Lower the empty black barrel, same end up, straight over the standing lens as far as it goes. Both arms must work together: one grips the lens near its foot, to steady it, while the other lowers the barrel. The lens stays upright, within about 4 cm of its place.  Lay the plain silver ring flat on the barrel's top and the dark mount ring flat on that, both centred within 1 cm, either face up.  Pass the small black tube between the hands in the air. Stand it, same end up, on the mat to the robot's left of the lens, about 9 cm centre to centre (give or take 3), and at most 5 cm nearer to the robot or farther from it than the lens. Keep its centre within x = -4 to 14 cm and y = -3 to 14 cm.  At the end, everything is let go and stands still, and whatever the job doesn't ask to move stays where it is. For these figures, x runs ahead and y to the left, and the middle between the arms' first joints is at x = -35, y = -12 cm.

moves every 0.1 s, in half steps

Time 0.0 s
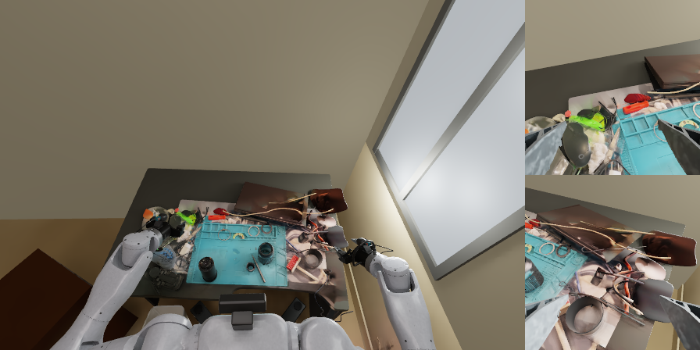C548 R592736370468560573591500540082e608698246 L418730391517556581597505476083e380714267

R480508503498498498500 L503510480502502498500
R462516505496494498500 L507522460504502498500
R439522506492490495500 L512534441506502494500
R435524508492490495500 L514536435506504494500e532518408
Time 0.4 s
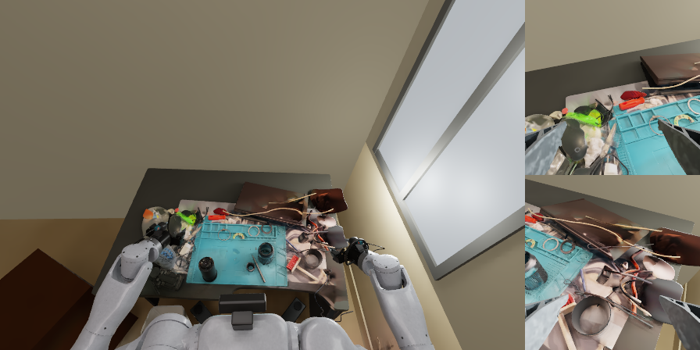C548 R584739372467563570590499543082e609697248 L419733383520552583597505474083e385720258

R427524507492488495500 L513540431507504492500e532500402
R456516503494492498500 L505530454
R454514505494492498500 L505530454500500496500
R445522506494492496500 L510526447506502496500
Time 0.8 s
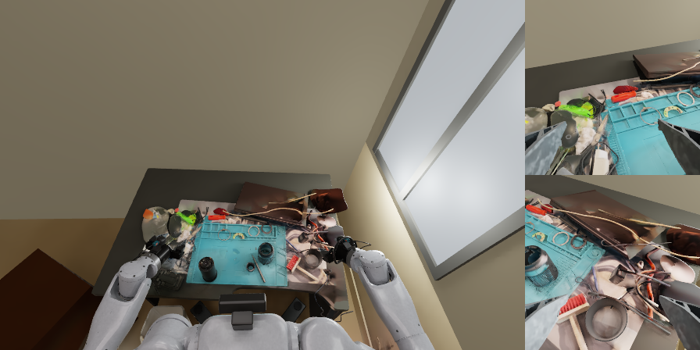C548 R574743373465567566588498548082e612696254 L421738373523548585596503472083e391720244

R425526507492488493500 L512538433506504494500
R450516505494492496500 L507528454
R452514505494492496500 L505528454502500496500
R445520506494492496500 L510528445506504496500
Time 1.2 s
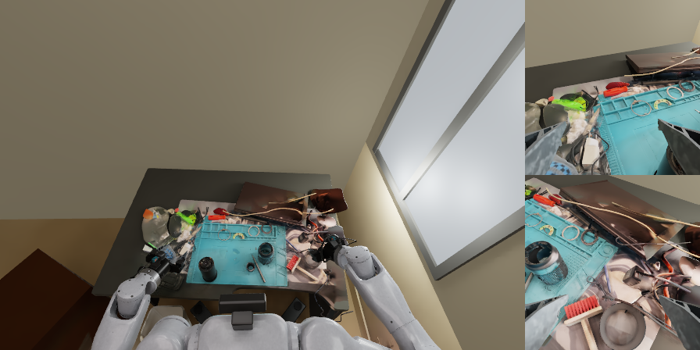C548 R564747374465571561585498552082e614695262 L423744363526543586595502470083e400719230

R427524507492488495500 L511540431504502494500
R450516505494490498500 L505528452
R450516505494490496500 L509532454502502496500
R443522506494492496500 L515538449506504496500
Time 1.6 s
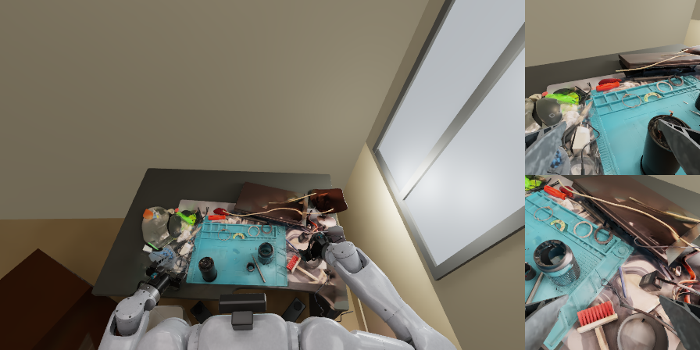C548 R554750375463575556582498557082e616693272 L425749353529539588595502468083e409715219

R429526507492488493500 L514552437504502494500
R450516503494490496500 L509536458
R452518503494490496500 L512544469e547512481
R445524506492492495500 L522552469502502498500e551522483
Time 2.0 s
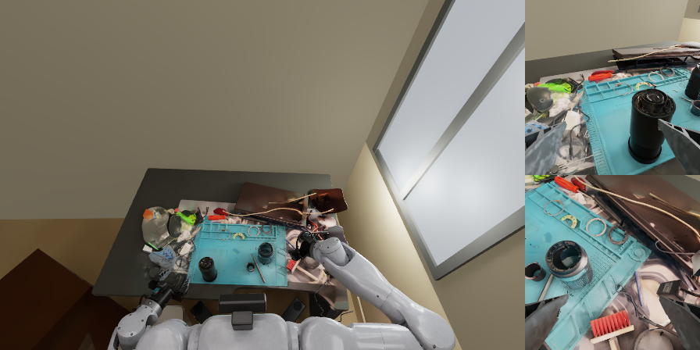C548 R543754376463578550579498561082e616691284 L428758345531537588594502466083e418713214

R429528507492488493500 L526558466504500494500
R452518505496492496500 L518540477
R452520503494492496500 L521546487
R446524504492492495500 L526556494e522530505
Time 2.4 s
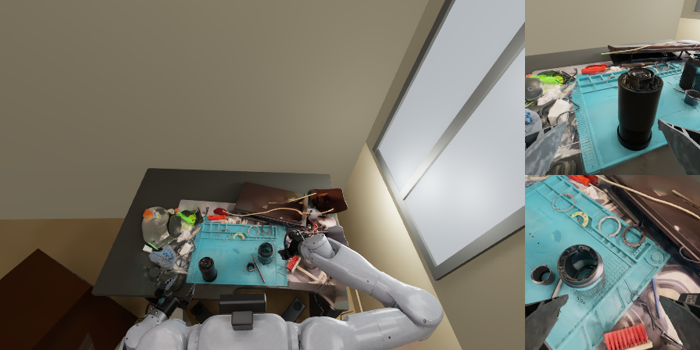C548 R534758378463581546576498565082e614688295 L431766341531535588594501466083e423714212

R431526506492488493500 L533568492500500496500e526536508
R454518505494492496500 L522542497
R458516505496492498500 L520540499
R457516507496494496500 L520542501
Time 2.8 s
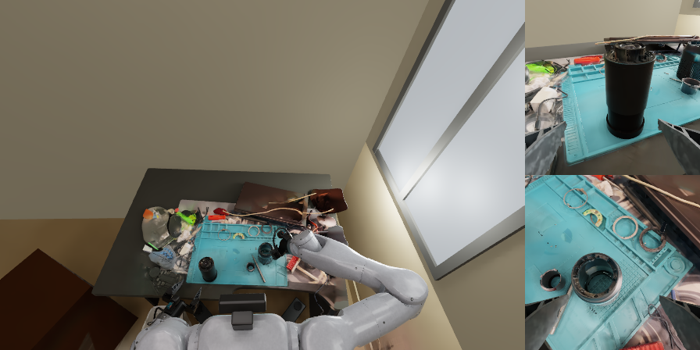C548 R524761379463583540573499569082e610687308 L436776340532534588594500466083e426720213

R456518503496492496500 L522544501
R462514503496492498500 L518536501
R472512504496496498500 L514528501
R482506503 L508518501
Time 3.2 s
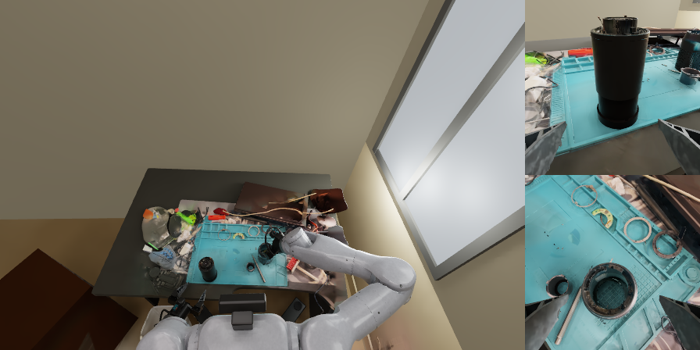C548 R517764379463585536570500572082e605686317 L440784340532535588594500466083e428724215

R484504501 L506514502
R486506501498498500500 L506514502
R486506503 L508514501
R488504503498498498500 L506510500
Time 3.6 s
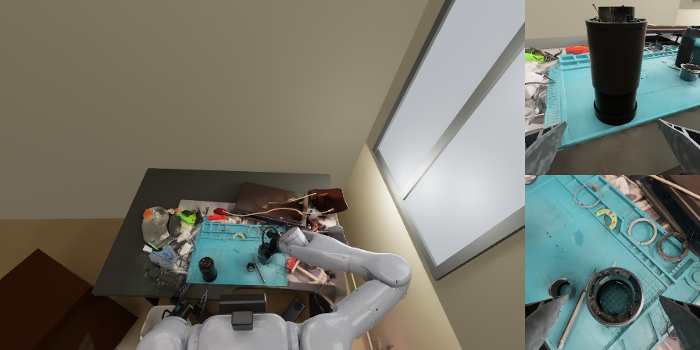C548 R514765380463586535569500572082e603686319 L441786340532534588594500466083e428725216

R490504501 L504510500
R490504501 L504510500
R492504501498498500500 L506510500
R492502501 L506508500
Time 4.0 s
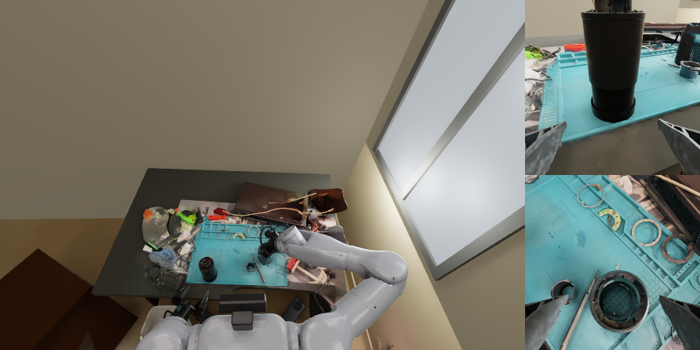C548 R513766380463587534568500573082e602686321 L442788340532535588594500466083e429726216

R496502502 L502504500
hold
hold
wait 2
L507506518
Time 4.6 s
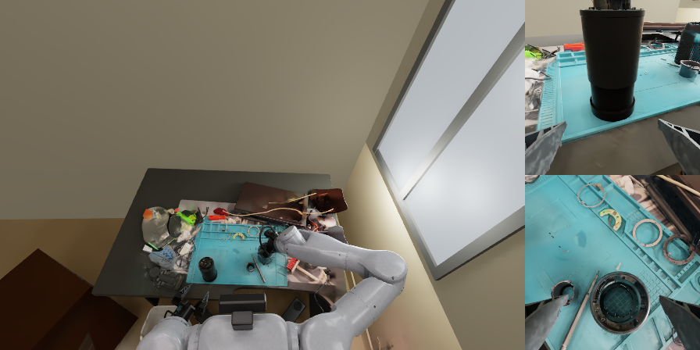C548 R512766380463587534568501573082e601686322 L442789341532534588594500466083e429727217

L514510535
R502518506 L521514549
R503538510 L523516554
R504552504 L521514551
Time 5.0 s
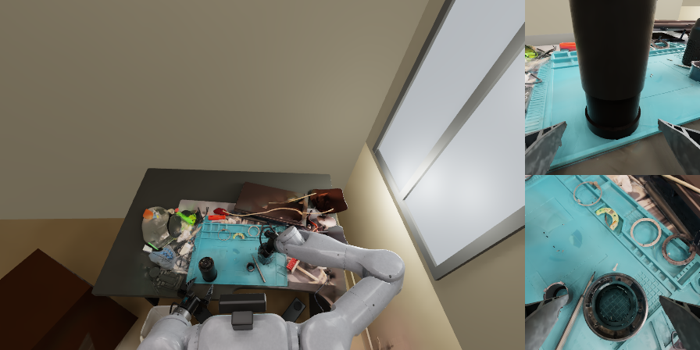C548 R512770382463586534568500573082e600688323 L446792350531534588594500467083e429734222

R502550500 L517512543
R502532498 L510508527
R500526498 L509508521
R500526498 L509510521
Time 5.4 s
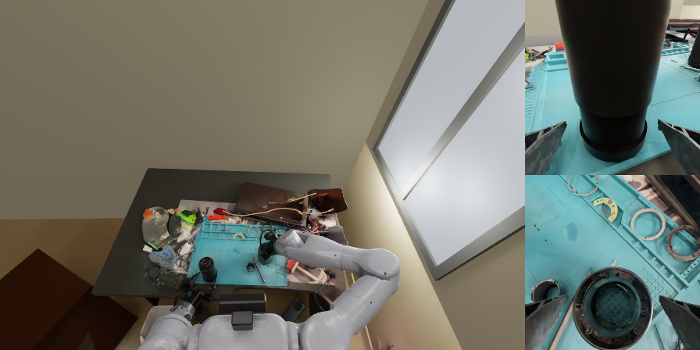C548 R513777382463586534568500573082e599690324 L448794356532534588594500466083e429739227

R500528496 L509508521
R500522496 L507506514
R500518498 L505506512
R500516498 L503506510
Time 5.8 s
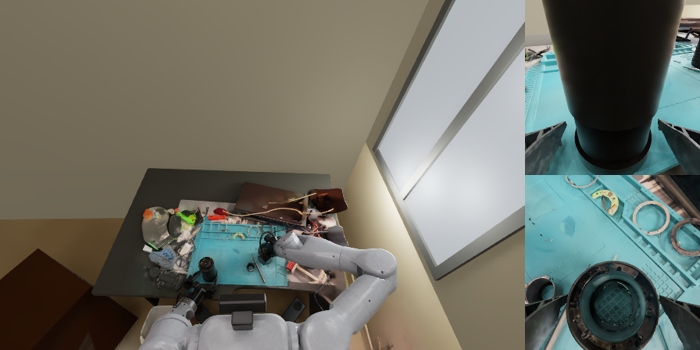C548 R513781382463587534568500573082e598691325 L449795359532534588594500466083e429742229

R500514498 L503506510
R500512498 L503506510
R500512498 L505506510
R500512498 L503506508
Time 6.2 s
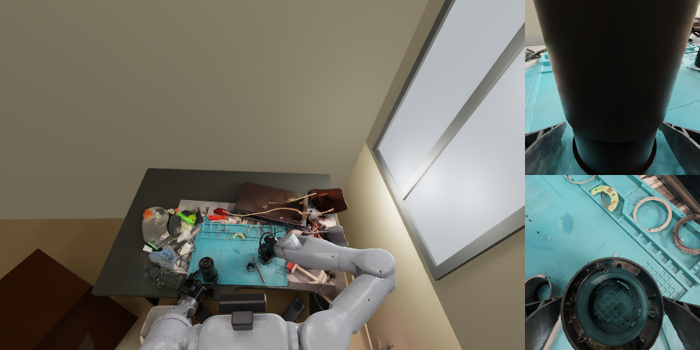C548 R513783382463587534568500573082e598692326 L450795361532534589594500466083e429743231

R500510498 L504504504
R500506498500500500481 L502502502500500502469
R500502498500500500481 L502502500500500502469
R500502498500500500488 L502502500500500500481
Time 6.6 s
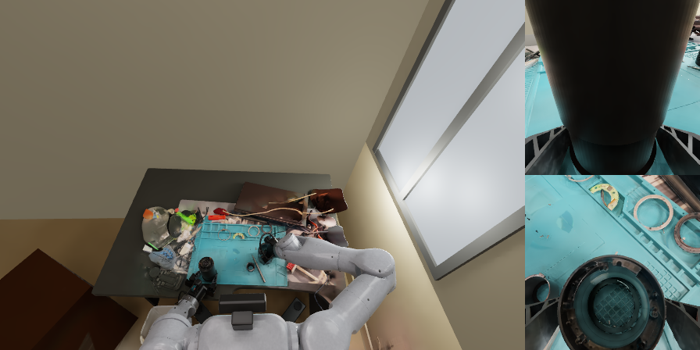C548 R513783382463586534568500573076e598692326 L450796361531534589594500466068e429744232

R500502498500500498488 L500500500500500500485e490498501
R500502498500500498488 L500500500500500500485e490498501
L500500500500502500485
hold
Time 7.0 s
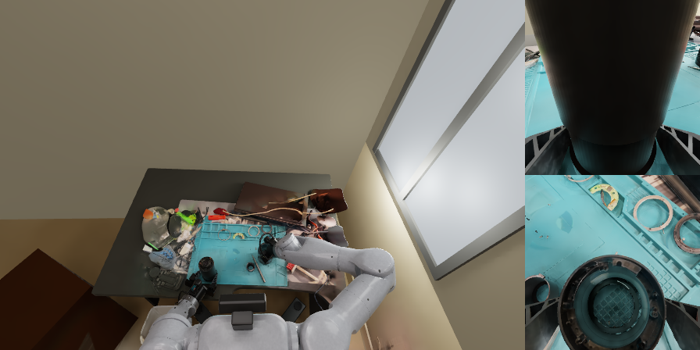C548 R512783382463587534568500573076e598692326 L450796361532534589594500466068e428743232

hold
hold
hold
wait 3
R502482498
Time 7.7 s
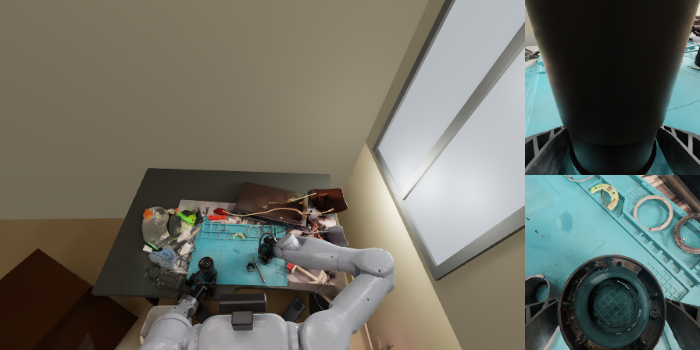C548 R513783381464587534568500573076e598692326 L450796361532534588594500466068e428743232

R502460498
R486428501
R472404506506500504490
R440408496506498504490
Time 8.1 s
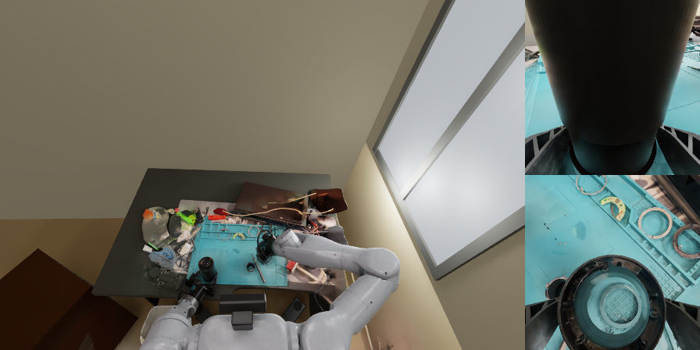C548 R510772379465588532568501573076e598688326 L450796361532534588594500466068e428743232

R419422487
R411438480
R421448483504496502490
R433454486
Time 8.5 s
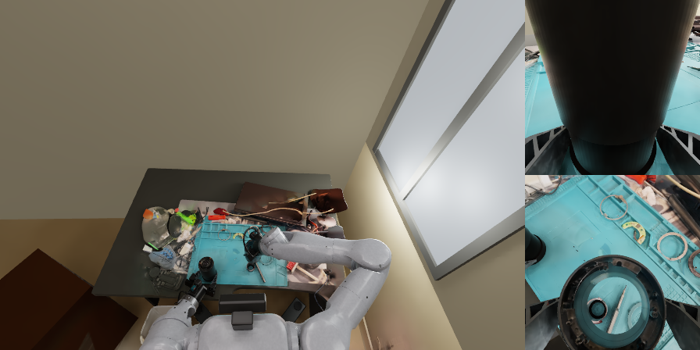C548 R496762375465588532568500573076e591685332 L450796361532534588594500466068e428743232

R431452485
R429452485
R429452485
R431452485
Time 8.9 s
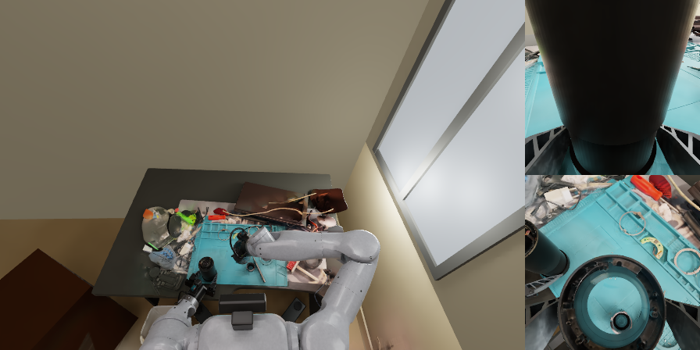C548 R484755370465588532568500573076e583682338 L450796361532534588594500466068e428743232

R431450485
R431452487
R427456485
R425462483
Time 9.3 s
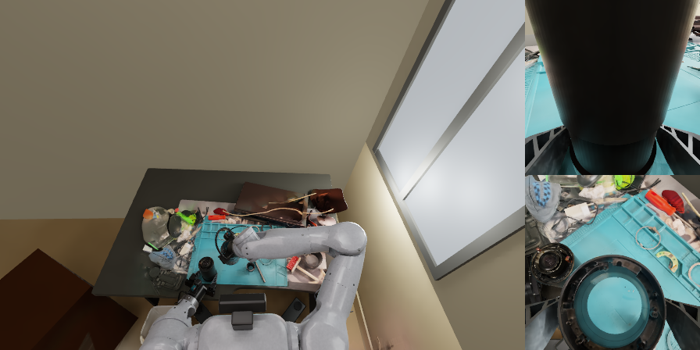C548 R472748366465588533568500573076e572677343 L450796361532534588594500466068e428743232

R427464483
R425474481
R423482481
R429488479
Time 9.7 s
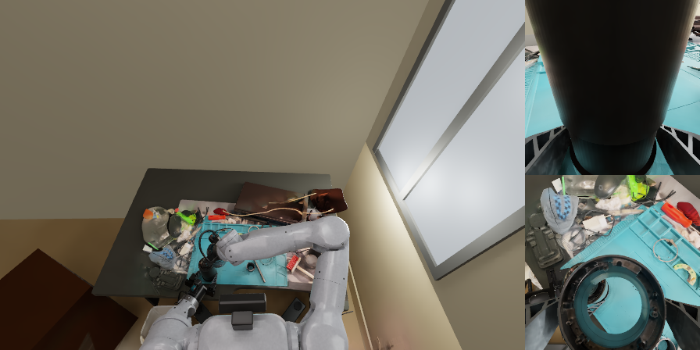C548 R459746362465588533568500574076e560675347 L450796361532534588594500466068e428743232

R451490489
R458492491
R460494493
R463494490
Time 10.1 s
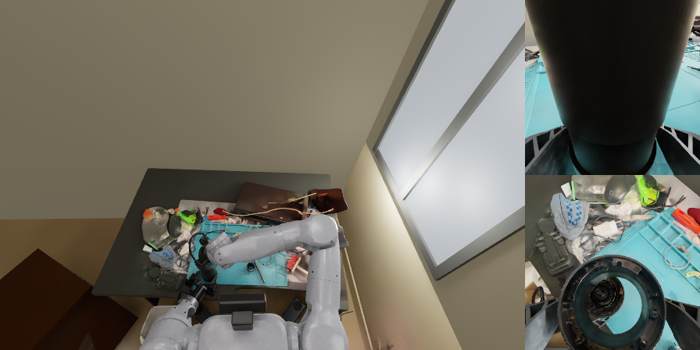C548 R452746360464587533567499574076e552675348 L450796361532534588594500466068e428743232

R468494492
R474494496
R480494499
R488498499
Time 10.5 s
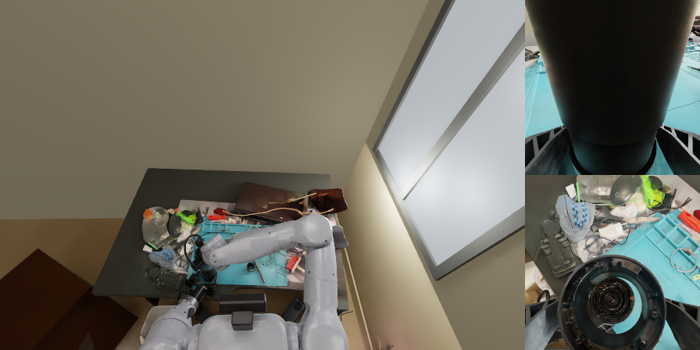C548 R448746359464587533567499574076e548675348 L450796361532534588594500466068e428743232

R492500501
R494504504
R492504503
R492504501
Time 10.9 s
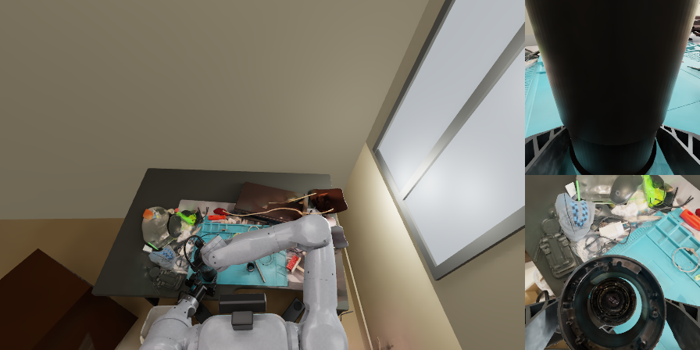C548 R448748359464587533567499574076e547676348 L450796361532534588594500466068e428743232

R494502502
R494500502
R494496502
R494494504
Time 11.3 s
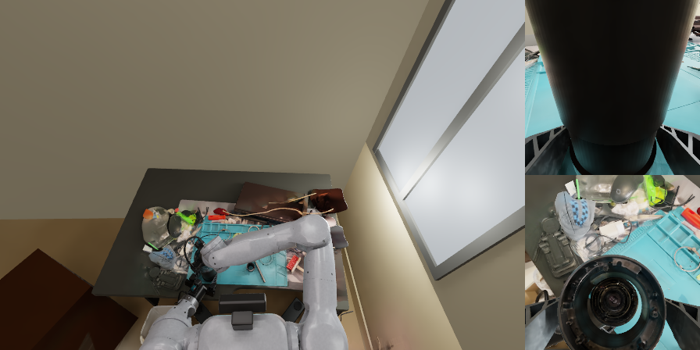C548 R447749359464587533567499574076e547677349 L450796361532534588594500466068e428743232

R496494504
R496494504
R496494502
R498494502
hold
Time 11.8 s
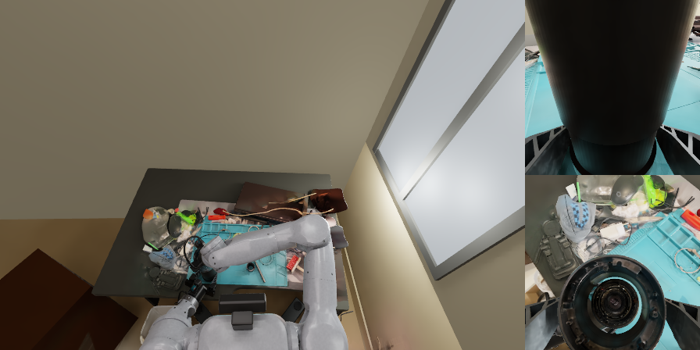C548 R447748359464587534568500574076e547677349 L450796361532534588594500466068e428743232

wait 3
R498504502
R498508502
R500512500
R500514498
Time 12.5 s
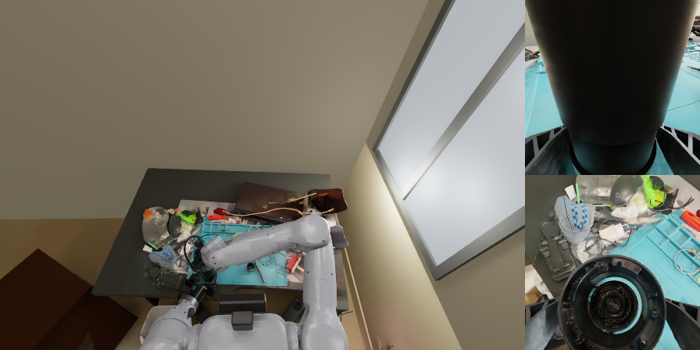C548 R447749359463587534568500574076e547677349 L450796361532534588594500466068e428743232

R500512498
R500510498
R500510498
R500510498
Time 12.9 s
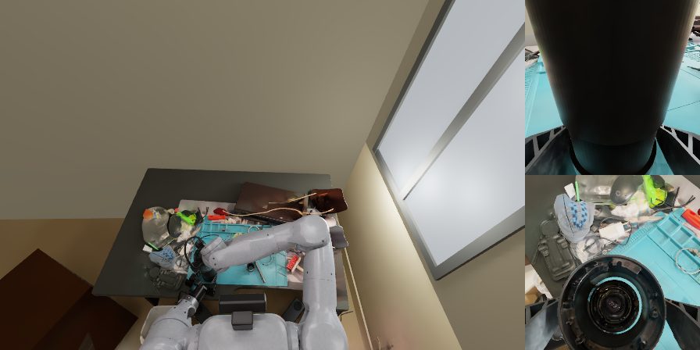C548 R447750359463587534568500574076e547678349 L450796361532534588594500466068e428743232

R500512498
R500512498
R500508498
R500504498
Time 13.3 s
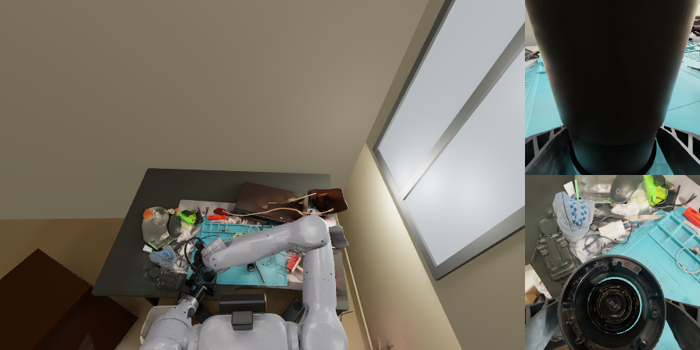C548 R447752359463587534568500574076e547679349 L450796361532534588594500466068e428743232

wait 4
R500514500
R500524500
R502538498
R500546498
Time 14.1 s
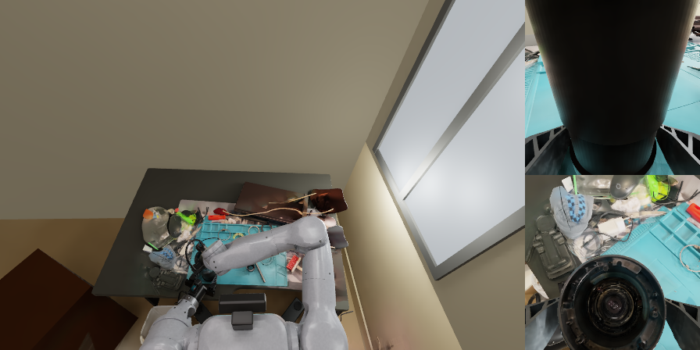C548 R447757359463587534568500574076e546681349 L450796361532534588594500466068e428743232

R500550498
R500546498
R500534498
R500526498
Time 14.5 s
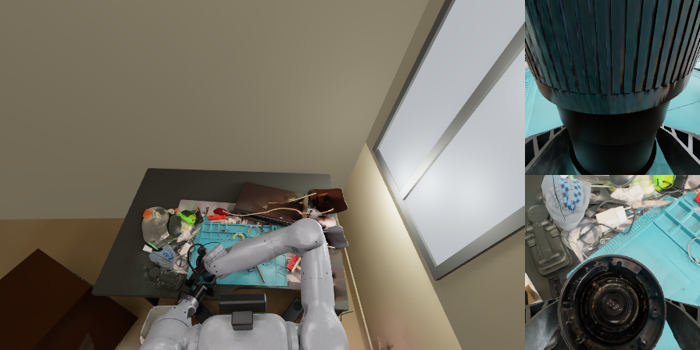C548 R447765359463587534568500574076e545685350 L450796361532534588594500466068e428743232

R500522498
R500520498
R500516498
R500512500
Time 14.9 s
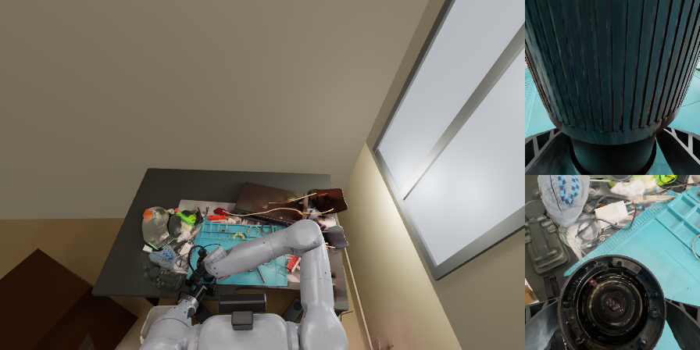C548 R447768359463587534568500574076e544687350 L450796361532534588594500466068e428743232

R500510500
R500510500
R500508500
R500508500
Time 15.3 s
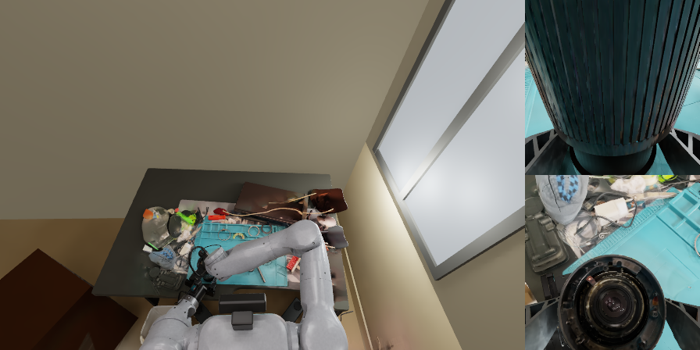C548 R447770359463587534568500574076e544688350 L450796361532534588594500466068e428743232

R500510500
R500508498500500500514
R500504498500500500507
R498500498500500500505
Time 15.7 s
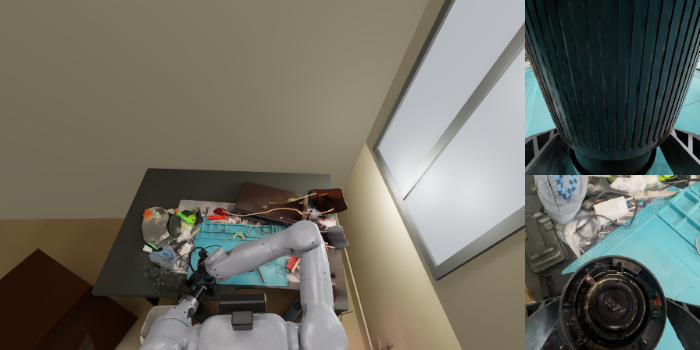C548 R447771359463587534568500574081e544689350 L450796361532534588594500466068e428743232

hold
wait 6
R500478500
R500456500
R500428504
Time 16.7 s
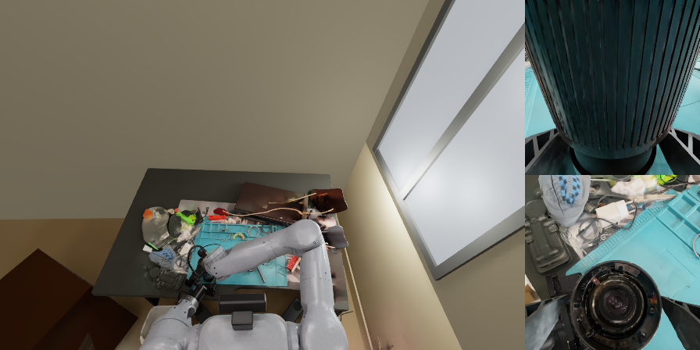C548 R447766359464587533568500573081e545686350 L450796361532534588594500466068e428743232

R502414506
R518436531504510502500
R537464553506520502500
R543486553504520502500
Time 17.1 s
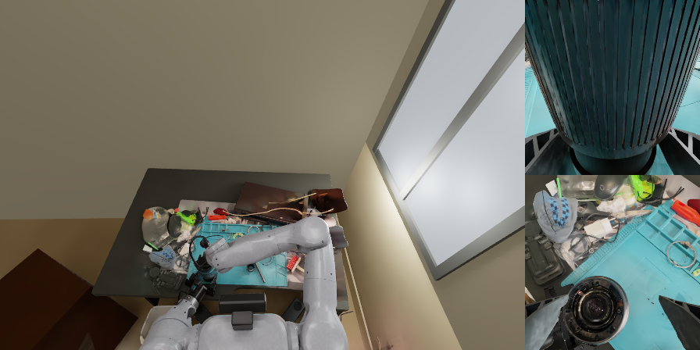C548 R451756365466586538574500568081e549681349 L450796361532534588594500466068e428743232

R543494553504520502500
R548504557506522502500
R552508562506524502500
R534508536502514500500
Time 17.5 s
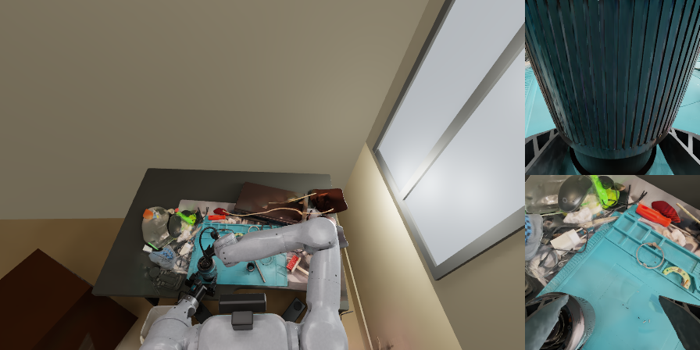C548 R459756375470584545583499556081e555682349 L450796361532534588594500466068e428743232

R532520536502512500487
R535532544502514500487
R547542553502520500492
R530526532502512500500
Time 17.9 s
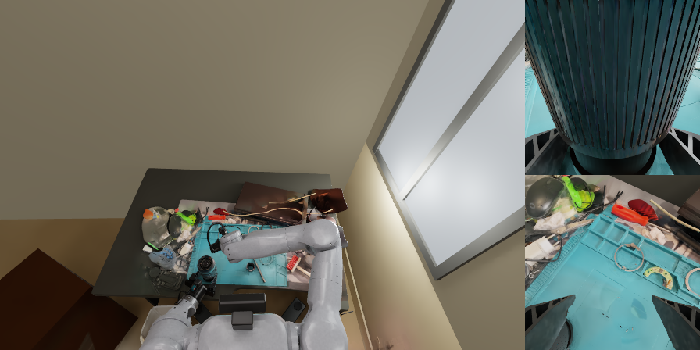C548 R465761383474583549588498548069e557685348 L450796361532534588594500466068e428743232

R528530530500510500487
R531538540502512502487
R543550549502516502492
R530534528500510500500
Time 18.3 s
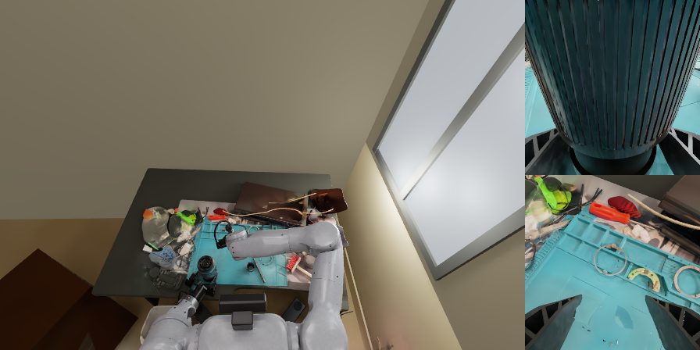C548 R471768391477582552591499541057e559689348 L450796361532534588594500466068e428743232

R530532530500512500487
R531538540502514500488
R541550547502516500493
R528534528502510500500
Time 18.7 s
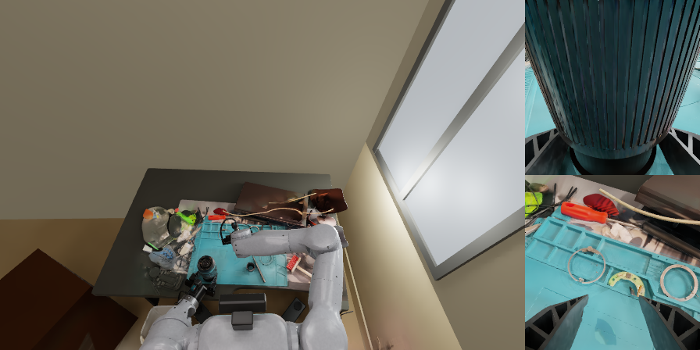C548 R477775398482581555595499532045e560693348 L450796361532534588594500466068e428743232

R528532528502510500487
R532538538502512502487
R543550547502516500492
R530534530500510500500
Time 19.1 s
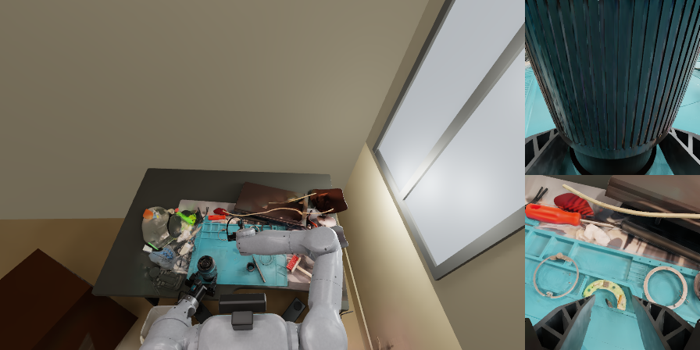C548 R483782406486580558597499524033e560697348 L450796361532534588594500466068e428743232

R524530526500508500488
R524528530502510500488
R526532530502510500493
R519526521500506500500
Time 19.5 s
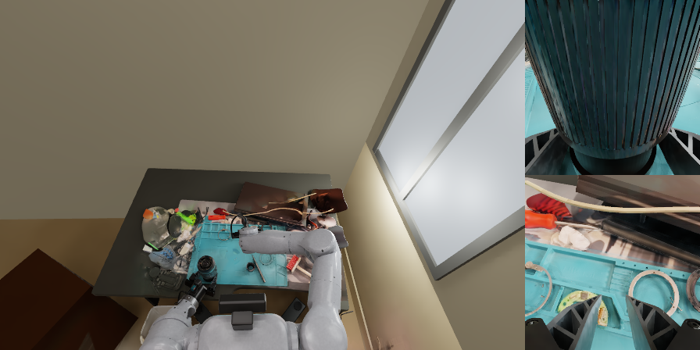C548 R487786411489580560598500519021e560700347 L450796361532534588594500466068e428743232

R515522517500506500500
R509514511
R508512507502502500494
R507510509502502500494
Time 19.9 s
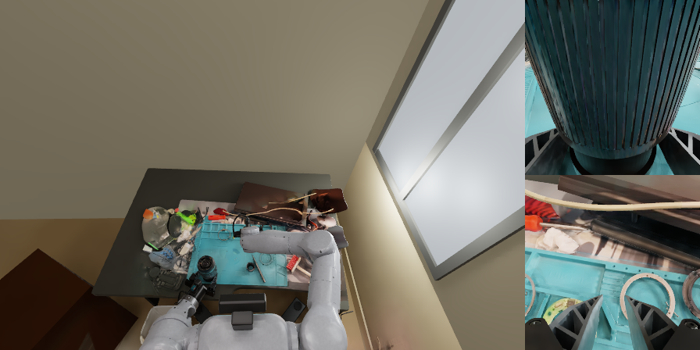C548 R489789414491579561599500515018e559702347 L450796361532534588594500466068e428743232

R508512507
R506508506500502500500
R506508506
R506508506
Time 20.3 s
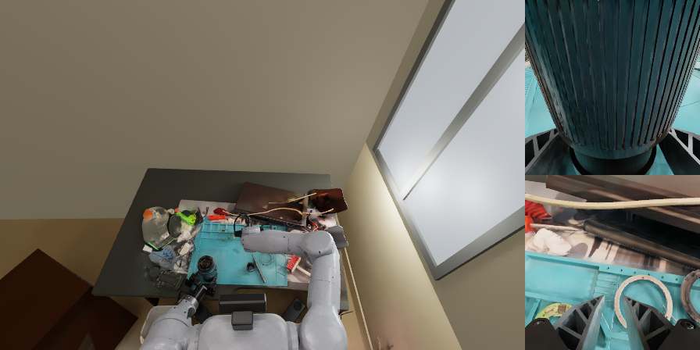C548 R491791415491579561599500514016e559703347 L450796361532534588594500466068e428743232

R506508506500502500500
R506508504
R502504502
hold
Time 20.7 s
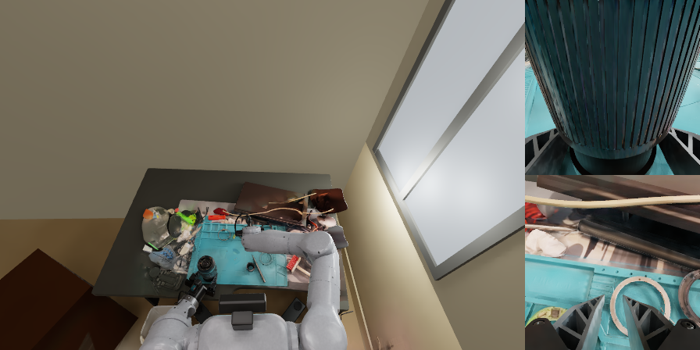C548 R491792416492579561599500513016e559703347 L450796361532534588594500466068e428743232

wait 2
R500510498
R500518498
R500522496
R500518498
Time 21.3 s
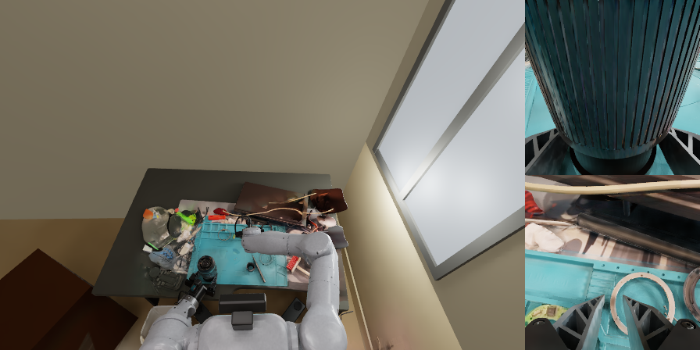C548 R491795416492579561599500513016e558705347 L450796361532534588594500466068e428743232

R500516498
R500514500
R500510500500500500495
R500504500500500500495
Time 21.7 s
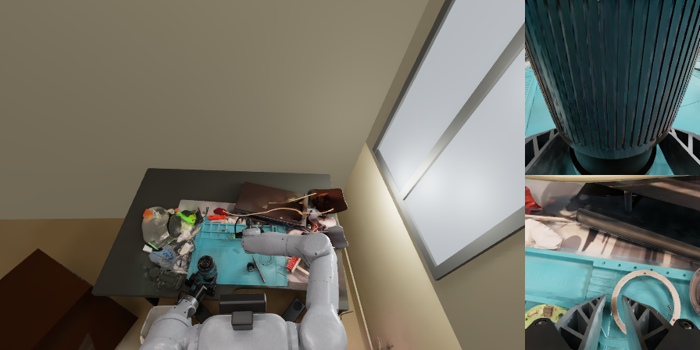C548 R491796416492579561599500513014e558706347 L450796361532534588594500466068e428743232

R502504498500500500495
R504504498500502500495
R504504498500502500495
R504504496498500498495
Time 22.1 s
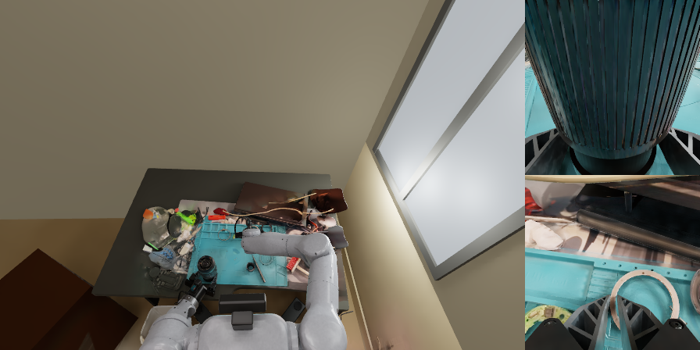C548 R491796416492578561599501513006e557706347 L450796361532534588594500466068e428743232

R504504496498500498495
R504504498498500500495
R502504498500500500495
R502504498500500500507
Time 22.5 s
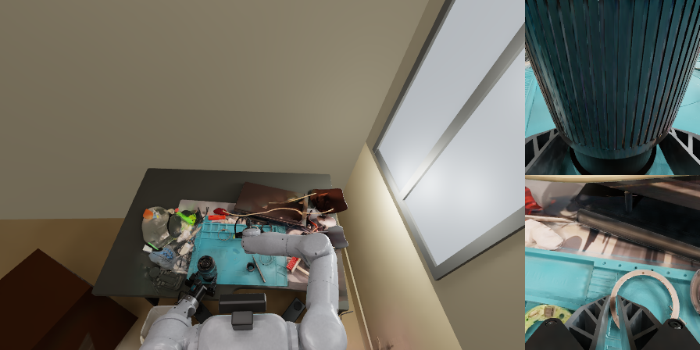C548 R491796416492579561599501513005e558706347 L450796361532534588594500466068e428743232

R502492498
R500480496
R494464494
R488452493
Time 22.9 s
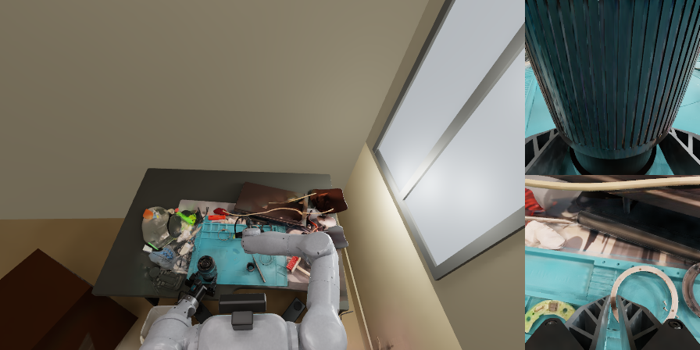C548 R491793414492579561599500513005e559704347 L450796361532534588594500466068e428743232

R486454495
R490460495
R494474500
R496486504
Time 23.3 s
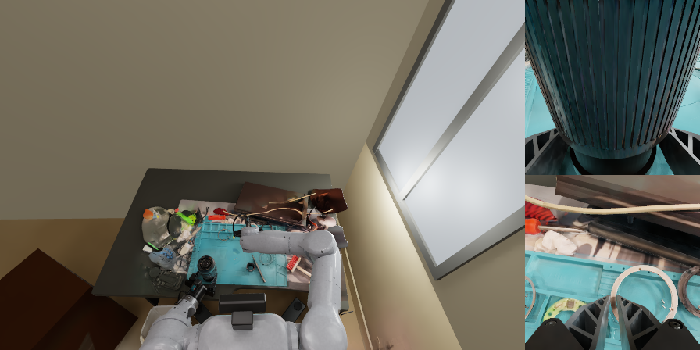C548 R490788413492579561599500513005e560702347 L450796361532534588594500466068e428743232

R498494504
R498494504
R498494504
R498494504
R498494504
R498496502
hold
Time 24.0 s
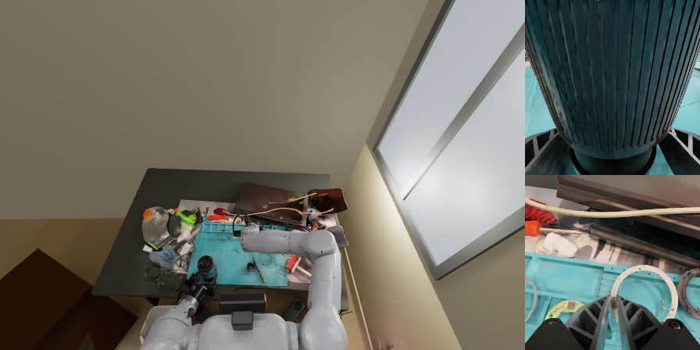C548 R490787413492579561599500513005e560701347 L450796361532534588594500466068e428743232

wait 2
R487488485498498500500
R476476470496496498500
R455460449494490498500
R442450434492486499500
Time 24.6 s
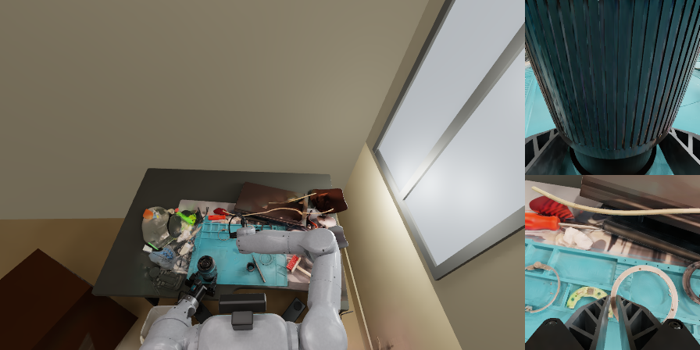C548 R484782406491581558599499516004e559699348 L450796361532534588594500466068e428743232

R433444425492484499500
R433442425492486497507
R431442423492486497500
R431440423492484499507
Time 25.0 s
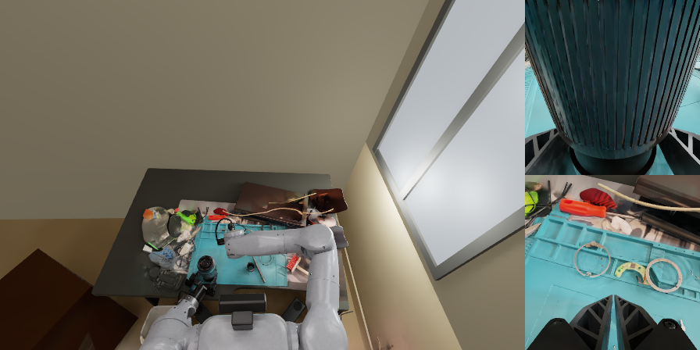C548 R473772394488584553597499524001e556694349 L450796361532534588594500466068e428743232

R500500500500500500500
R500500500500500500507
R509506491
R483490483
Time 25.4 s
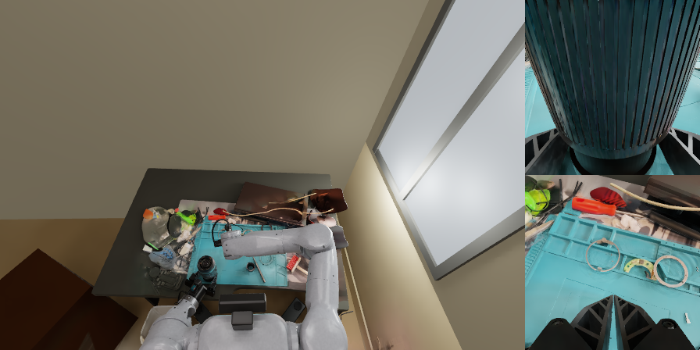C548 R470769390487585551597500526000e555693349 L450796361532534588594500466068e428743232

hold
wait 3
R513512511500498500514
R529522522502496500514
R548534537502496500510
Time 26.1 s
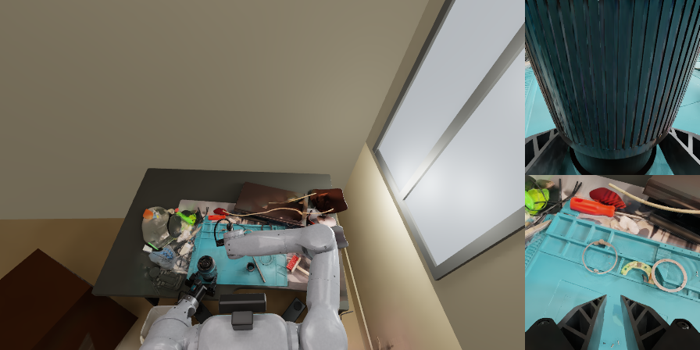C548 R473771393484584552596500529013e557693348 L450796361532534588594500466068e428743232

R554540540502496500500
R556540540502498500500
R554540538502496500500
R555542542502496500500
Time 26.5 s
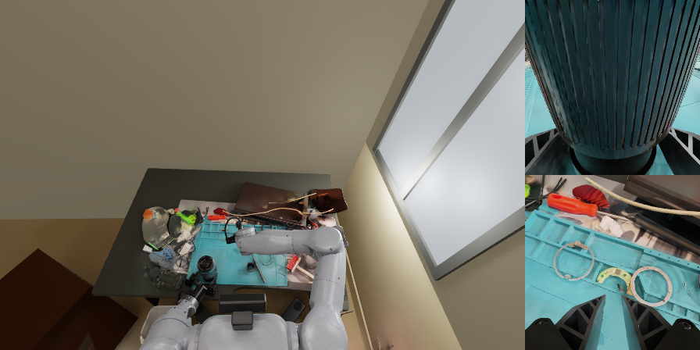C548 R480777399482583553594500533014e563695347 L450796361532534588594500466068e428743232

R559544542502496500500
R540528525
R535524520500500500500
R528524524502498502500
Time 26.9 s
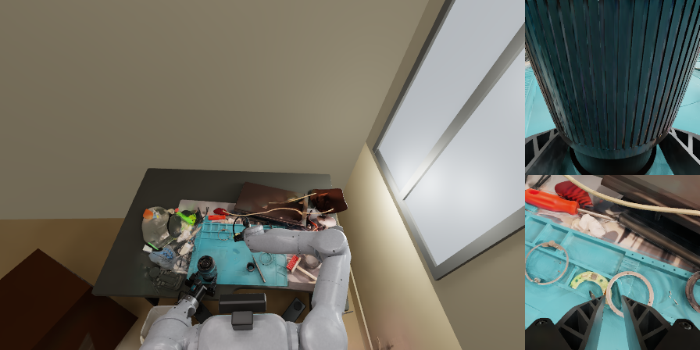C548 R488783406479582554593500536014e568697345 L450796361532534588594500466068e428743232

R538528525502498500500
R531524518
R525520516
R517514511
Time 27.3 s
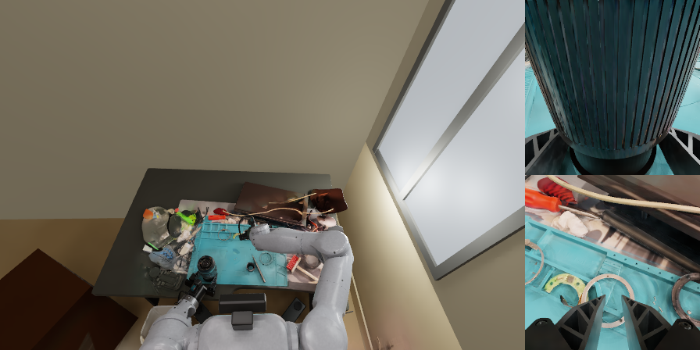C548 R493787410479581554593500537014e570698345 L450796361532534588594500466068e428743232

R516512507500498500500
R514512507
R516512507
R512510505
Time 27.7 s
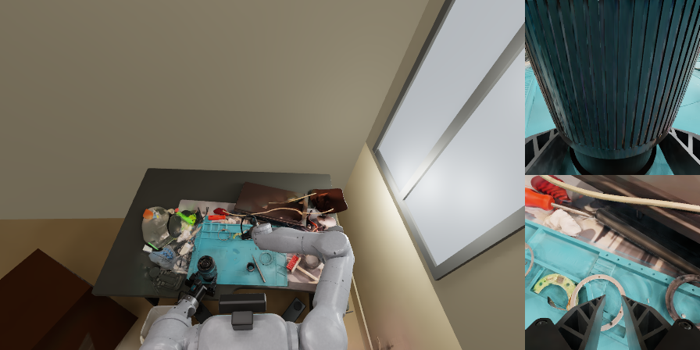C548 R495788412478581554593500538014e571698344 L450796361532534588594500466068e428743232

R510510505
R512510505
R512510505500498500500
R510508503
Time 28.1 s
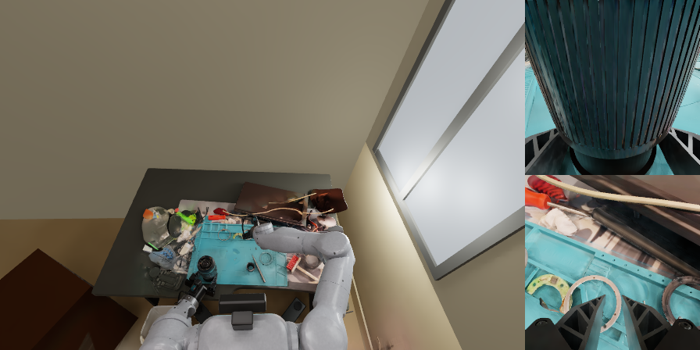C548 R496789413477581554592500539014e571699344 L450796361532534588594500466068e428743232

R508506501
R504504500
R504504500
R502504500
hold
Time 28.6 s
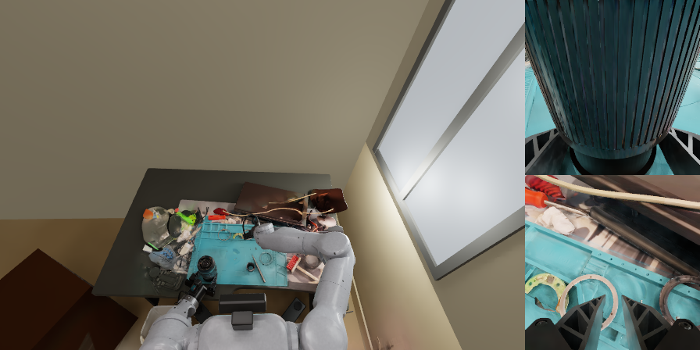C548 R497790413477581554592500539014e571699344 L450796361532534588594500466068e428743232

hold
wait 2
R502512500
R502522500
R500524500
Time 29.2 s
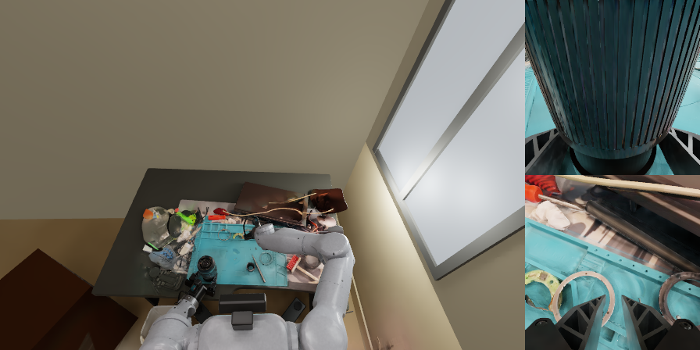C548 R498793413477581554592500539014e571700344 L450796361532534588594500466068e428743232

R498518500
R498516500
R498516500
R496510500502500500495
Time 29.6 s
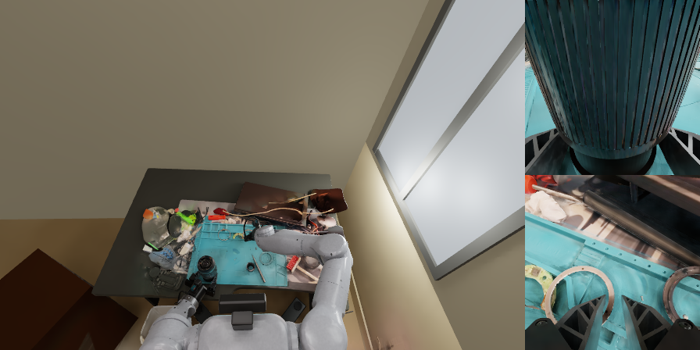C548 R498796413477581554592500539013e570702344 L450796361532534588594500466068e428743232

R496502500502500500495
R496500500500500500495
R496498500500500500495
R498498500500500500495
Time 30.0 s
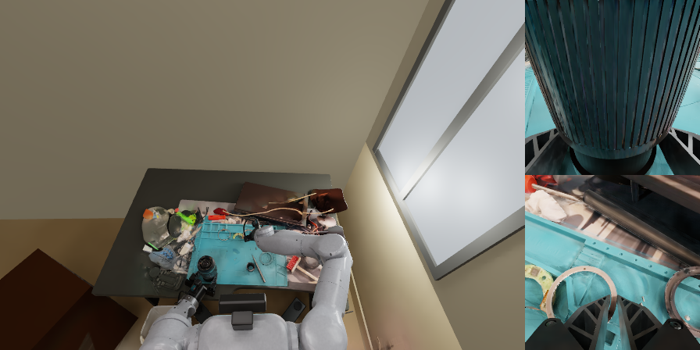C548 R498796413478581554592500539005e570702344 L450796361532534588594500466068e428743232

R498498500500500500495
R498498500500500500495
R498498500500500500495
R498486500500500500507
R498474500
R496460498
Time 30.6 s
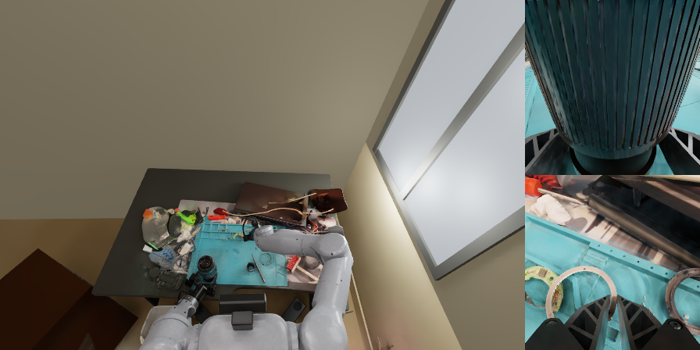C548 R497794412478581554592500539005e570701344 L450796361532534588594500466068e428743232

R494456494
R490460493
R492466495
R498480498
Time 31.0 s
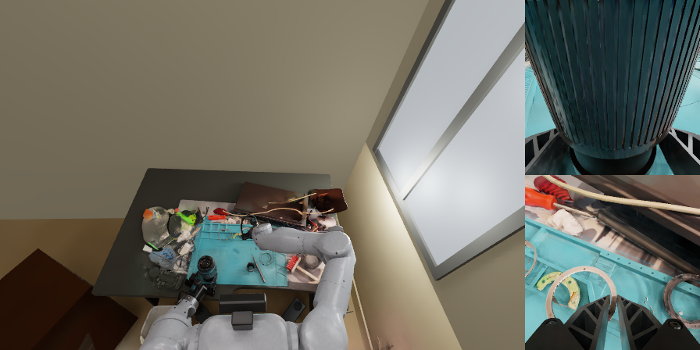C548 R495787411478581554592500539005e572698344 L450796361532534588594500466068e428743232

R502492502
R504498502
hold
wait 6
R487488487
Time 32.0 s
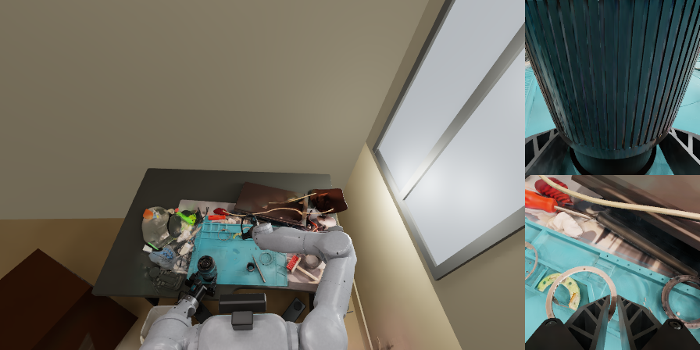C548 R495786410478581554592499538005e572697344 L450796361532534588594500466068e428743232

R476474472
R453452451502500502500
R442440436504500502500
R433432427504496502500
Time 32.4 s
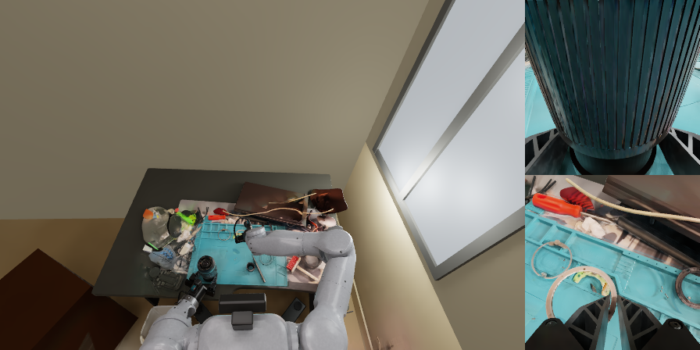C548 R488777401479581555593499537005e571695344 L450796361532534588594500466068e428743232

R431432425504496500500
R431430425
R427432423504496500500
R427434423
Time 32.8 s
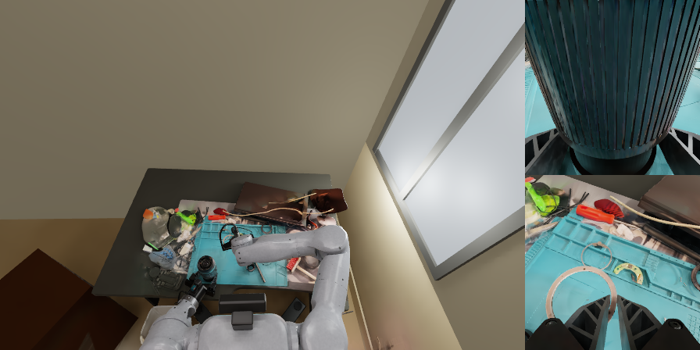C548 R476763386480579557593497537005e565691347 L450796361532534588594500466068e428743232

R425438421
R433456427502496502500
R440476436
R448488440e435472508
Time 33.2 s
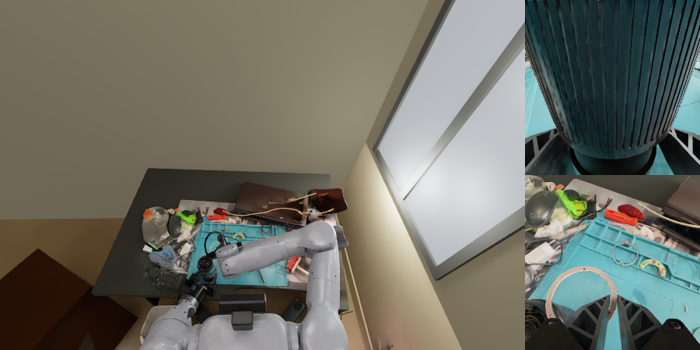C548 R464756373479579558593498537005e554688349 L450796361532534588594500466068e428743232

R463494457e450464505
R468494468
R472500470
R472504468
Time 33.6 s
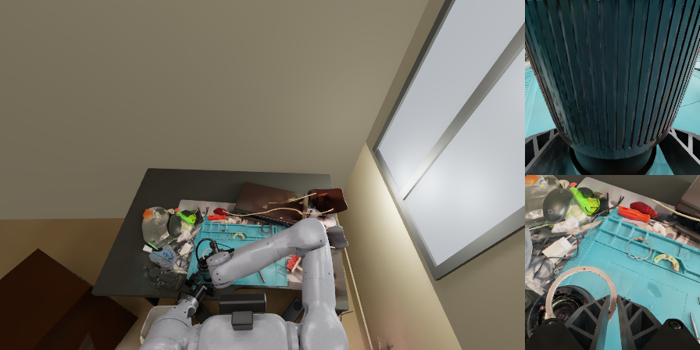C548 R458755366478579558592497538005e546684349 L450796361532534588594500466068e428743232

R476504472e458468497
R479504477e460460495
R485496489
R490500493
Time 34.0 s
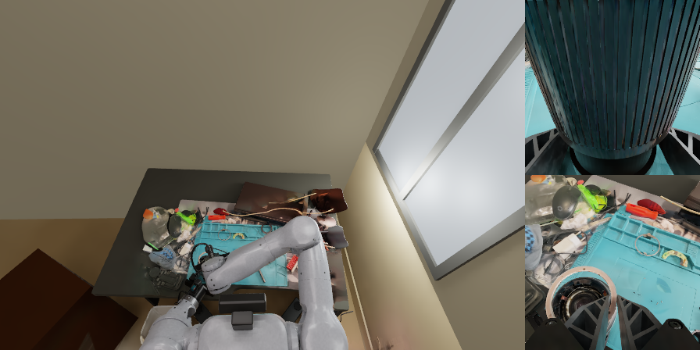C548 R455755362478579558592498539005e540679349 L450796361532534588594500466068e428743232

R496508496e482478495
R498512498e480474495
R498508502
R498510500
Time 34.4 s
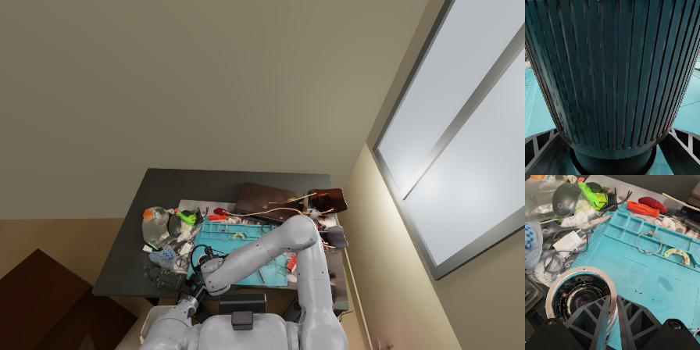C548 R455757362478579558592497539005e538676348 L450796361532534588594500466068e428743232

R498512498
R496512498e482488495
R496508498e484486495
R498500502
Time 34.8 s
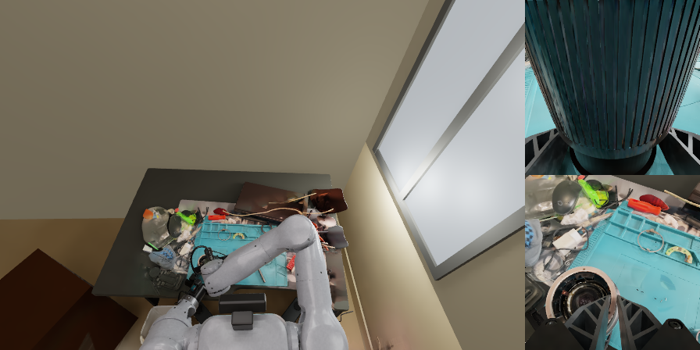C548 R454758361478579557592497539005e536675348 L450796361532534588594500466068e428743232

hold
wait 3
R500506500
R500510500
R500512498
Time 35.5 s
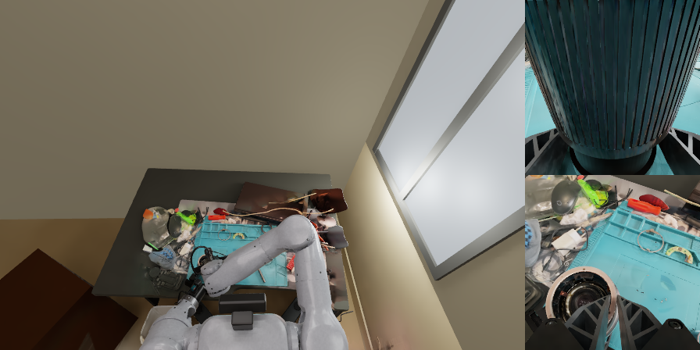C548 R454759362478579558592497538005e536675348 L450796361532534588594500466068e428743232

R500510498
R498506498502500500514e490492497
R498504500502500500508e490490497
hold
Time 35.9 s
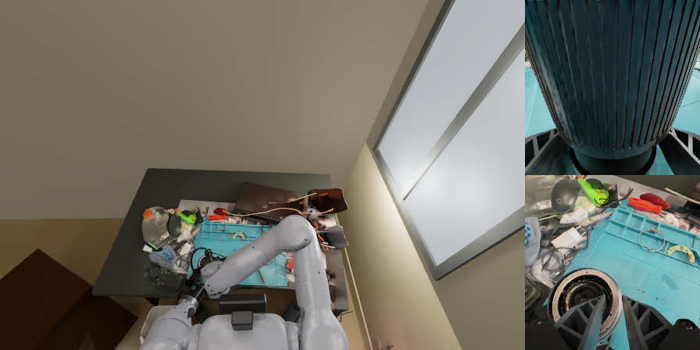C548 R454760361478578558592497538015e534674347 L450796361532534588594500466068e428743232

hold
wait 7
R498500498
R496500498
R494498498
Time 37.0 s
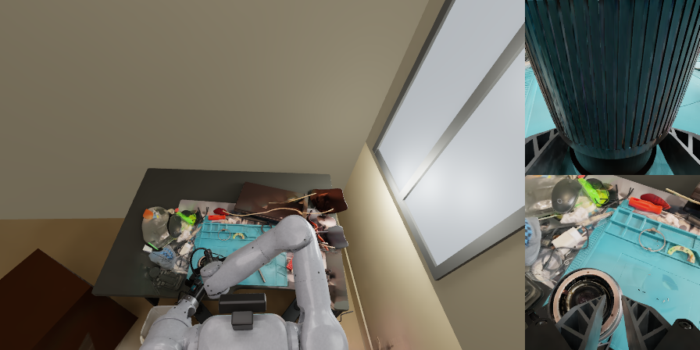C548 R454761361478578558592497539014e534674347 L450796361532534588594500466068e428743232

R494498498
R496500498
hold
Re496492498
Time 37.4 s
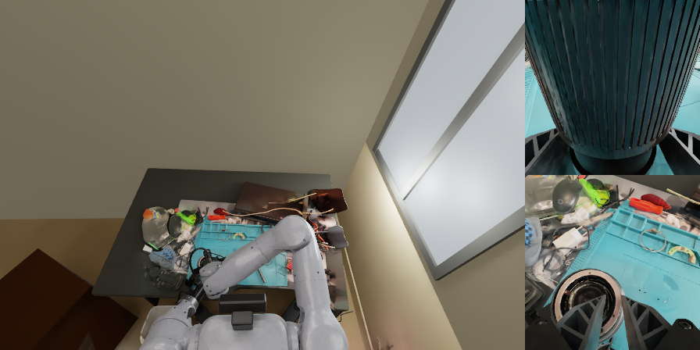C548 R453761361478578558592497538014e533674347 L450796361532534588594500466068e428743232

Re496492498
hold
hold
hold
R500480502
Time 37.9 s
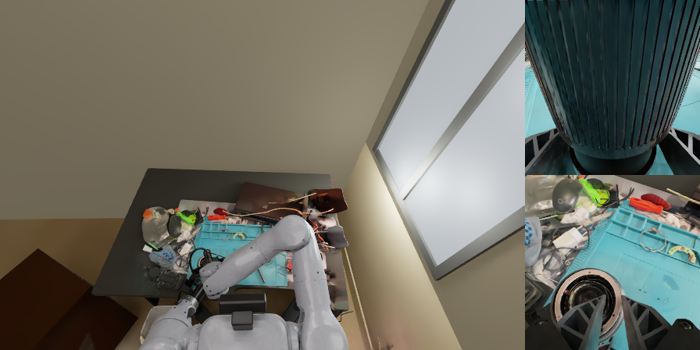C548 R453760361478578558592497539014e534673347 L450796361532534588594500466068e428743232

R502462504
R520464529
R539480551500498502500
R542490555
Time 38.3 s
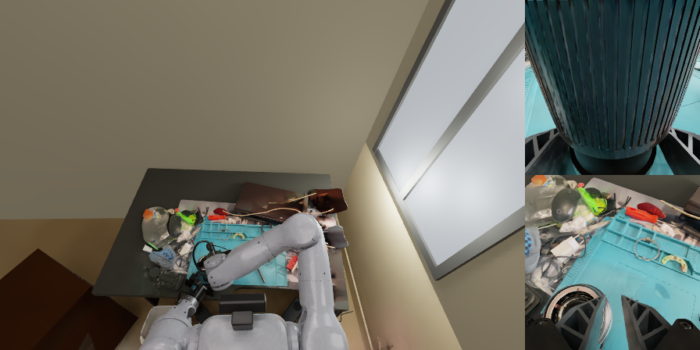C548 R457755367476578558592498540014e540670347 L450796361532534588594500466068e428743232

R547502553500500500500
R549512553500498500500
R554516556500498500500
R553524552
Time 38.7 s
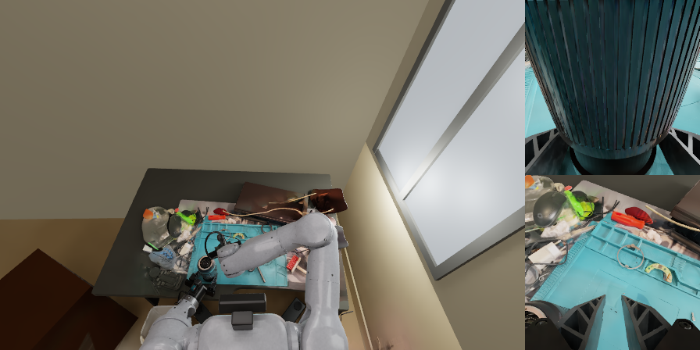C548 R465757377474578558590498543014e551670347 L450796361532534588594500466068e428743232

R553534550
R553538546
R553540544500500500500
R553540544
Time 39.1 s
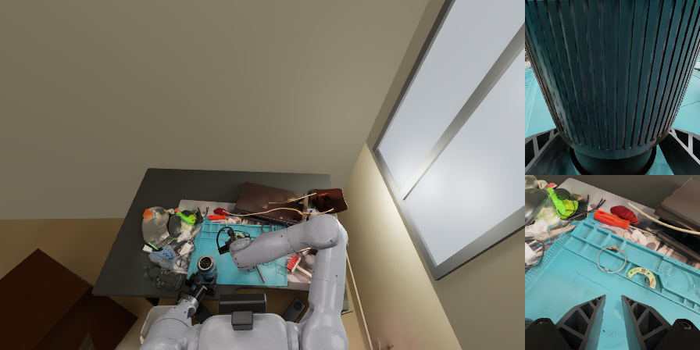C548 R474764386473577558590498544014e558672346 L450796361532534588594500466068e428743232

R555542544
R553542546498502500504
R553542546
R555542544498500500500
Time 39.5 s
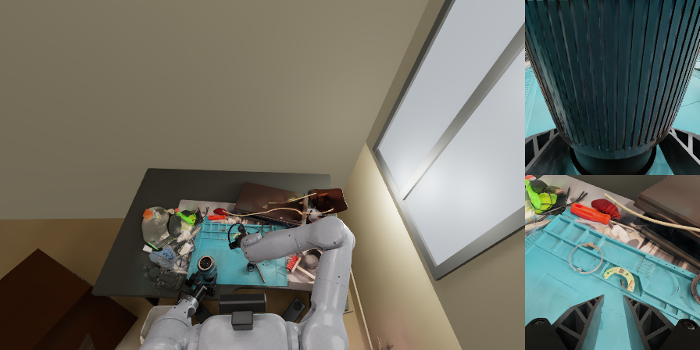C548 R483771395472577558590499544017e564676346 L450796361532534588594500466068e428743232

R553542542
R555542544
R553542544500500500500
R553542544e526528496
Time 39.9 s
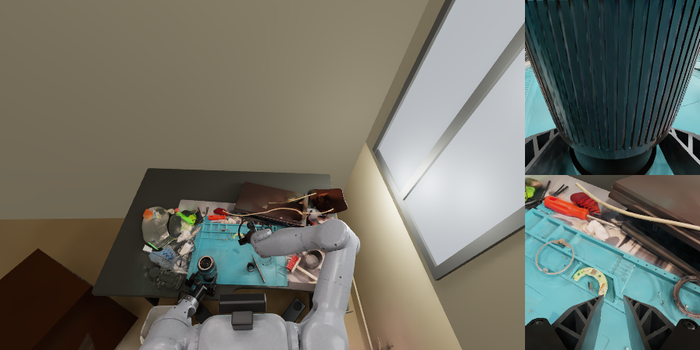C548 R491778402471577557589499546017e567679345 L450796361532534588594500466068e428743232

R555542542
R553542542
R550538539
R542534531498500500500
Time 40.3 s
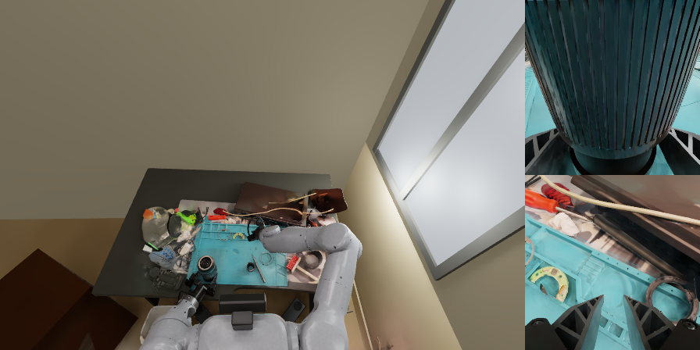C548 R501786411471577557589499546017e571684345 L450796361532534588594500466068e428743232

R534526524
R529522520
R523518516
R515514509
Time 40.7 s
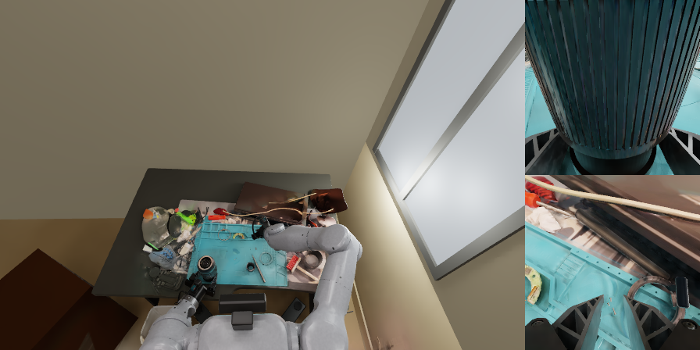C548 R506789415471577557589500546017e571687345 L450796361532534588594500466068e428743232

R514510507
R512510507
R512510507
R512510505
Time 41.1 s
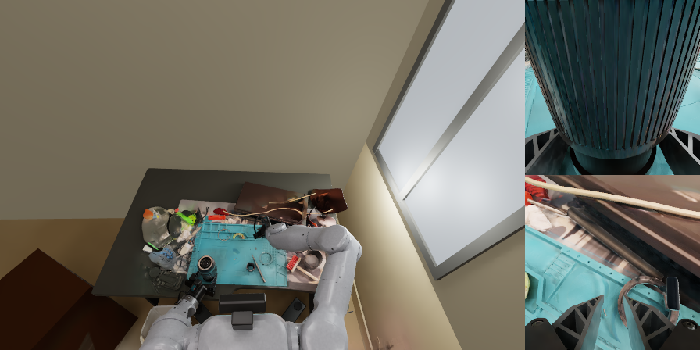C548 R507791417471577557589500546017e571687345 L450796361532534588594500466068e428743232

R510508505
R510508505
R510508505500498500500
R508508503
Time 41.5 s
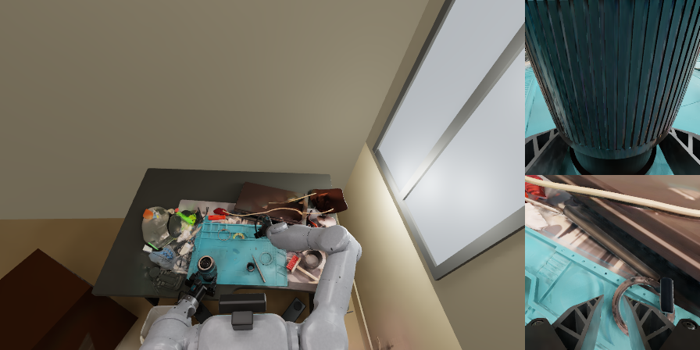C548 R509792418470577557588500547017e571688345 L450796361532534588594500466068e428743232

R506506500
R504502500
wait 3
R502512500
R500520498
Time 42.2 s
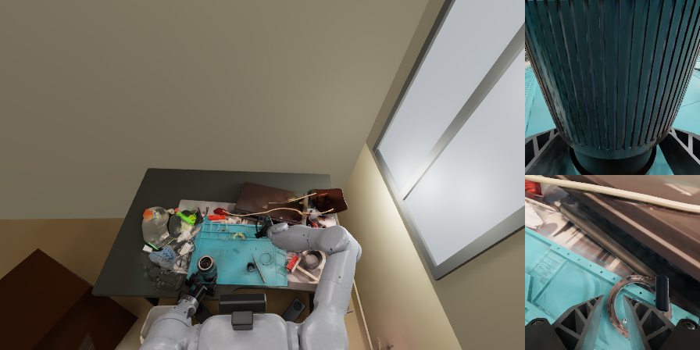C548 R509792418470577557589500546017e571689345 L450796361532534588594500466068e428743232

R498524496
R498520498
R498516498
R498516498
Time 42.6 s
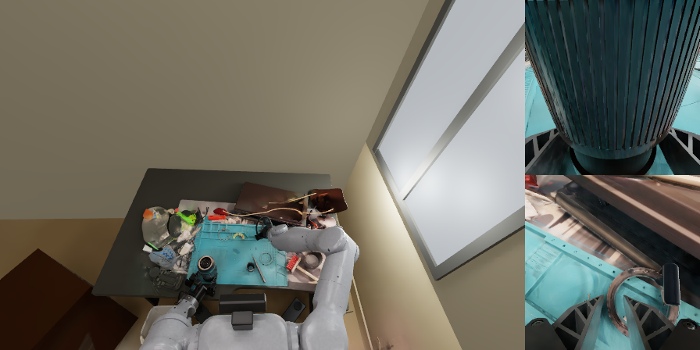C548 R510796418471577557589500546017e570691345 L450796361532534588594500466068e428743232

R498510498500500500495
R498504498500500500495
R498500500500500500493
R498502500500500500494
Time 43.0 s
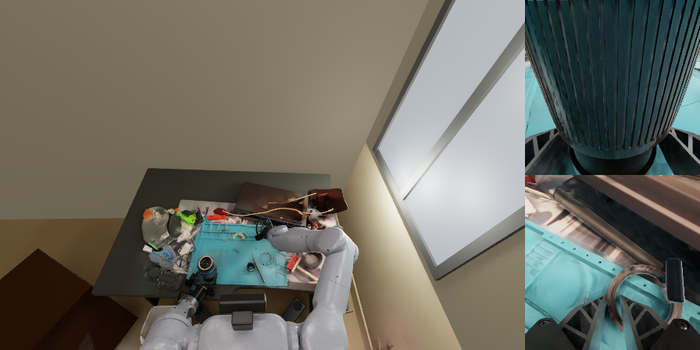C548 R510797418471577557589500546010e570692345 L450796361532534588594500466068e428743232

R498502498500500500495
R498502498500500500495
R498502498500500500495
R498500498500500500495
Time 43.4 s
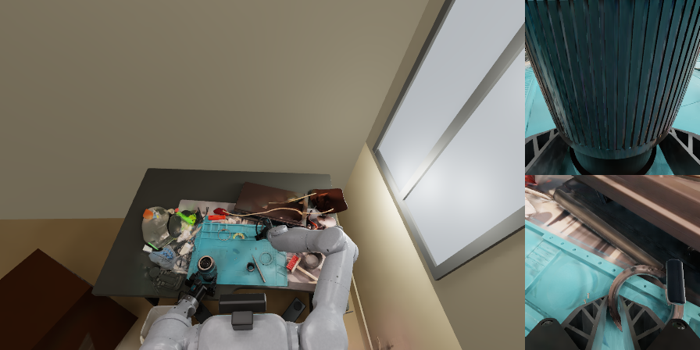C548 R509797418471576557589499546009e570692345 L450796361532534588594500466068e428743232

R492490493500500500506
R487478491
R473476488
R463476488
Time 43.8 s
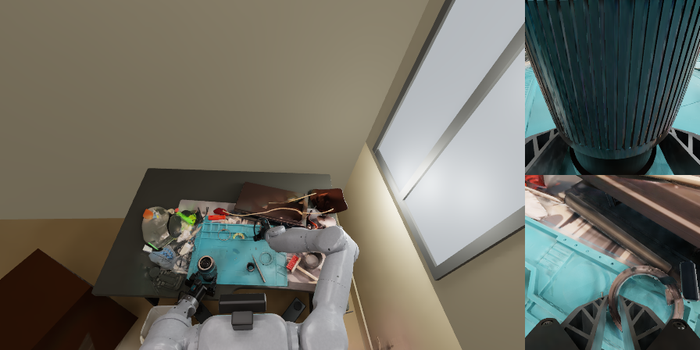C548 R506795415471577557589499546009e570690345 L450796361532534588594500466068e428743232

R457468479
R457452479
R467452486
R475460490
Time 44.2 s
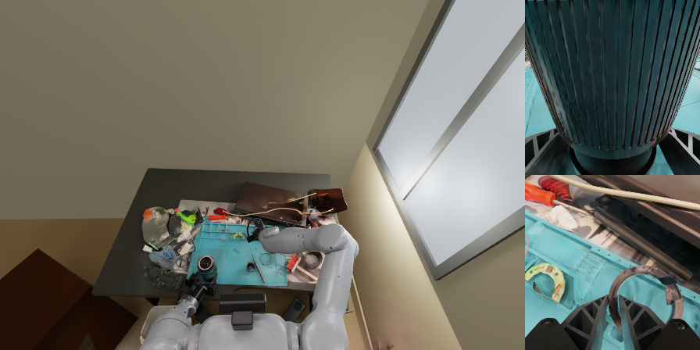C548 R499789411471577557589500546009e569687346 L450796361532534588594500466068e428743232

R486478495
R494488502
R500494504
R500494504
R500494504
R500494504
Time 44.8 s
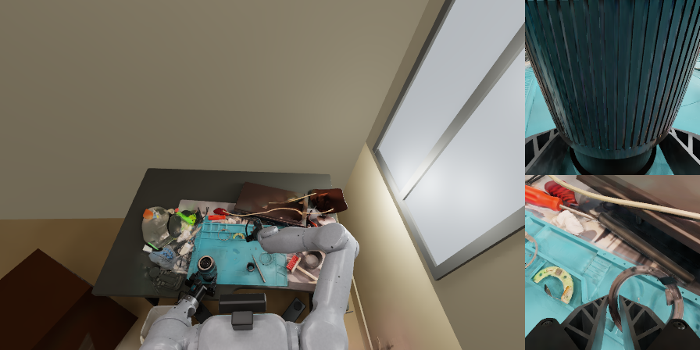C548 R498787411471577557589499546009e569685345 L450796361532534588594500466068e428743232

R500496502
hold
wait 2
R487488487496500500500
R472478472494498500500
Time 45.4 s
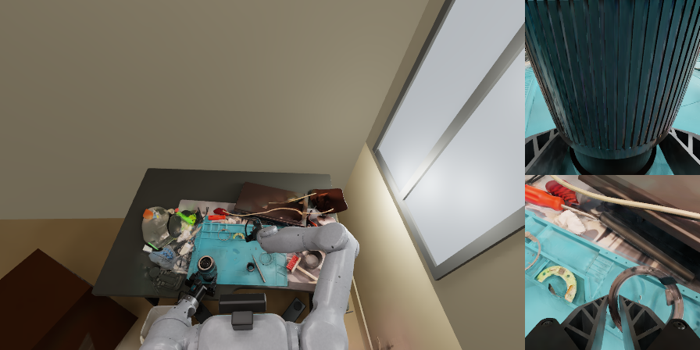C548 R497785409471578556589500546009e568684345 L450796361532534588594500466068e428743232

R454466463496496500500
R451466455494496500500
R449464453494494500500
R451462455494494500500
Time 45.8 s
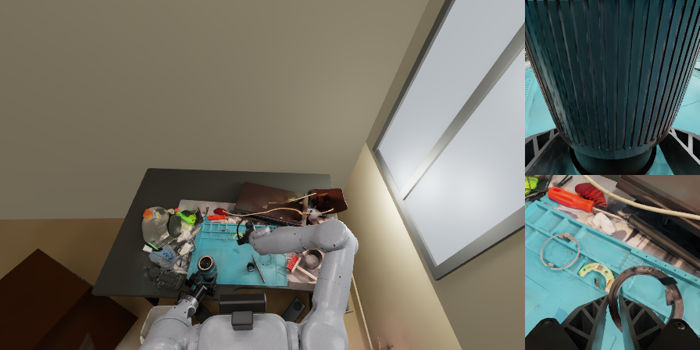C548 R488779400470580552588502548009e566680346 L450796361532534588594500466068e428743232

R449462455494496500500
R447462454494496500500
R464476470496496500500
R466476470496496500500
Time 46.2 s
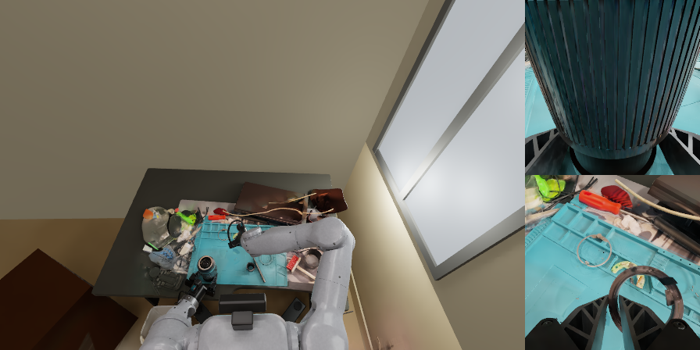C548 R480773393470582548587504549009e563676346 L450796361532534588594500466068e428743232

R462472461494496498500
R447462452494494500500
R464474470
R466476470496496500500
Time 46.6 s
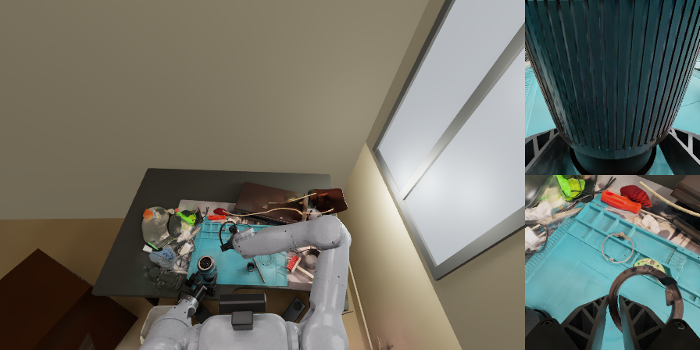C548 R473767386469585544586505550009e560673346 L450796361532534588594500466068e428743232

R460472461494496498500
R447462452494494500500
R466476470e484498503
R468478470498496500500e484500503
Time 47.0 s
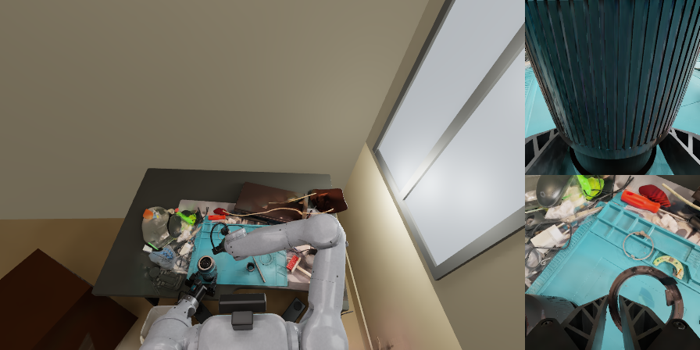C548 R466762379469586540585506552009e556671346 L450796361532534588594500466068e428743232

R461476459494498498500
R447470448492496497500
R462478469
R462486469
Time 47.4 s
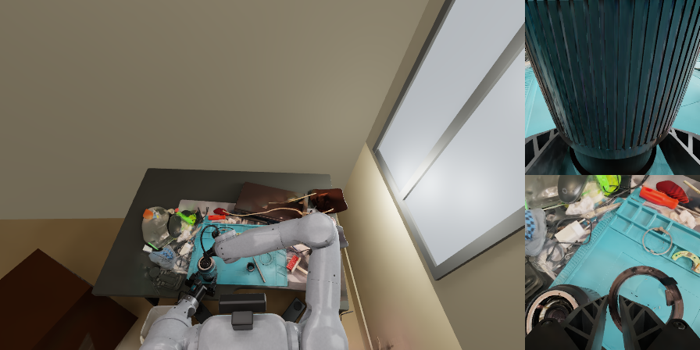C548 R458757371470588537585507553009e550670347 L450796361532534588594500466068e428743232

R457490457498498500500
R443486446
R462492467
R466498470e472518504
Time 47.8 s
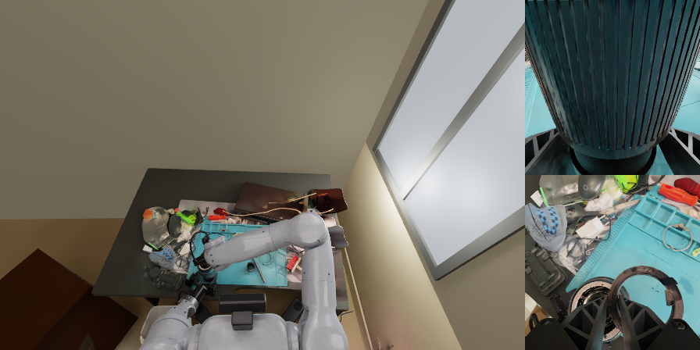C548 R450755363469588536584507554009e543670347 L450796361532534588594500466068e428743232

R466502470e472524506
R462504461
R470504468
R479504481
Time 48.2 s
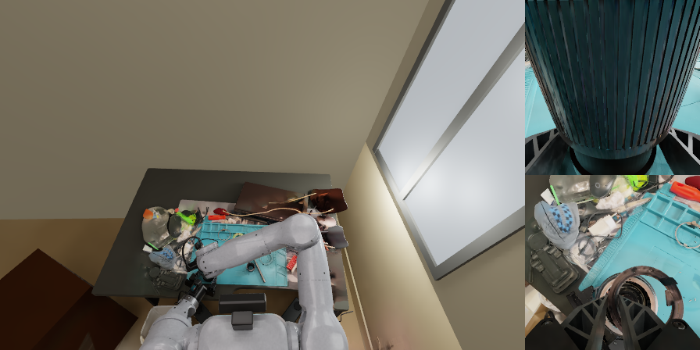C548 R444755358469588536584508554009e538673347 L450796361532534588594500466068e428743232

R485510487
R489514489e492528505
R491516489e494530506
R493514489
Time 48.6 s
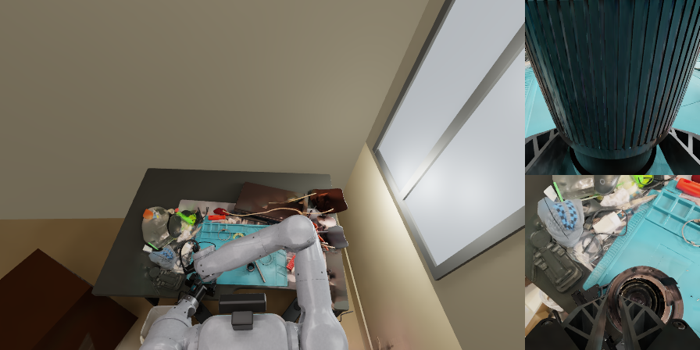C548 R442757356469588536584508554009e536676348 L450796361532534588594500466068e428743232

R496512496
R498512500
R500514500
R500514500
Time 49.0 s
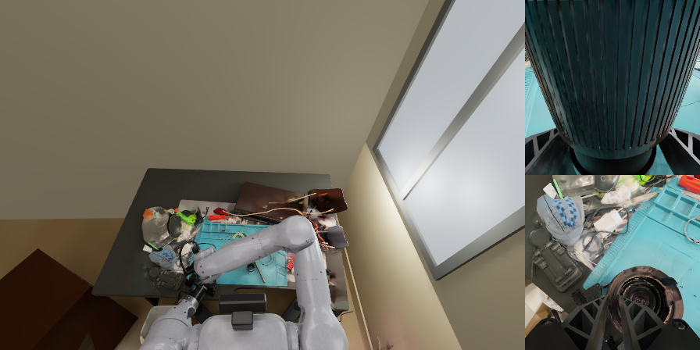C548 R442759355469588536584508554009e535677348 L450796361532534588594500466068e428743232

R500514500
R500510500
R498506500500500500514
R498504500500500500511
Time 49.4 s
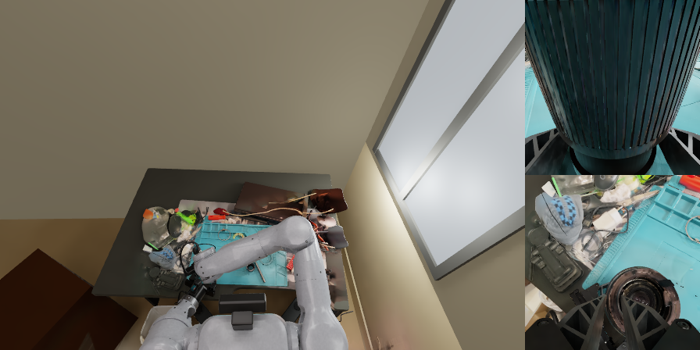C548 R442760356469588536584508554016e535678348 L450796361532534588594500466068e428743232

R500504500500500500507
hold
hold
hold
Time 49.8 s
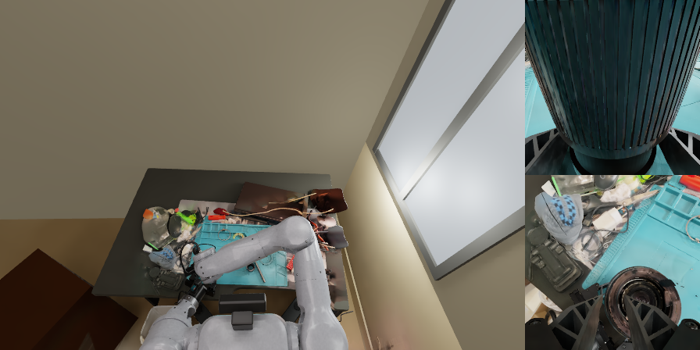C548 R442760356469588536584508554019e535678348 L450796361532534588594500466068e428743232

hold
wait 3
R500480500 L500500500500500500516
R500460500 L500500500500500500516
R521448509502496502500 L500500500500500500512
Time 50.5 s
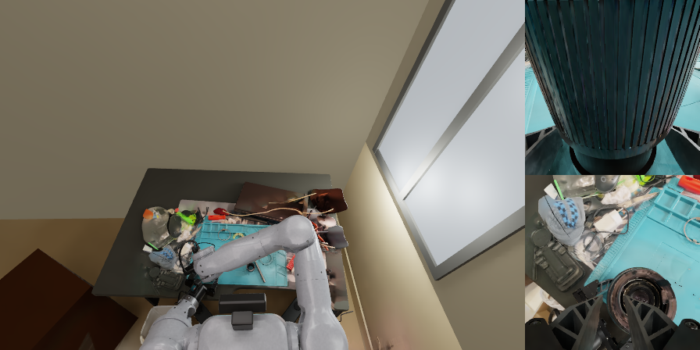C548 R443756355469588535584508554019e537676348 L450796361532534588594500466081e428743232

R545452517502494502500
R564470526502494500500
R570484529504492500500e584498498
R570494527504492500500e585502494
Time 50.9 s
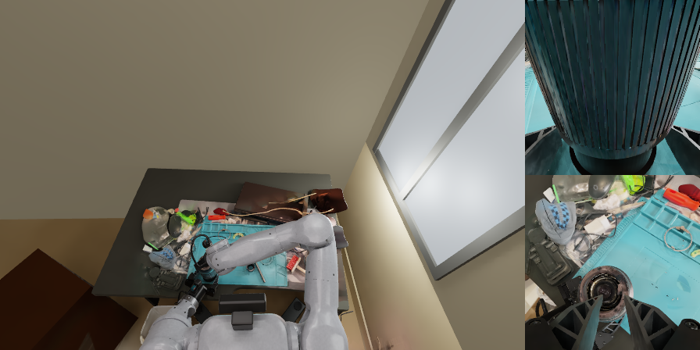C548 R454751359466587535580507560019e551673347 L450796361532534588594500466082e428743232

R571504523502492502500 L497496490
R575510525502490500500 L493490480
R573512525502490500500 L491488477
R567524522504490500500 L492486475
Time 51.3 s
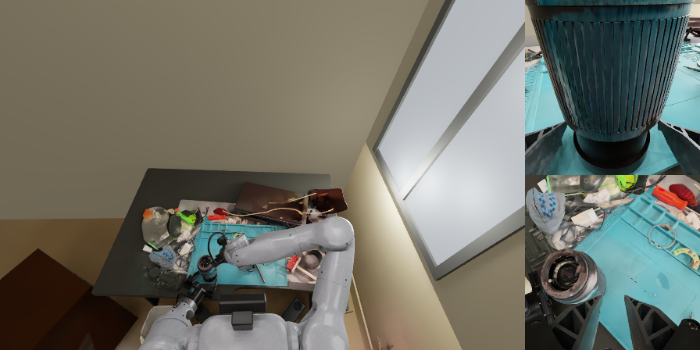C548 R467753364462586534574506567019e566674345 L449794358532534588594500466082e428741229

R563540516504488500500 L490484473
R559548512502486500500 L490486473
R555552510502486500500 L490486473
R553556510502486500500 L490484471
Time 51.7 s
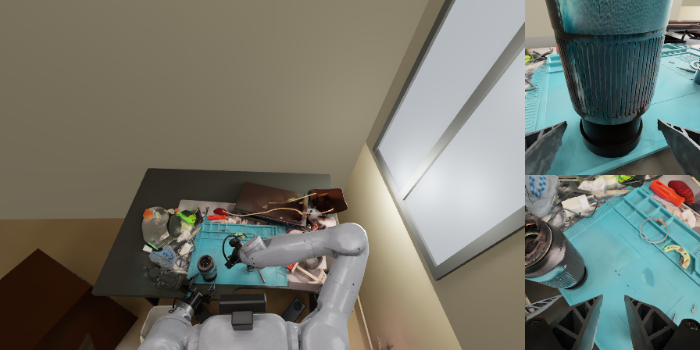C548 R477762367458584533566504575019e577678341 L447791353532534588594500466082e427736225

R552556507502486500500 L490486471
R551556509502488500500 L490488475
R553558512502488500500 L491488479
R551556509502488500500 L493488482
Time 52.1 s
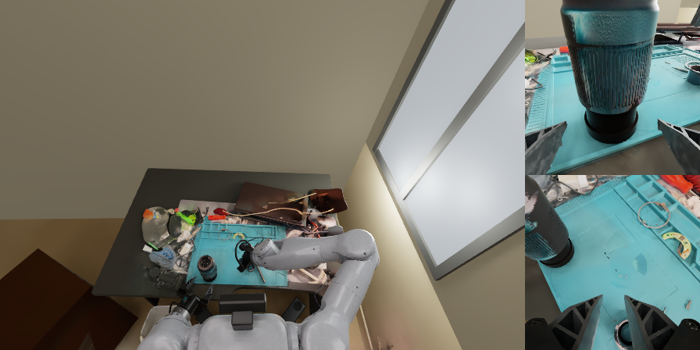C548 R484772368454583530558503582019e584682338 L445789348532534588594500466082e427732221

R548550509502490500500 L497494490
R540542509502490500500 L498498496
R532534508502492500500
R526526508502496500500
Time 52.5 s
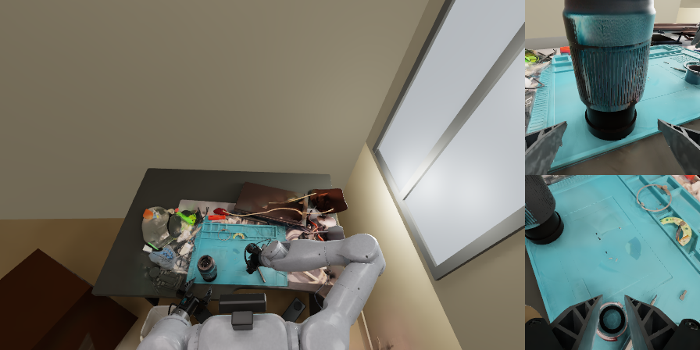C548 R492781370451582528550501586019e588685335 L445789347532534588594500466082e427731220

R522520505502496500500
R514514503
R512512503
R510510503500498500500
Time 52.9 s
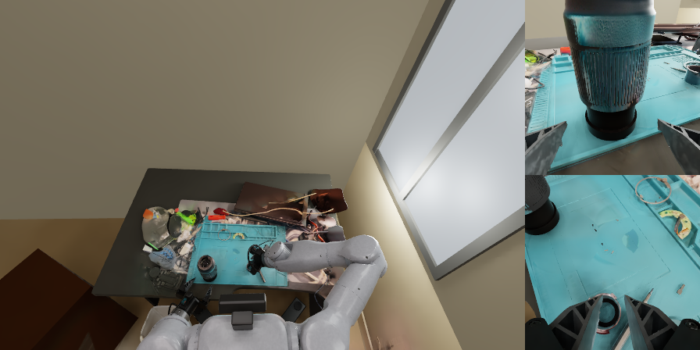C548 R495783370450582527548500587019e589686334 L445789347532534588594500466082e427731220

R510510503
R510508505500498500500
R508508503
R510508505502498500500
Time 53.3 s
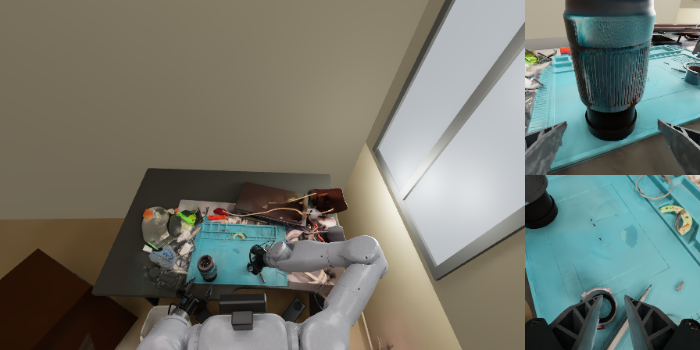C548 R496785370449582527547500588019e589686334 L445788347532534588594500466082e427731220

R508508503
R508506503
R504502502
hold
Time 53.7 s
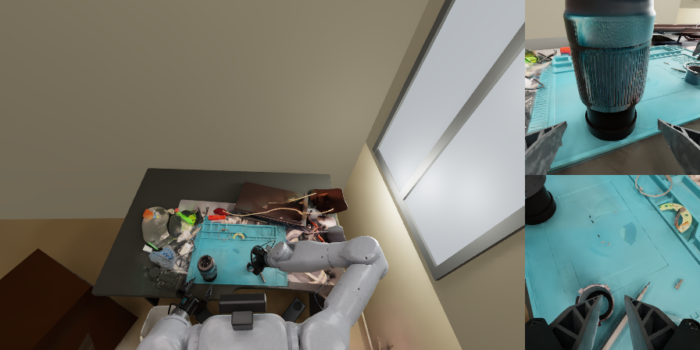C548 R497786371449582527546500589019e590687334 L445788347532534588594500466082e427731220

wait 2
R500510500
R500518500
R500518500
R500516500
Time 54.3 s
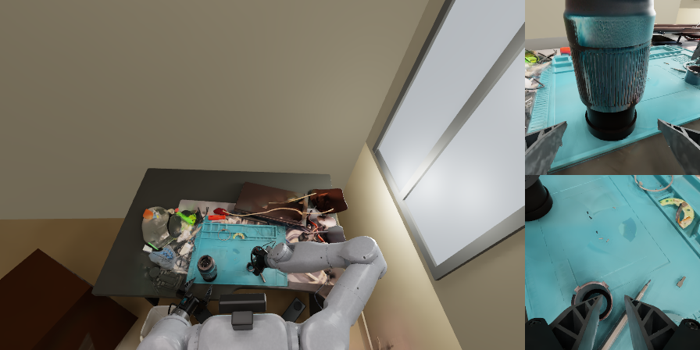C548 R497789371449582527547500588019e589688334 L445788347532534588594500466082e427731220

R500514500
R500514498
R498508498
R498508498
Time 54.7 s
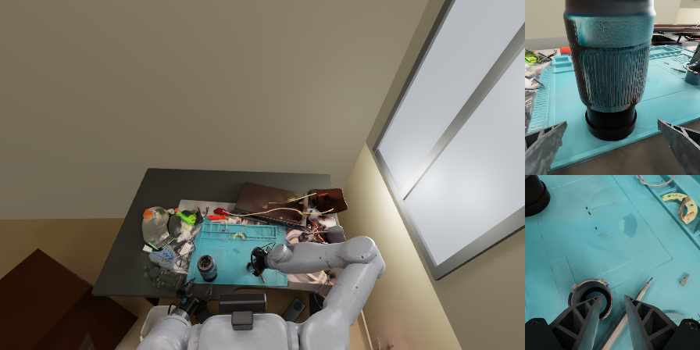C548 R497791371449582527547500589019e588689335 L445788347532534588594500466082e427731220

R498510500
R500512500
R500508500
R500504500500498498495
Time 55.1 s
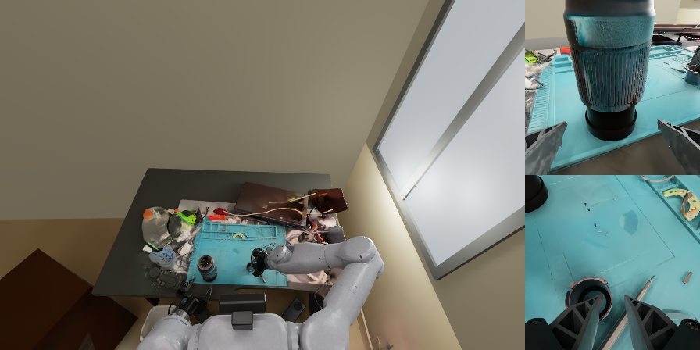C548 R497792371449582527546500589018e588690335 L445788347532534588594500466082e427731220

R498502500500498500495
R498500498500500500491
R500500500500500500492
R498500498500500500494
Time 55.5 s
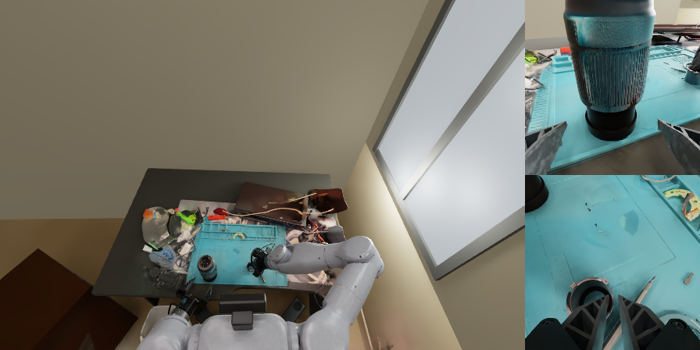C548 R497792371449582527546500589006e588690335 L445788347532534588594500466082e427731220

R500500500500500500495
R500500500500500500495
hold
hold
hold
R500500500500500500505
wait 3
R500478500
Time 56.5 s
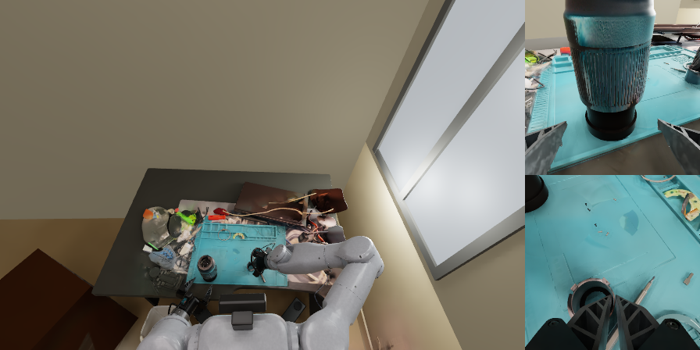C548 R497792371449582526546500589003e588689335 L445788347532534588594500466082e427731220

R500456500
R483442519502496500500
R464442536502492500500
R466456534502492500500
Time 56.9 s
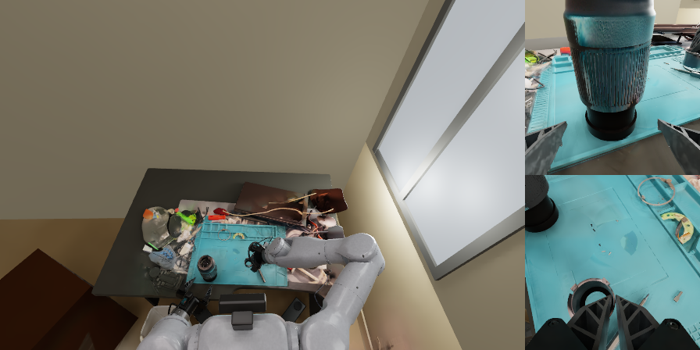C548 R493783373449582524543501590003e586685336 L445788347532534588594500466082e427731220

R459472537504492500500 L490496499496502502500
R451482545502488500500 L480492501492506503500
R441482550502486500500 L474490500492508505500
R464490534502492500500 L484494501496506504500
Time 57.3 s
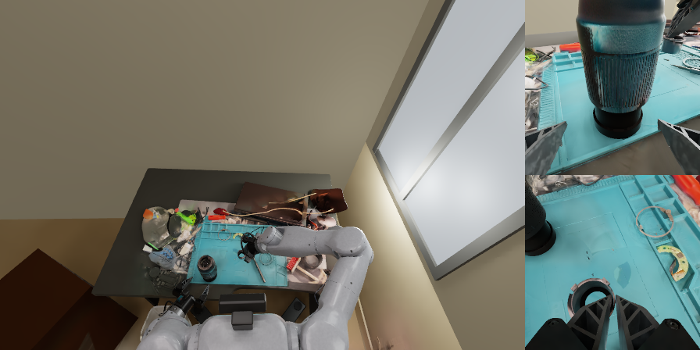C548 R485779381447582520536500593003e578683341 L442787347535538586593500462082e422729221

R460490529502492500500 L476492498492508505490
R449490537500488500500 L462488498483512509490
R437482548502486500500 L450482501483516511494
R460490529502492500500 L470488502491510507500
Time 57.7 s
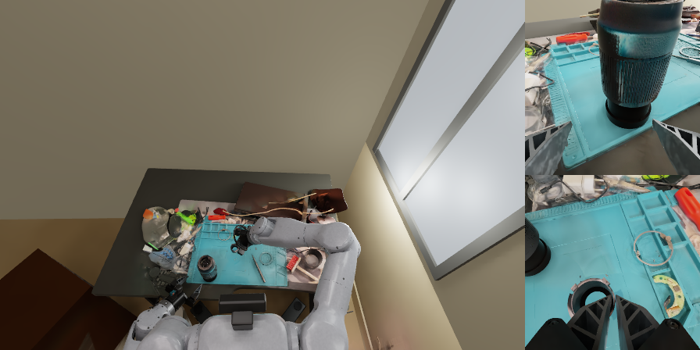C548 R476777388445582516529500596003e569683345 L435785347540548578589501455073e414727223

R457492521502492500500e463512514 L468490504489508509492
R444492524500488500500 L460488501483512509492
R428486531500486500500 L450478505483516511500
R453492519502492500500 L466486504491510507500
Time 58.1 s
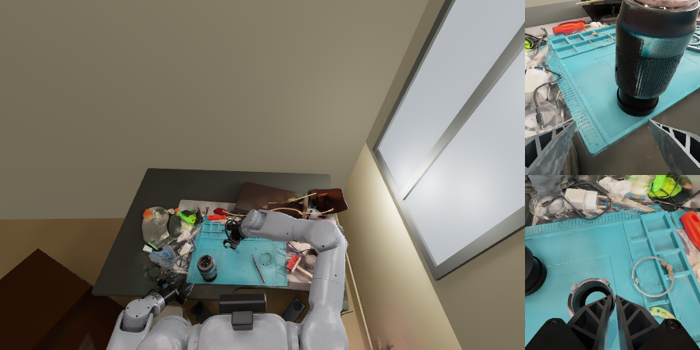C548 R466775392444582512522500598003e559685348 L428782347543558570585500447065e406724228

R449494511502492500500 L472488522494508506495
R439494512500490500500 L474488536490508505495
R421490513502488500500 L465478552489510509500
R447494507502492500500 L478486533496506506500
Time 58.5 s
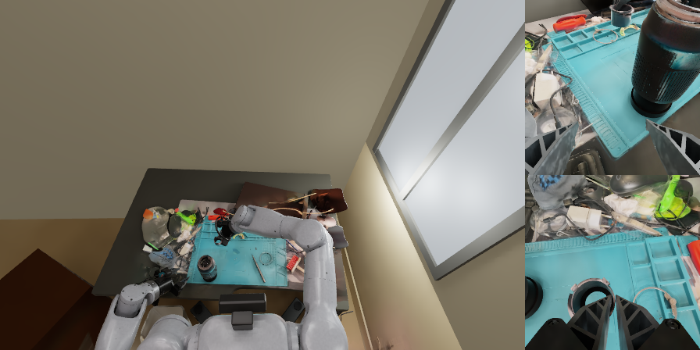C548 R455774395444582509515500599003e548687349 L423779353545563563582500442061e397724237

R450496499500492500500 L487488545
R442496500500492500500 L496492560e464502560
R424494497502490500500 L495486576500500502500e457502575
R446496496500492500500 L497494550
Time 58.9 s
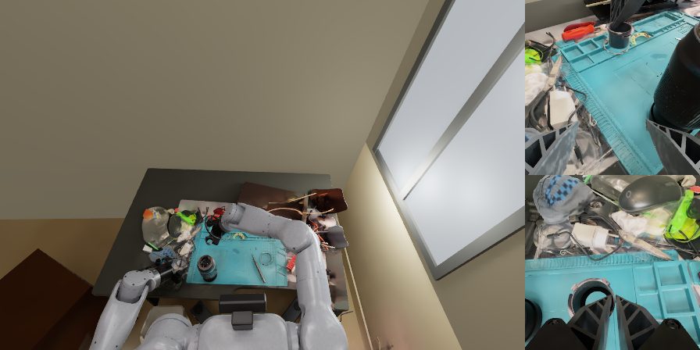C548 R444773394443582505510500600003e538689349 L422777364545564563581500442061e391724247

R450496497500492500500 L497492548
R454498499502494500500 L499496548
R450498495502494500500 L499492552
R458498495500494500500 L497494542
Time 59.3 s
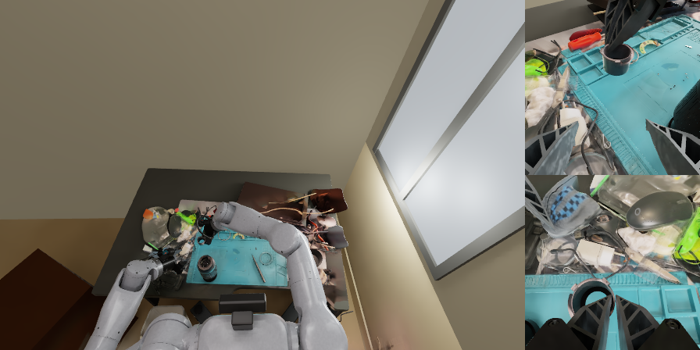C548 R435773394443582503505500600003e529691348 L423775373545564562581500442061e388725256

R468498498 L498496534
R480500499500496500500 L497498522
R484500499 L497498516
R484500503 L497500516
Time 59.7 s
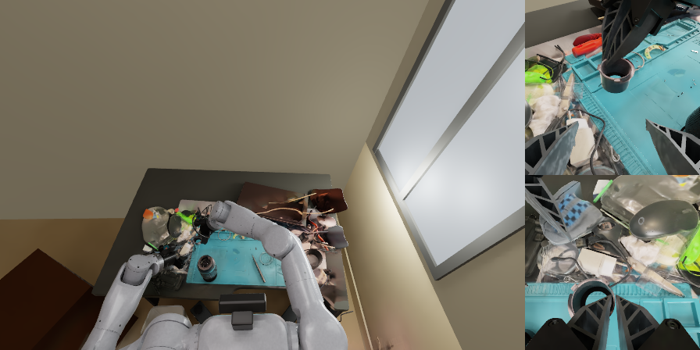C548 R431772394443582502503500600003e524692347 L422775377545564563581500441061e387726260

R484500499 L499500516
R488500497500498500500 L497500514
R490500499 L497500512
R488500501 L497502512
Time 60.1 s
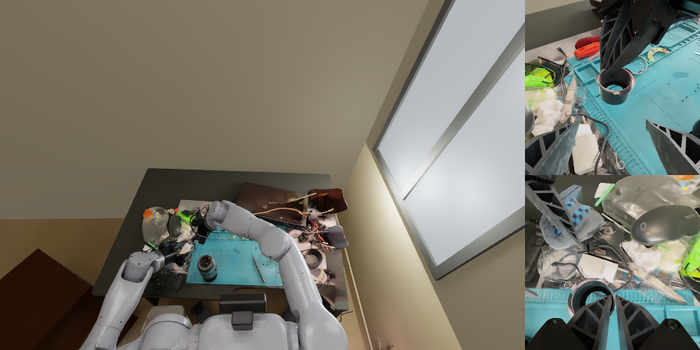C548 R428772393443582501502500600003e521694346 L423774380545564563581500441061e387726262

R488500499502498500500 L497502512
R490500499e492514495 L497500510
R494500500e498514498 L498500506
R496498500
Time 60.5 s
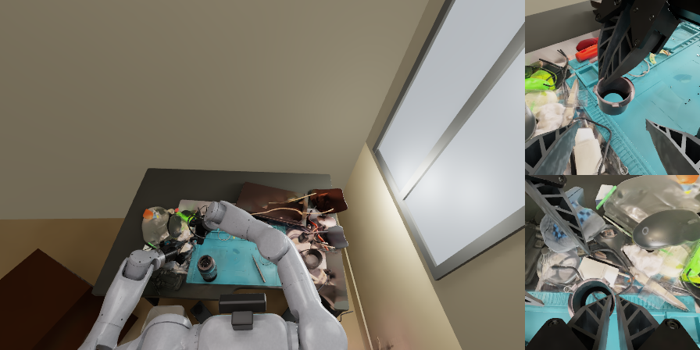C548 R427772393443582501501499600003e520695345 L423774381545564563581501441061e387726264

L498504500
R502500504 L498504500
L498504500
hold
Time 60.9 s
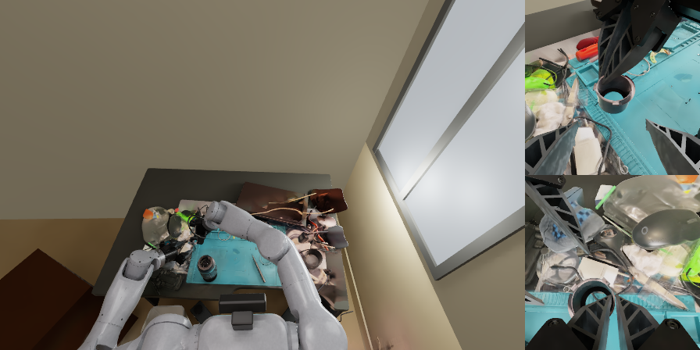C548 R427772393443582501501500600003e520695345 L422774381545564563581500442061e387726264

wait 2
L511508513
L521516523
L519512519
L515506517
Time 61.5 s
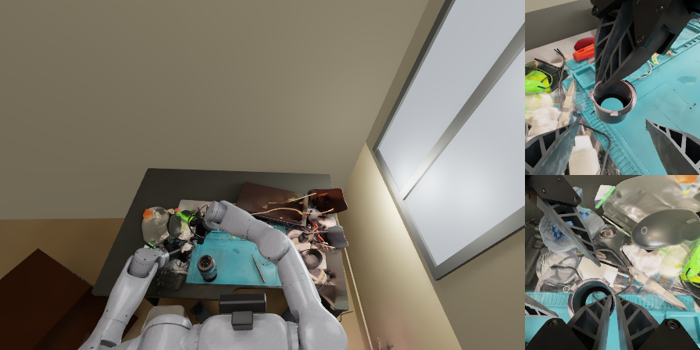C548 R427772393443582501501499600003e520695345 L425777385544564563581500442061e388728268

L515504519
L515504517
L511502513
L507500511
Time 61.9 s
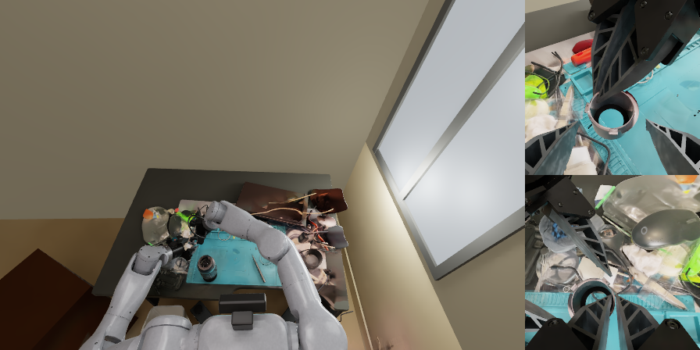C548 R427772393443582501501499600003e520695345 L428777387544564563581500442061e389730271

L507500512
L509502513
L509502513
L507500511
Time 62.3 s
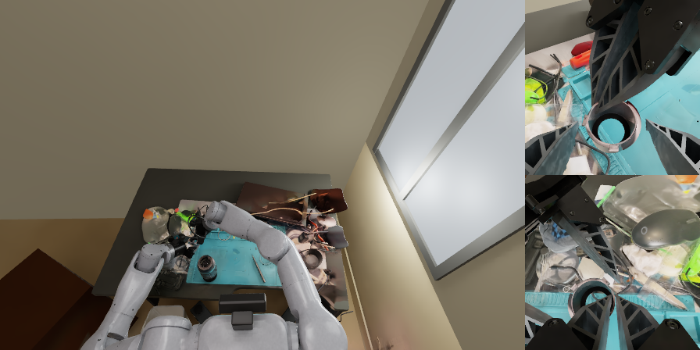C548 R427772393443582501501499600003e520695345 L429778390544564562581500442061e389732273

L504500506500500500494
L502500502500500500494
L500500500500500500488
L500500500500502500488
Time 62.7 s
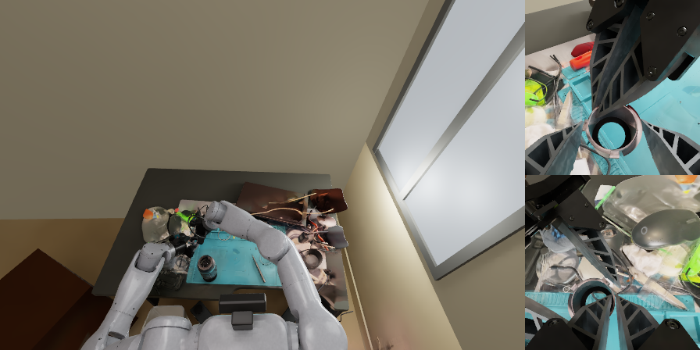C548 R427772393443582501501499600003e520695345 L430778390545564562581500442049e390732273

L500500500500502500488
L500500500500500500488
L500500500500500500488
L500500500500500500488
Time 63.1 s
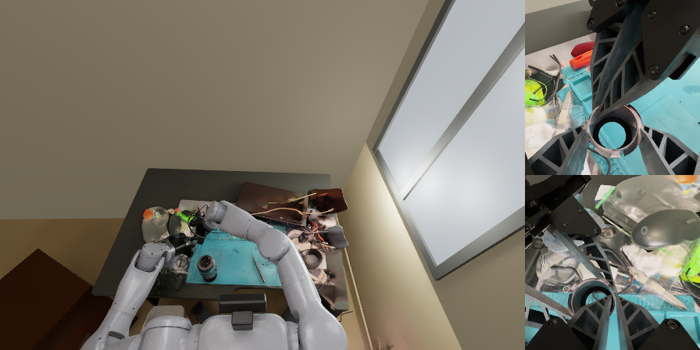C548 R427772393443582501501500600003e520695345 L430778390545564562581500442037e390732273

L502500500500500500494
L502500500500500500488
L500500500500500500494
L500500500500500500494
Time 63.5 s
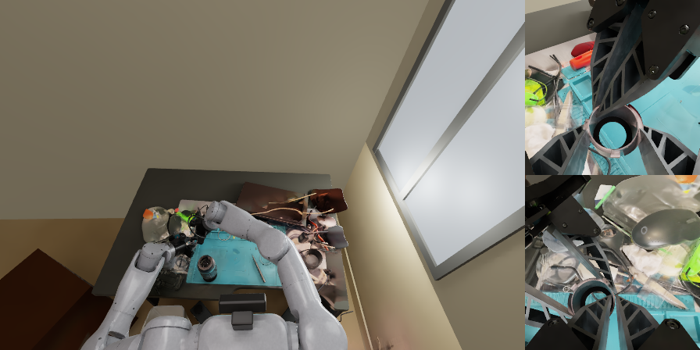C548 R427772393443582501501500600003e520695345 L430778390545564562581500442037e390732273

L500500500500500500494
L500500500500500500504
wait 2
R500500500500500500514
R500500500500500500512
R500500500500500500508
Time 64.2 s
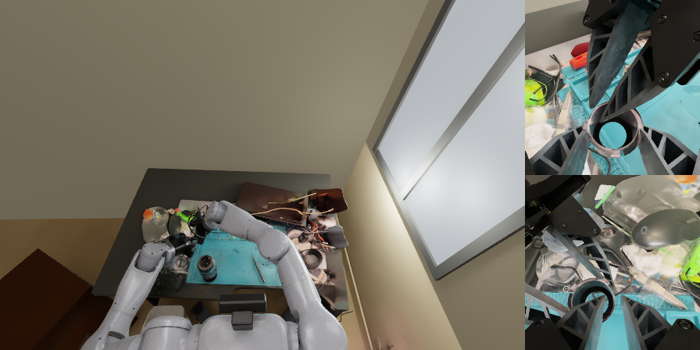C548 R427772393443582501501500600014e520695345 L430778390545564562581500442037e390732273

hold
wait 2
R508482499
R518466499
R540454509500500500511
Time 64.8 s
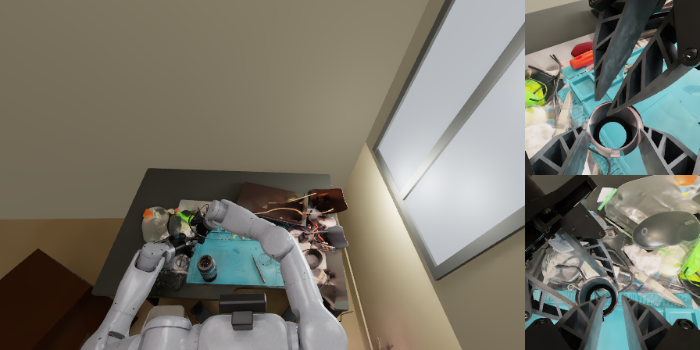C548 R429769393443582501501500600016e524692347 L430778390545564562581500442037e390732273

R555456516500500500511
R567462520500500500523 L497502484
R569464521500500500518 L492506467
R561470520500500500511 L490510465
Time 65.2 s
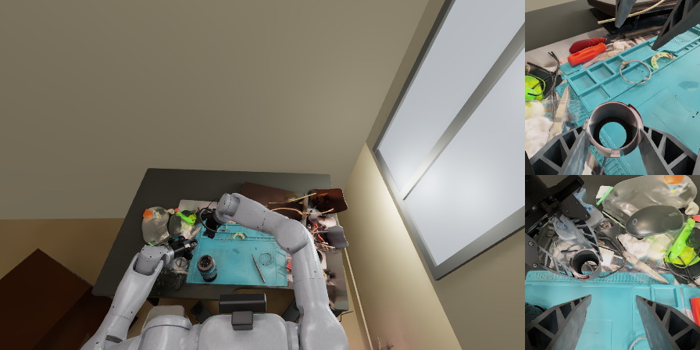C548 R441762396443582500501500600040e535686349 L429778386545564562581500442037e389731269

R549478515502500500510 L487514451
R537484510502500500508 L484516437
R528488508500500500505 L484516439
R516492505 L492522439498496500500
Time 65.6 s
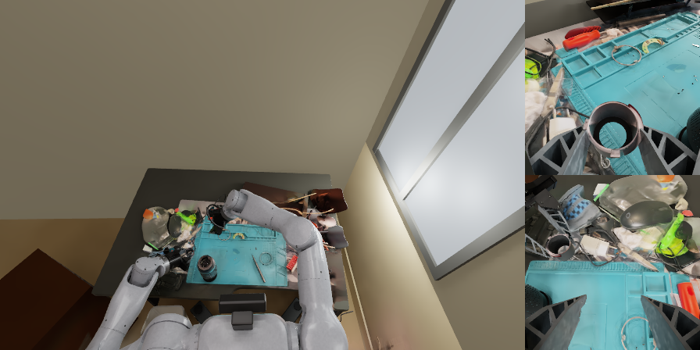C548 R447759398443582501501500600049e541683349 L427781377545564562581500442037e388728261

R506498500 L498524436500494500500
L502526440
L508528444498492500500
L513530451500488500500
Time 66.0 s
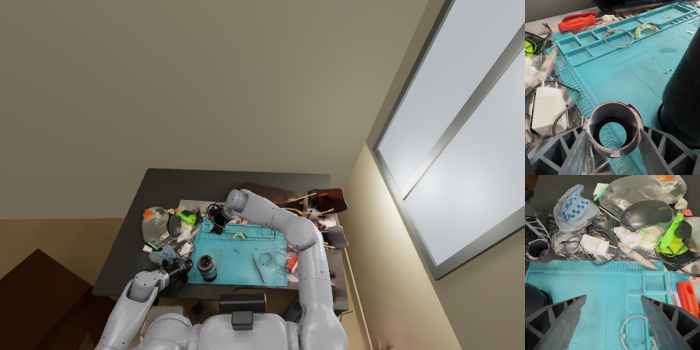C548 R448759398443582500501500600049e541683349 L427786365541564565584501446037e392726248

L519528451500490498500
L510516473e508492476
L505516484500496500500e503494490
L507522486
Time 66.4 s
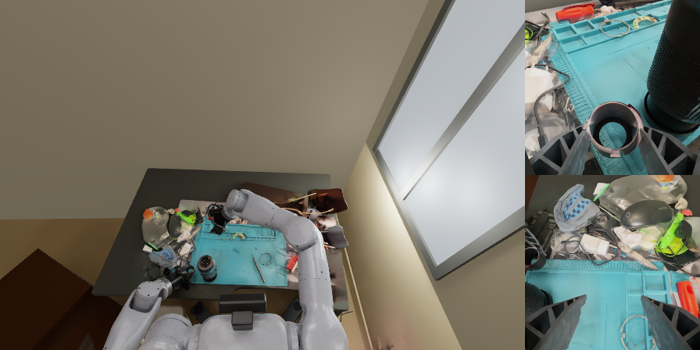C548 R448759398443582500501500600049e541683349 L429790360538564567586500450037e394726243

L509520487
L502518494
L500518498
L500518500
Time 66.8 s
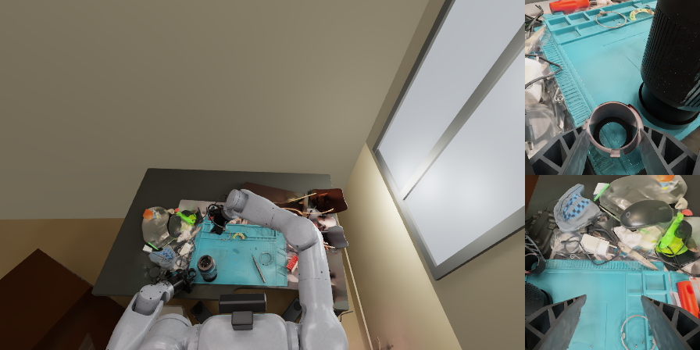C548 R448759398443582500501500600049e541683349 L430794358539564566586500450037e395727242

L500510500
L498508502
L500510502
L500512502
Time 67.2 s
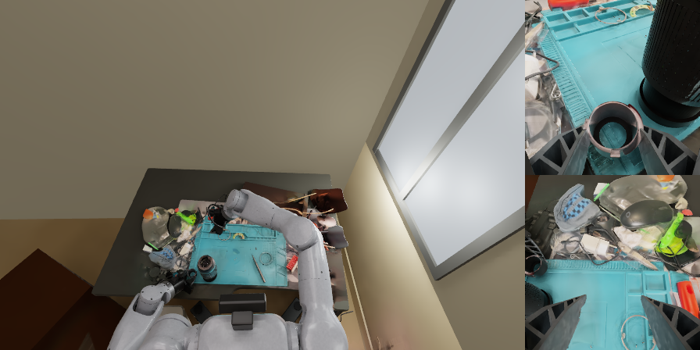C548 R448759398443582500501500600049e541683349 L430795358539564566586500450037e396727243

L500512500
L498512500
L498508500
L498504502
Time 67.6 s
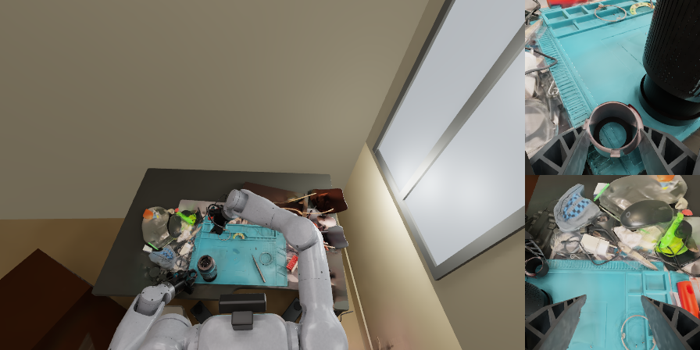C548 R448759398443582500501500600049e541683349 L430797358539564567586500450037e396728243

hold
hold
L498504498
L498504498
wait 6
L500504498
L500504498498498500516
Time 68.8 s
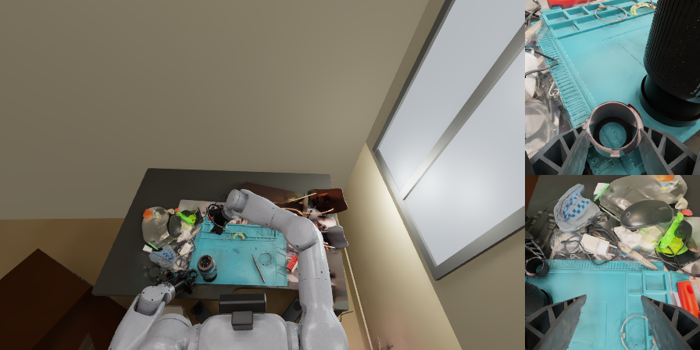C548 R448759398443582500501500600049e541683349 L430797358538564567587500450039e396728243

L498504498498498500516
L500500500500500500511
hold
hold
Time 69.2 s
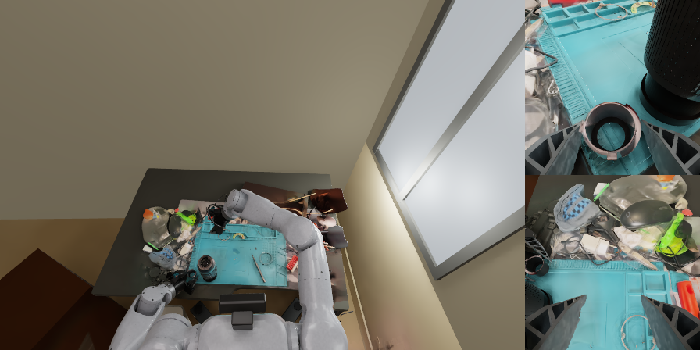C548 R448759398443582500501500600049e541683349 L430797358538564567587500450051e396728243

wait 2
L491484485
L484468473
L480444463
L479428459
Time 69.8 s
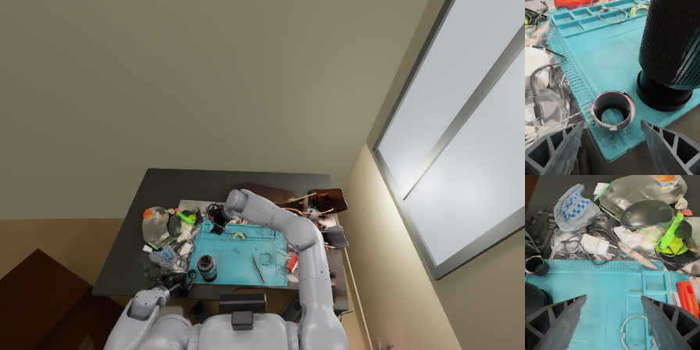C548 R448759398443582500501500600049e541683349 L426791352538565566587500451051e396722237

L482434463
L488448471
L495468488
L500484498
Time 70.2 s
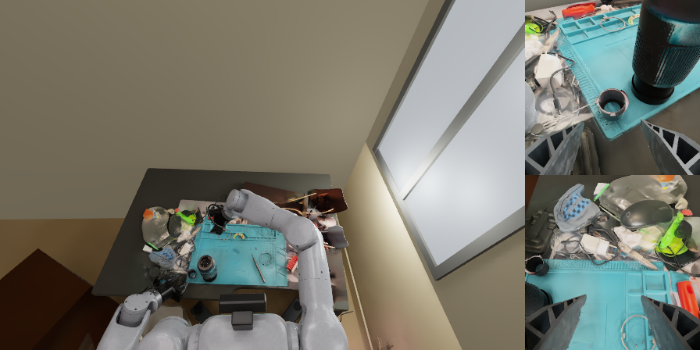C548 R448759398443582500501500600049e541683349 L423784347537565566587500451051e398717231

L506490502
L508490505
L508490505
L506490504
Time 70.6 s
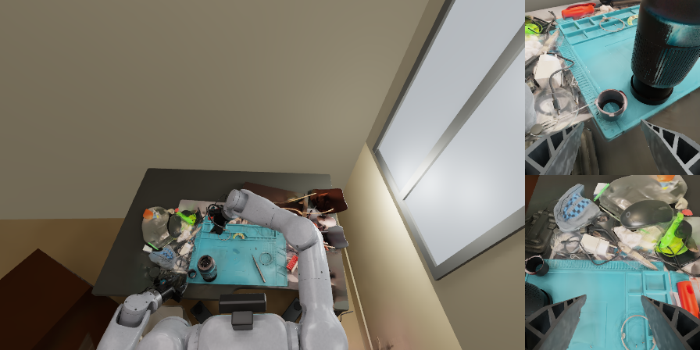C548 R448759398443582500501500600049e541683349 L423783347537565566587500451051e398716230

L504492504
L502496504
L502496502
hold
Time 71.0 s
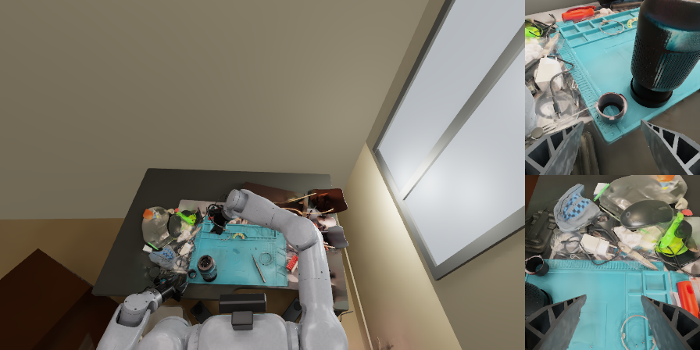C548 R448759398443582500501500600049e541683349 L424782347538564567587500450051e398717230

hold
hold
hold
hold
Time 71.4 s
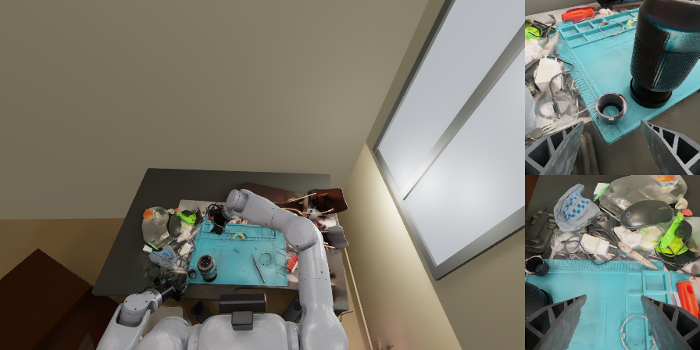C548 R448759398443582500501500600049e541683349 L424782347538564567587500450051e398717230

hold
hold
hold
hold
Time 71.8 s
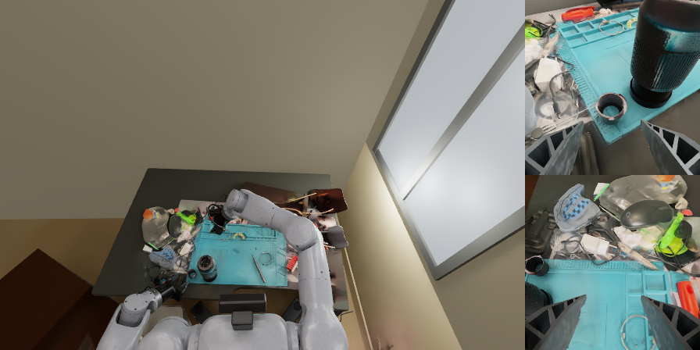C548 R448759398443582500501500600049e541683349 L424782347538564567587500450051e398717230

hold
hold
hold
hold
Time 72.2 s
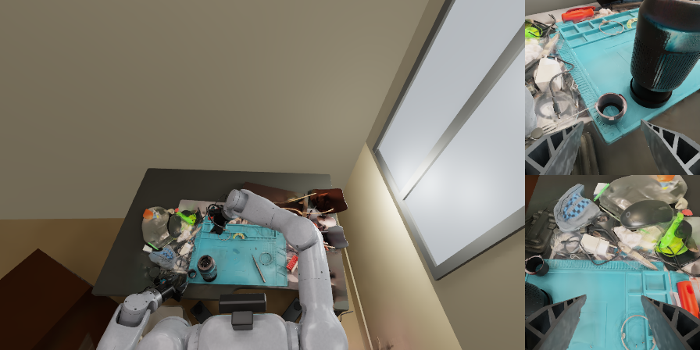C548 R448759398443582500501500600049e541683349 L424782347538564567587500450051e398717230

done
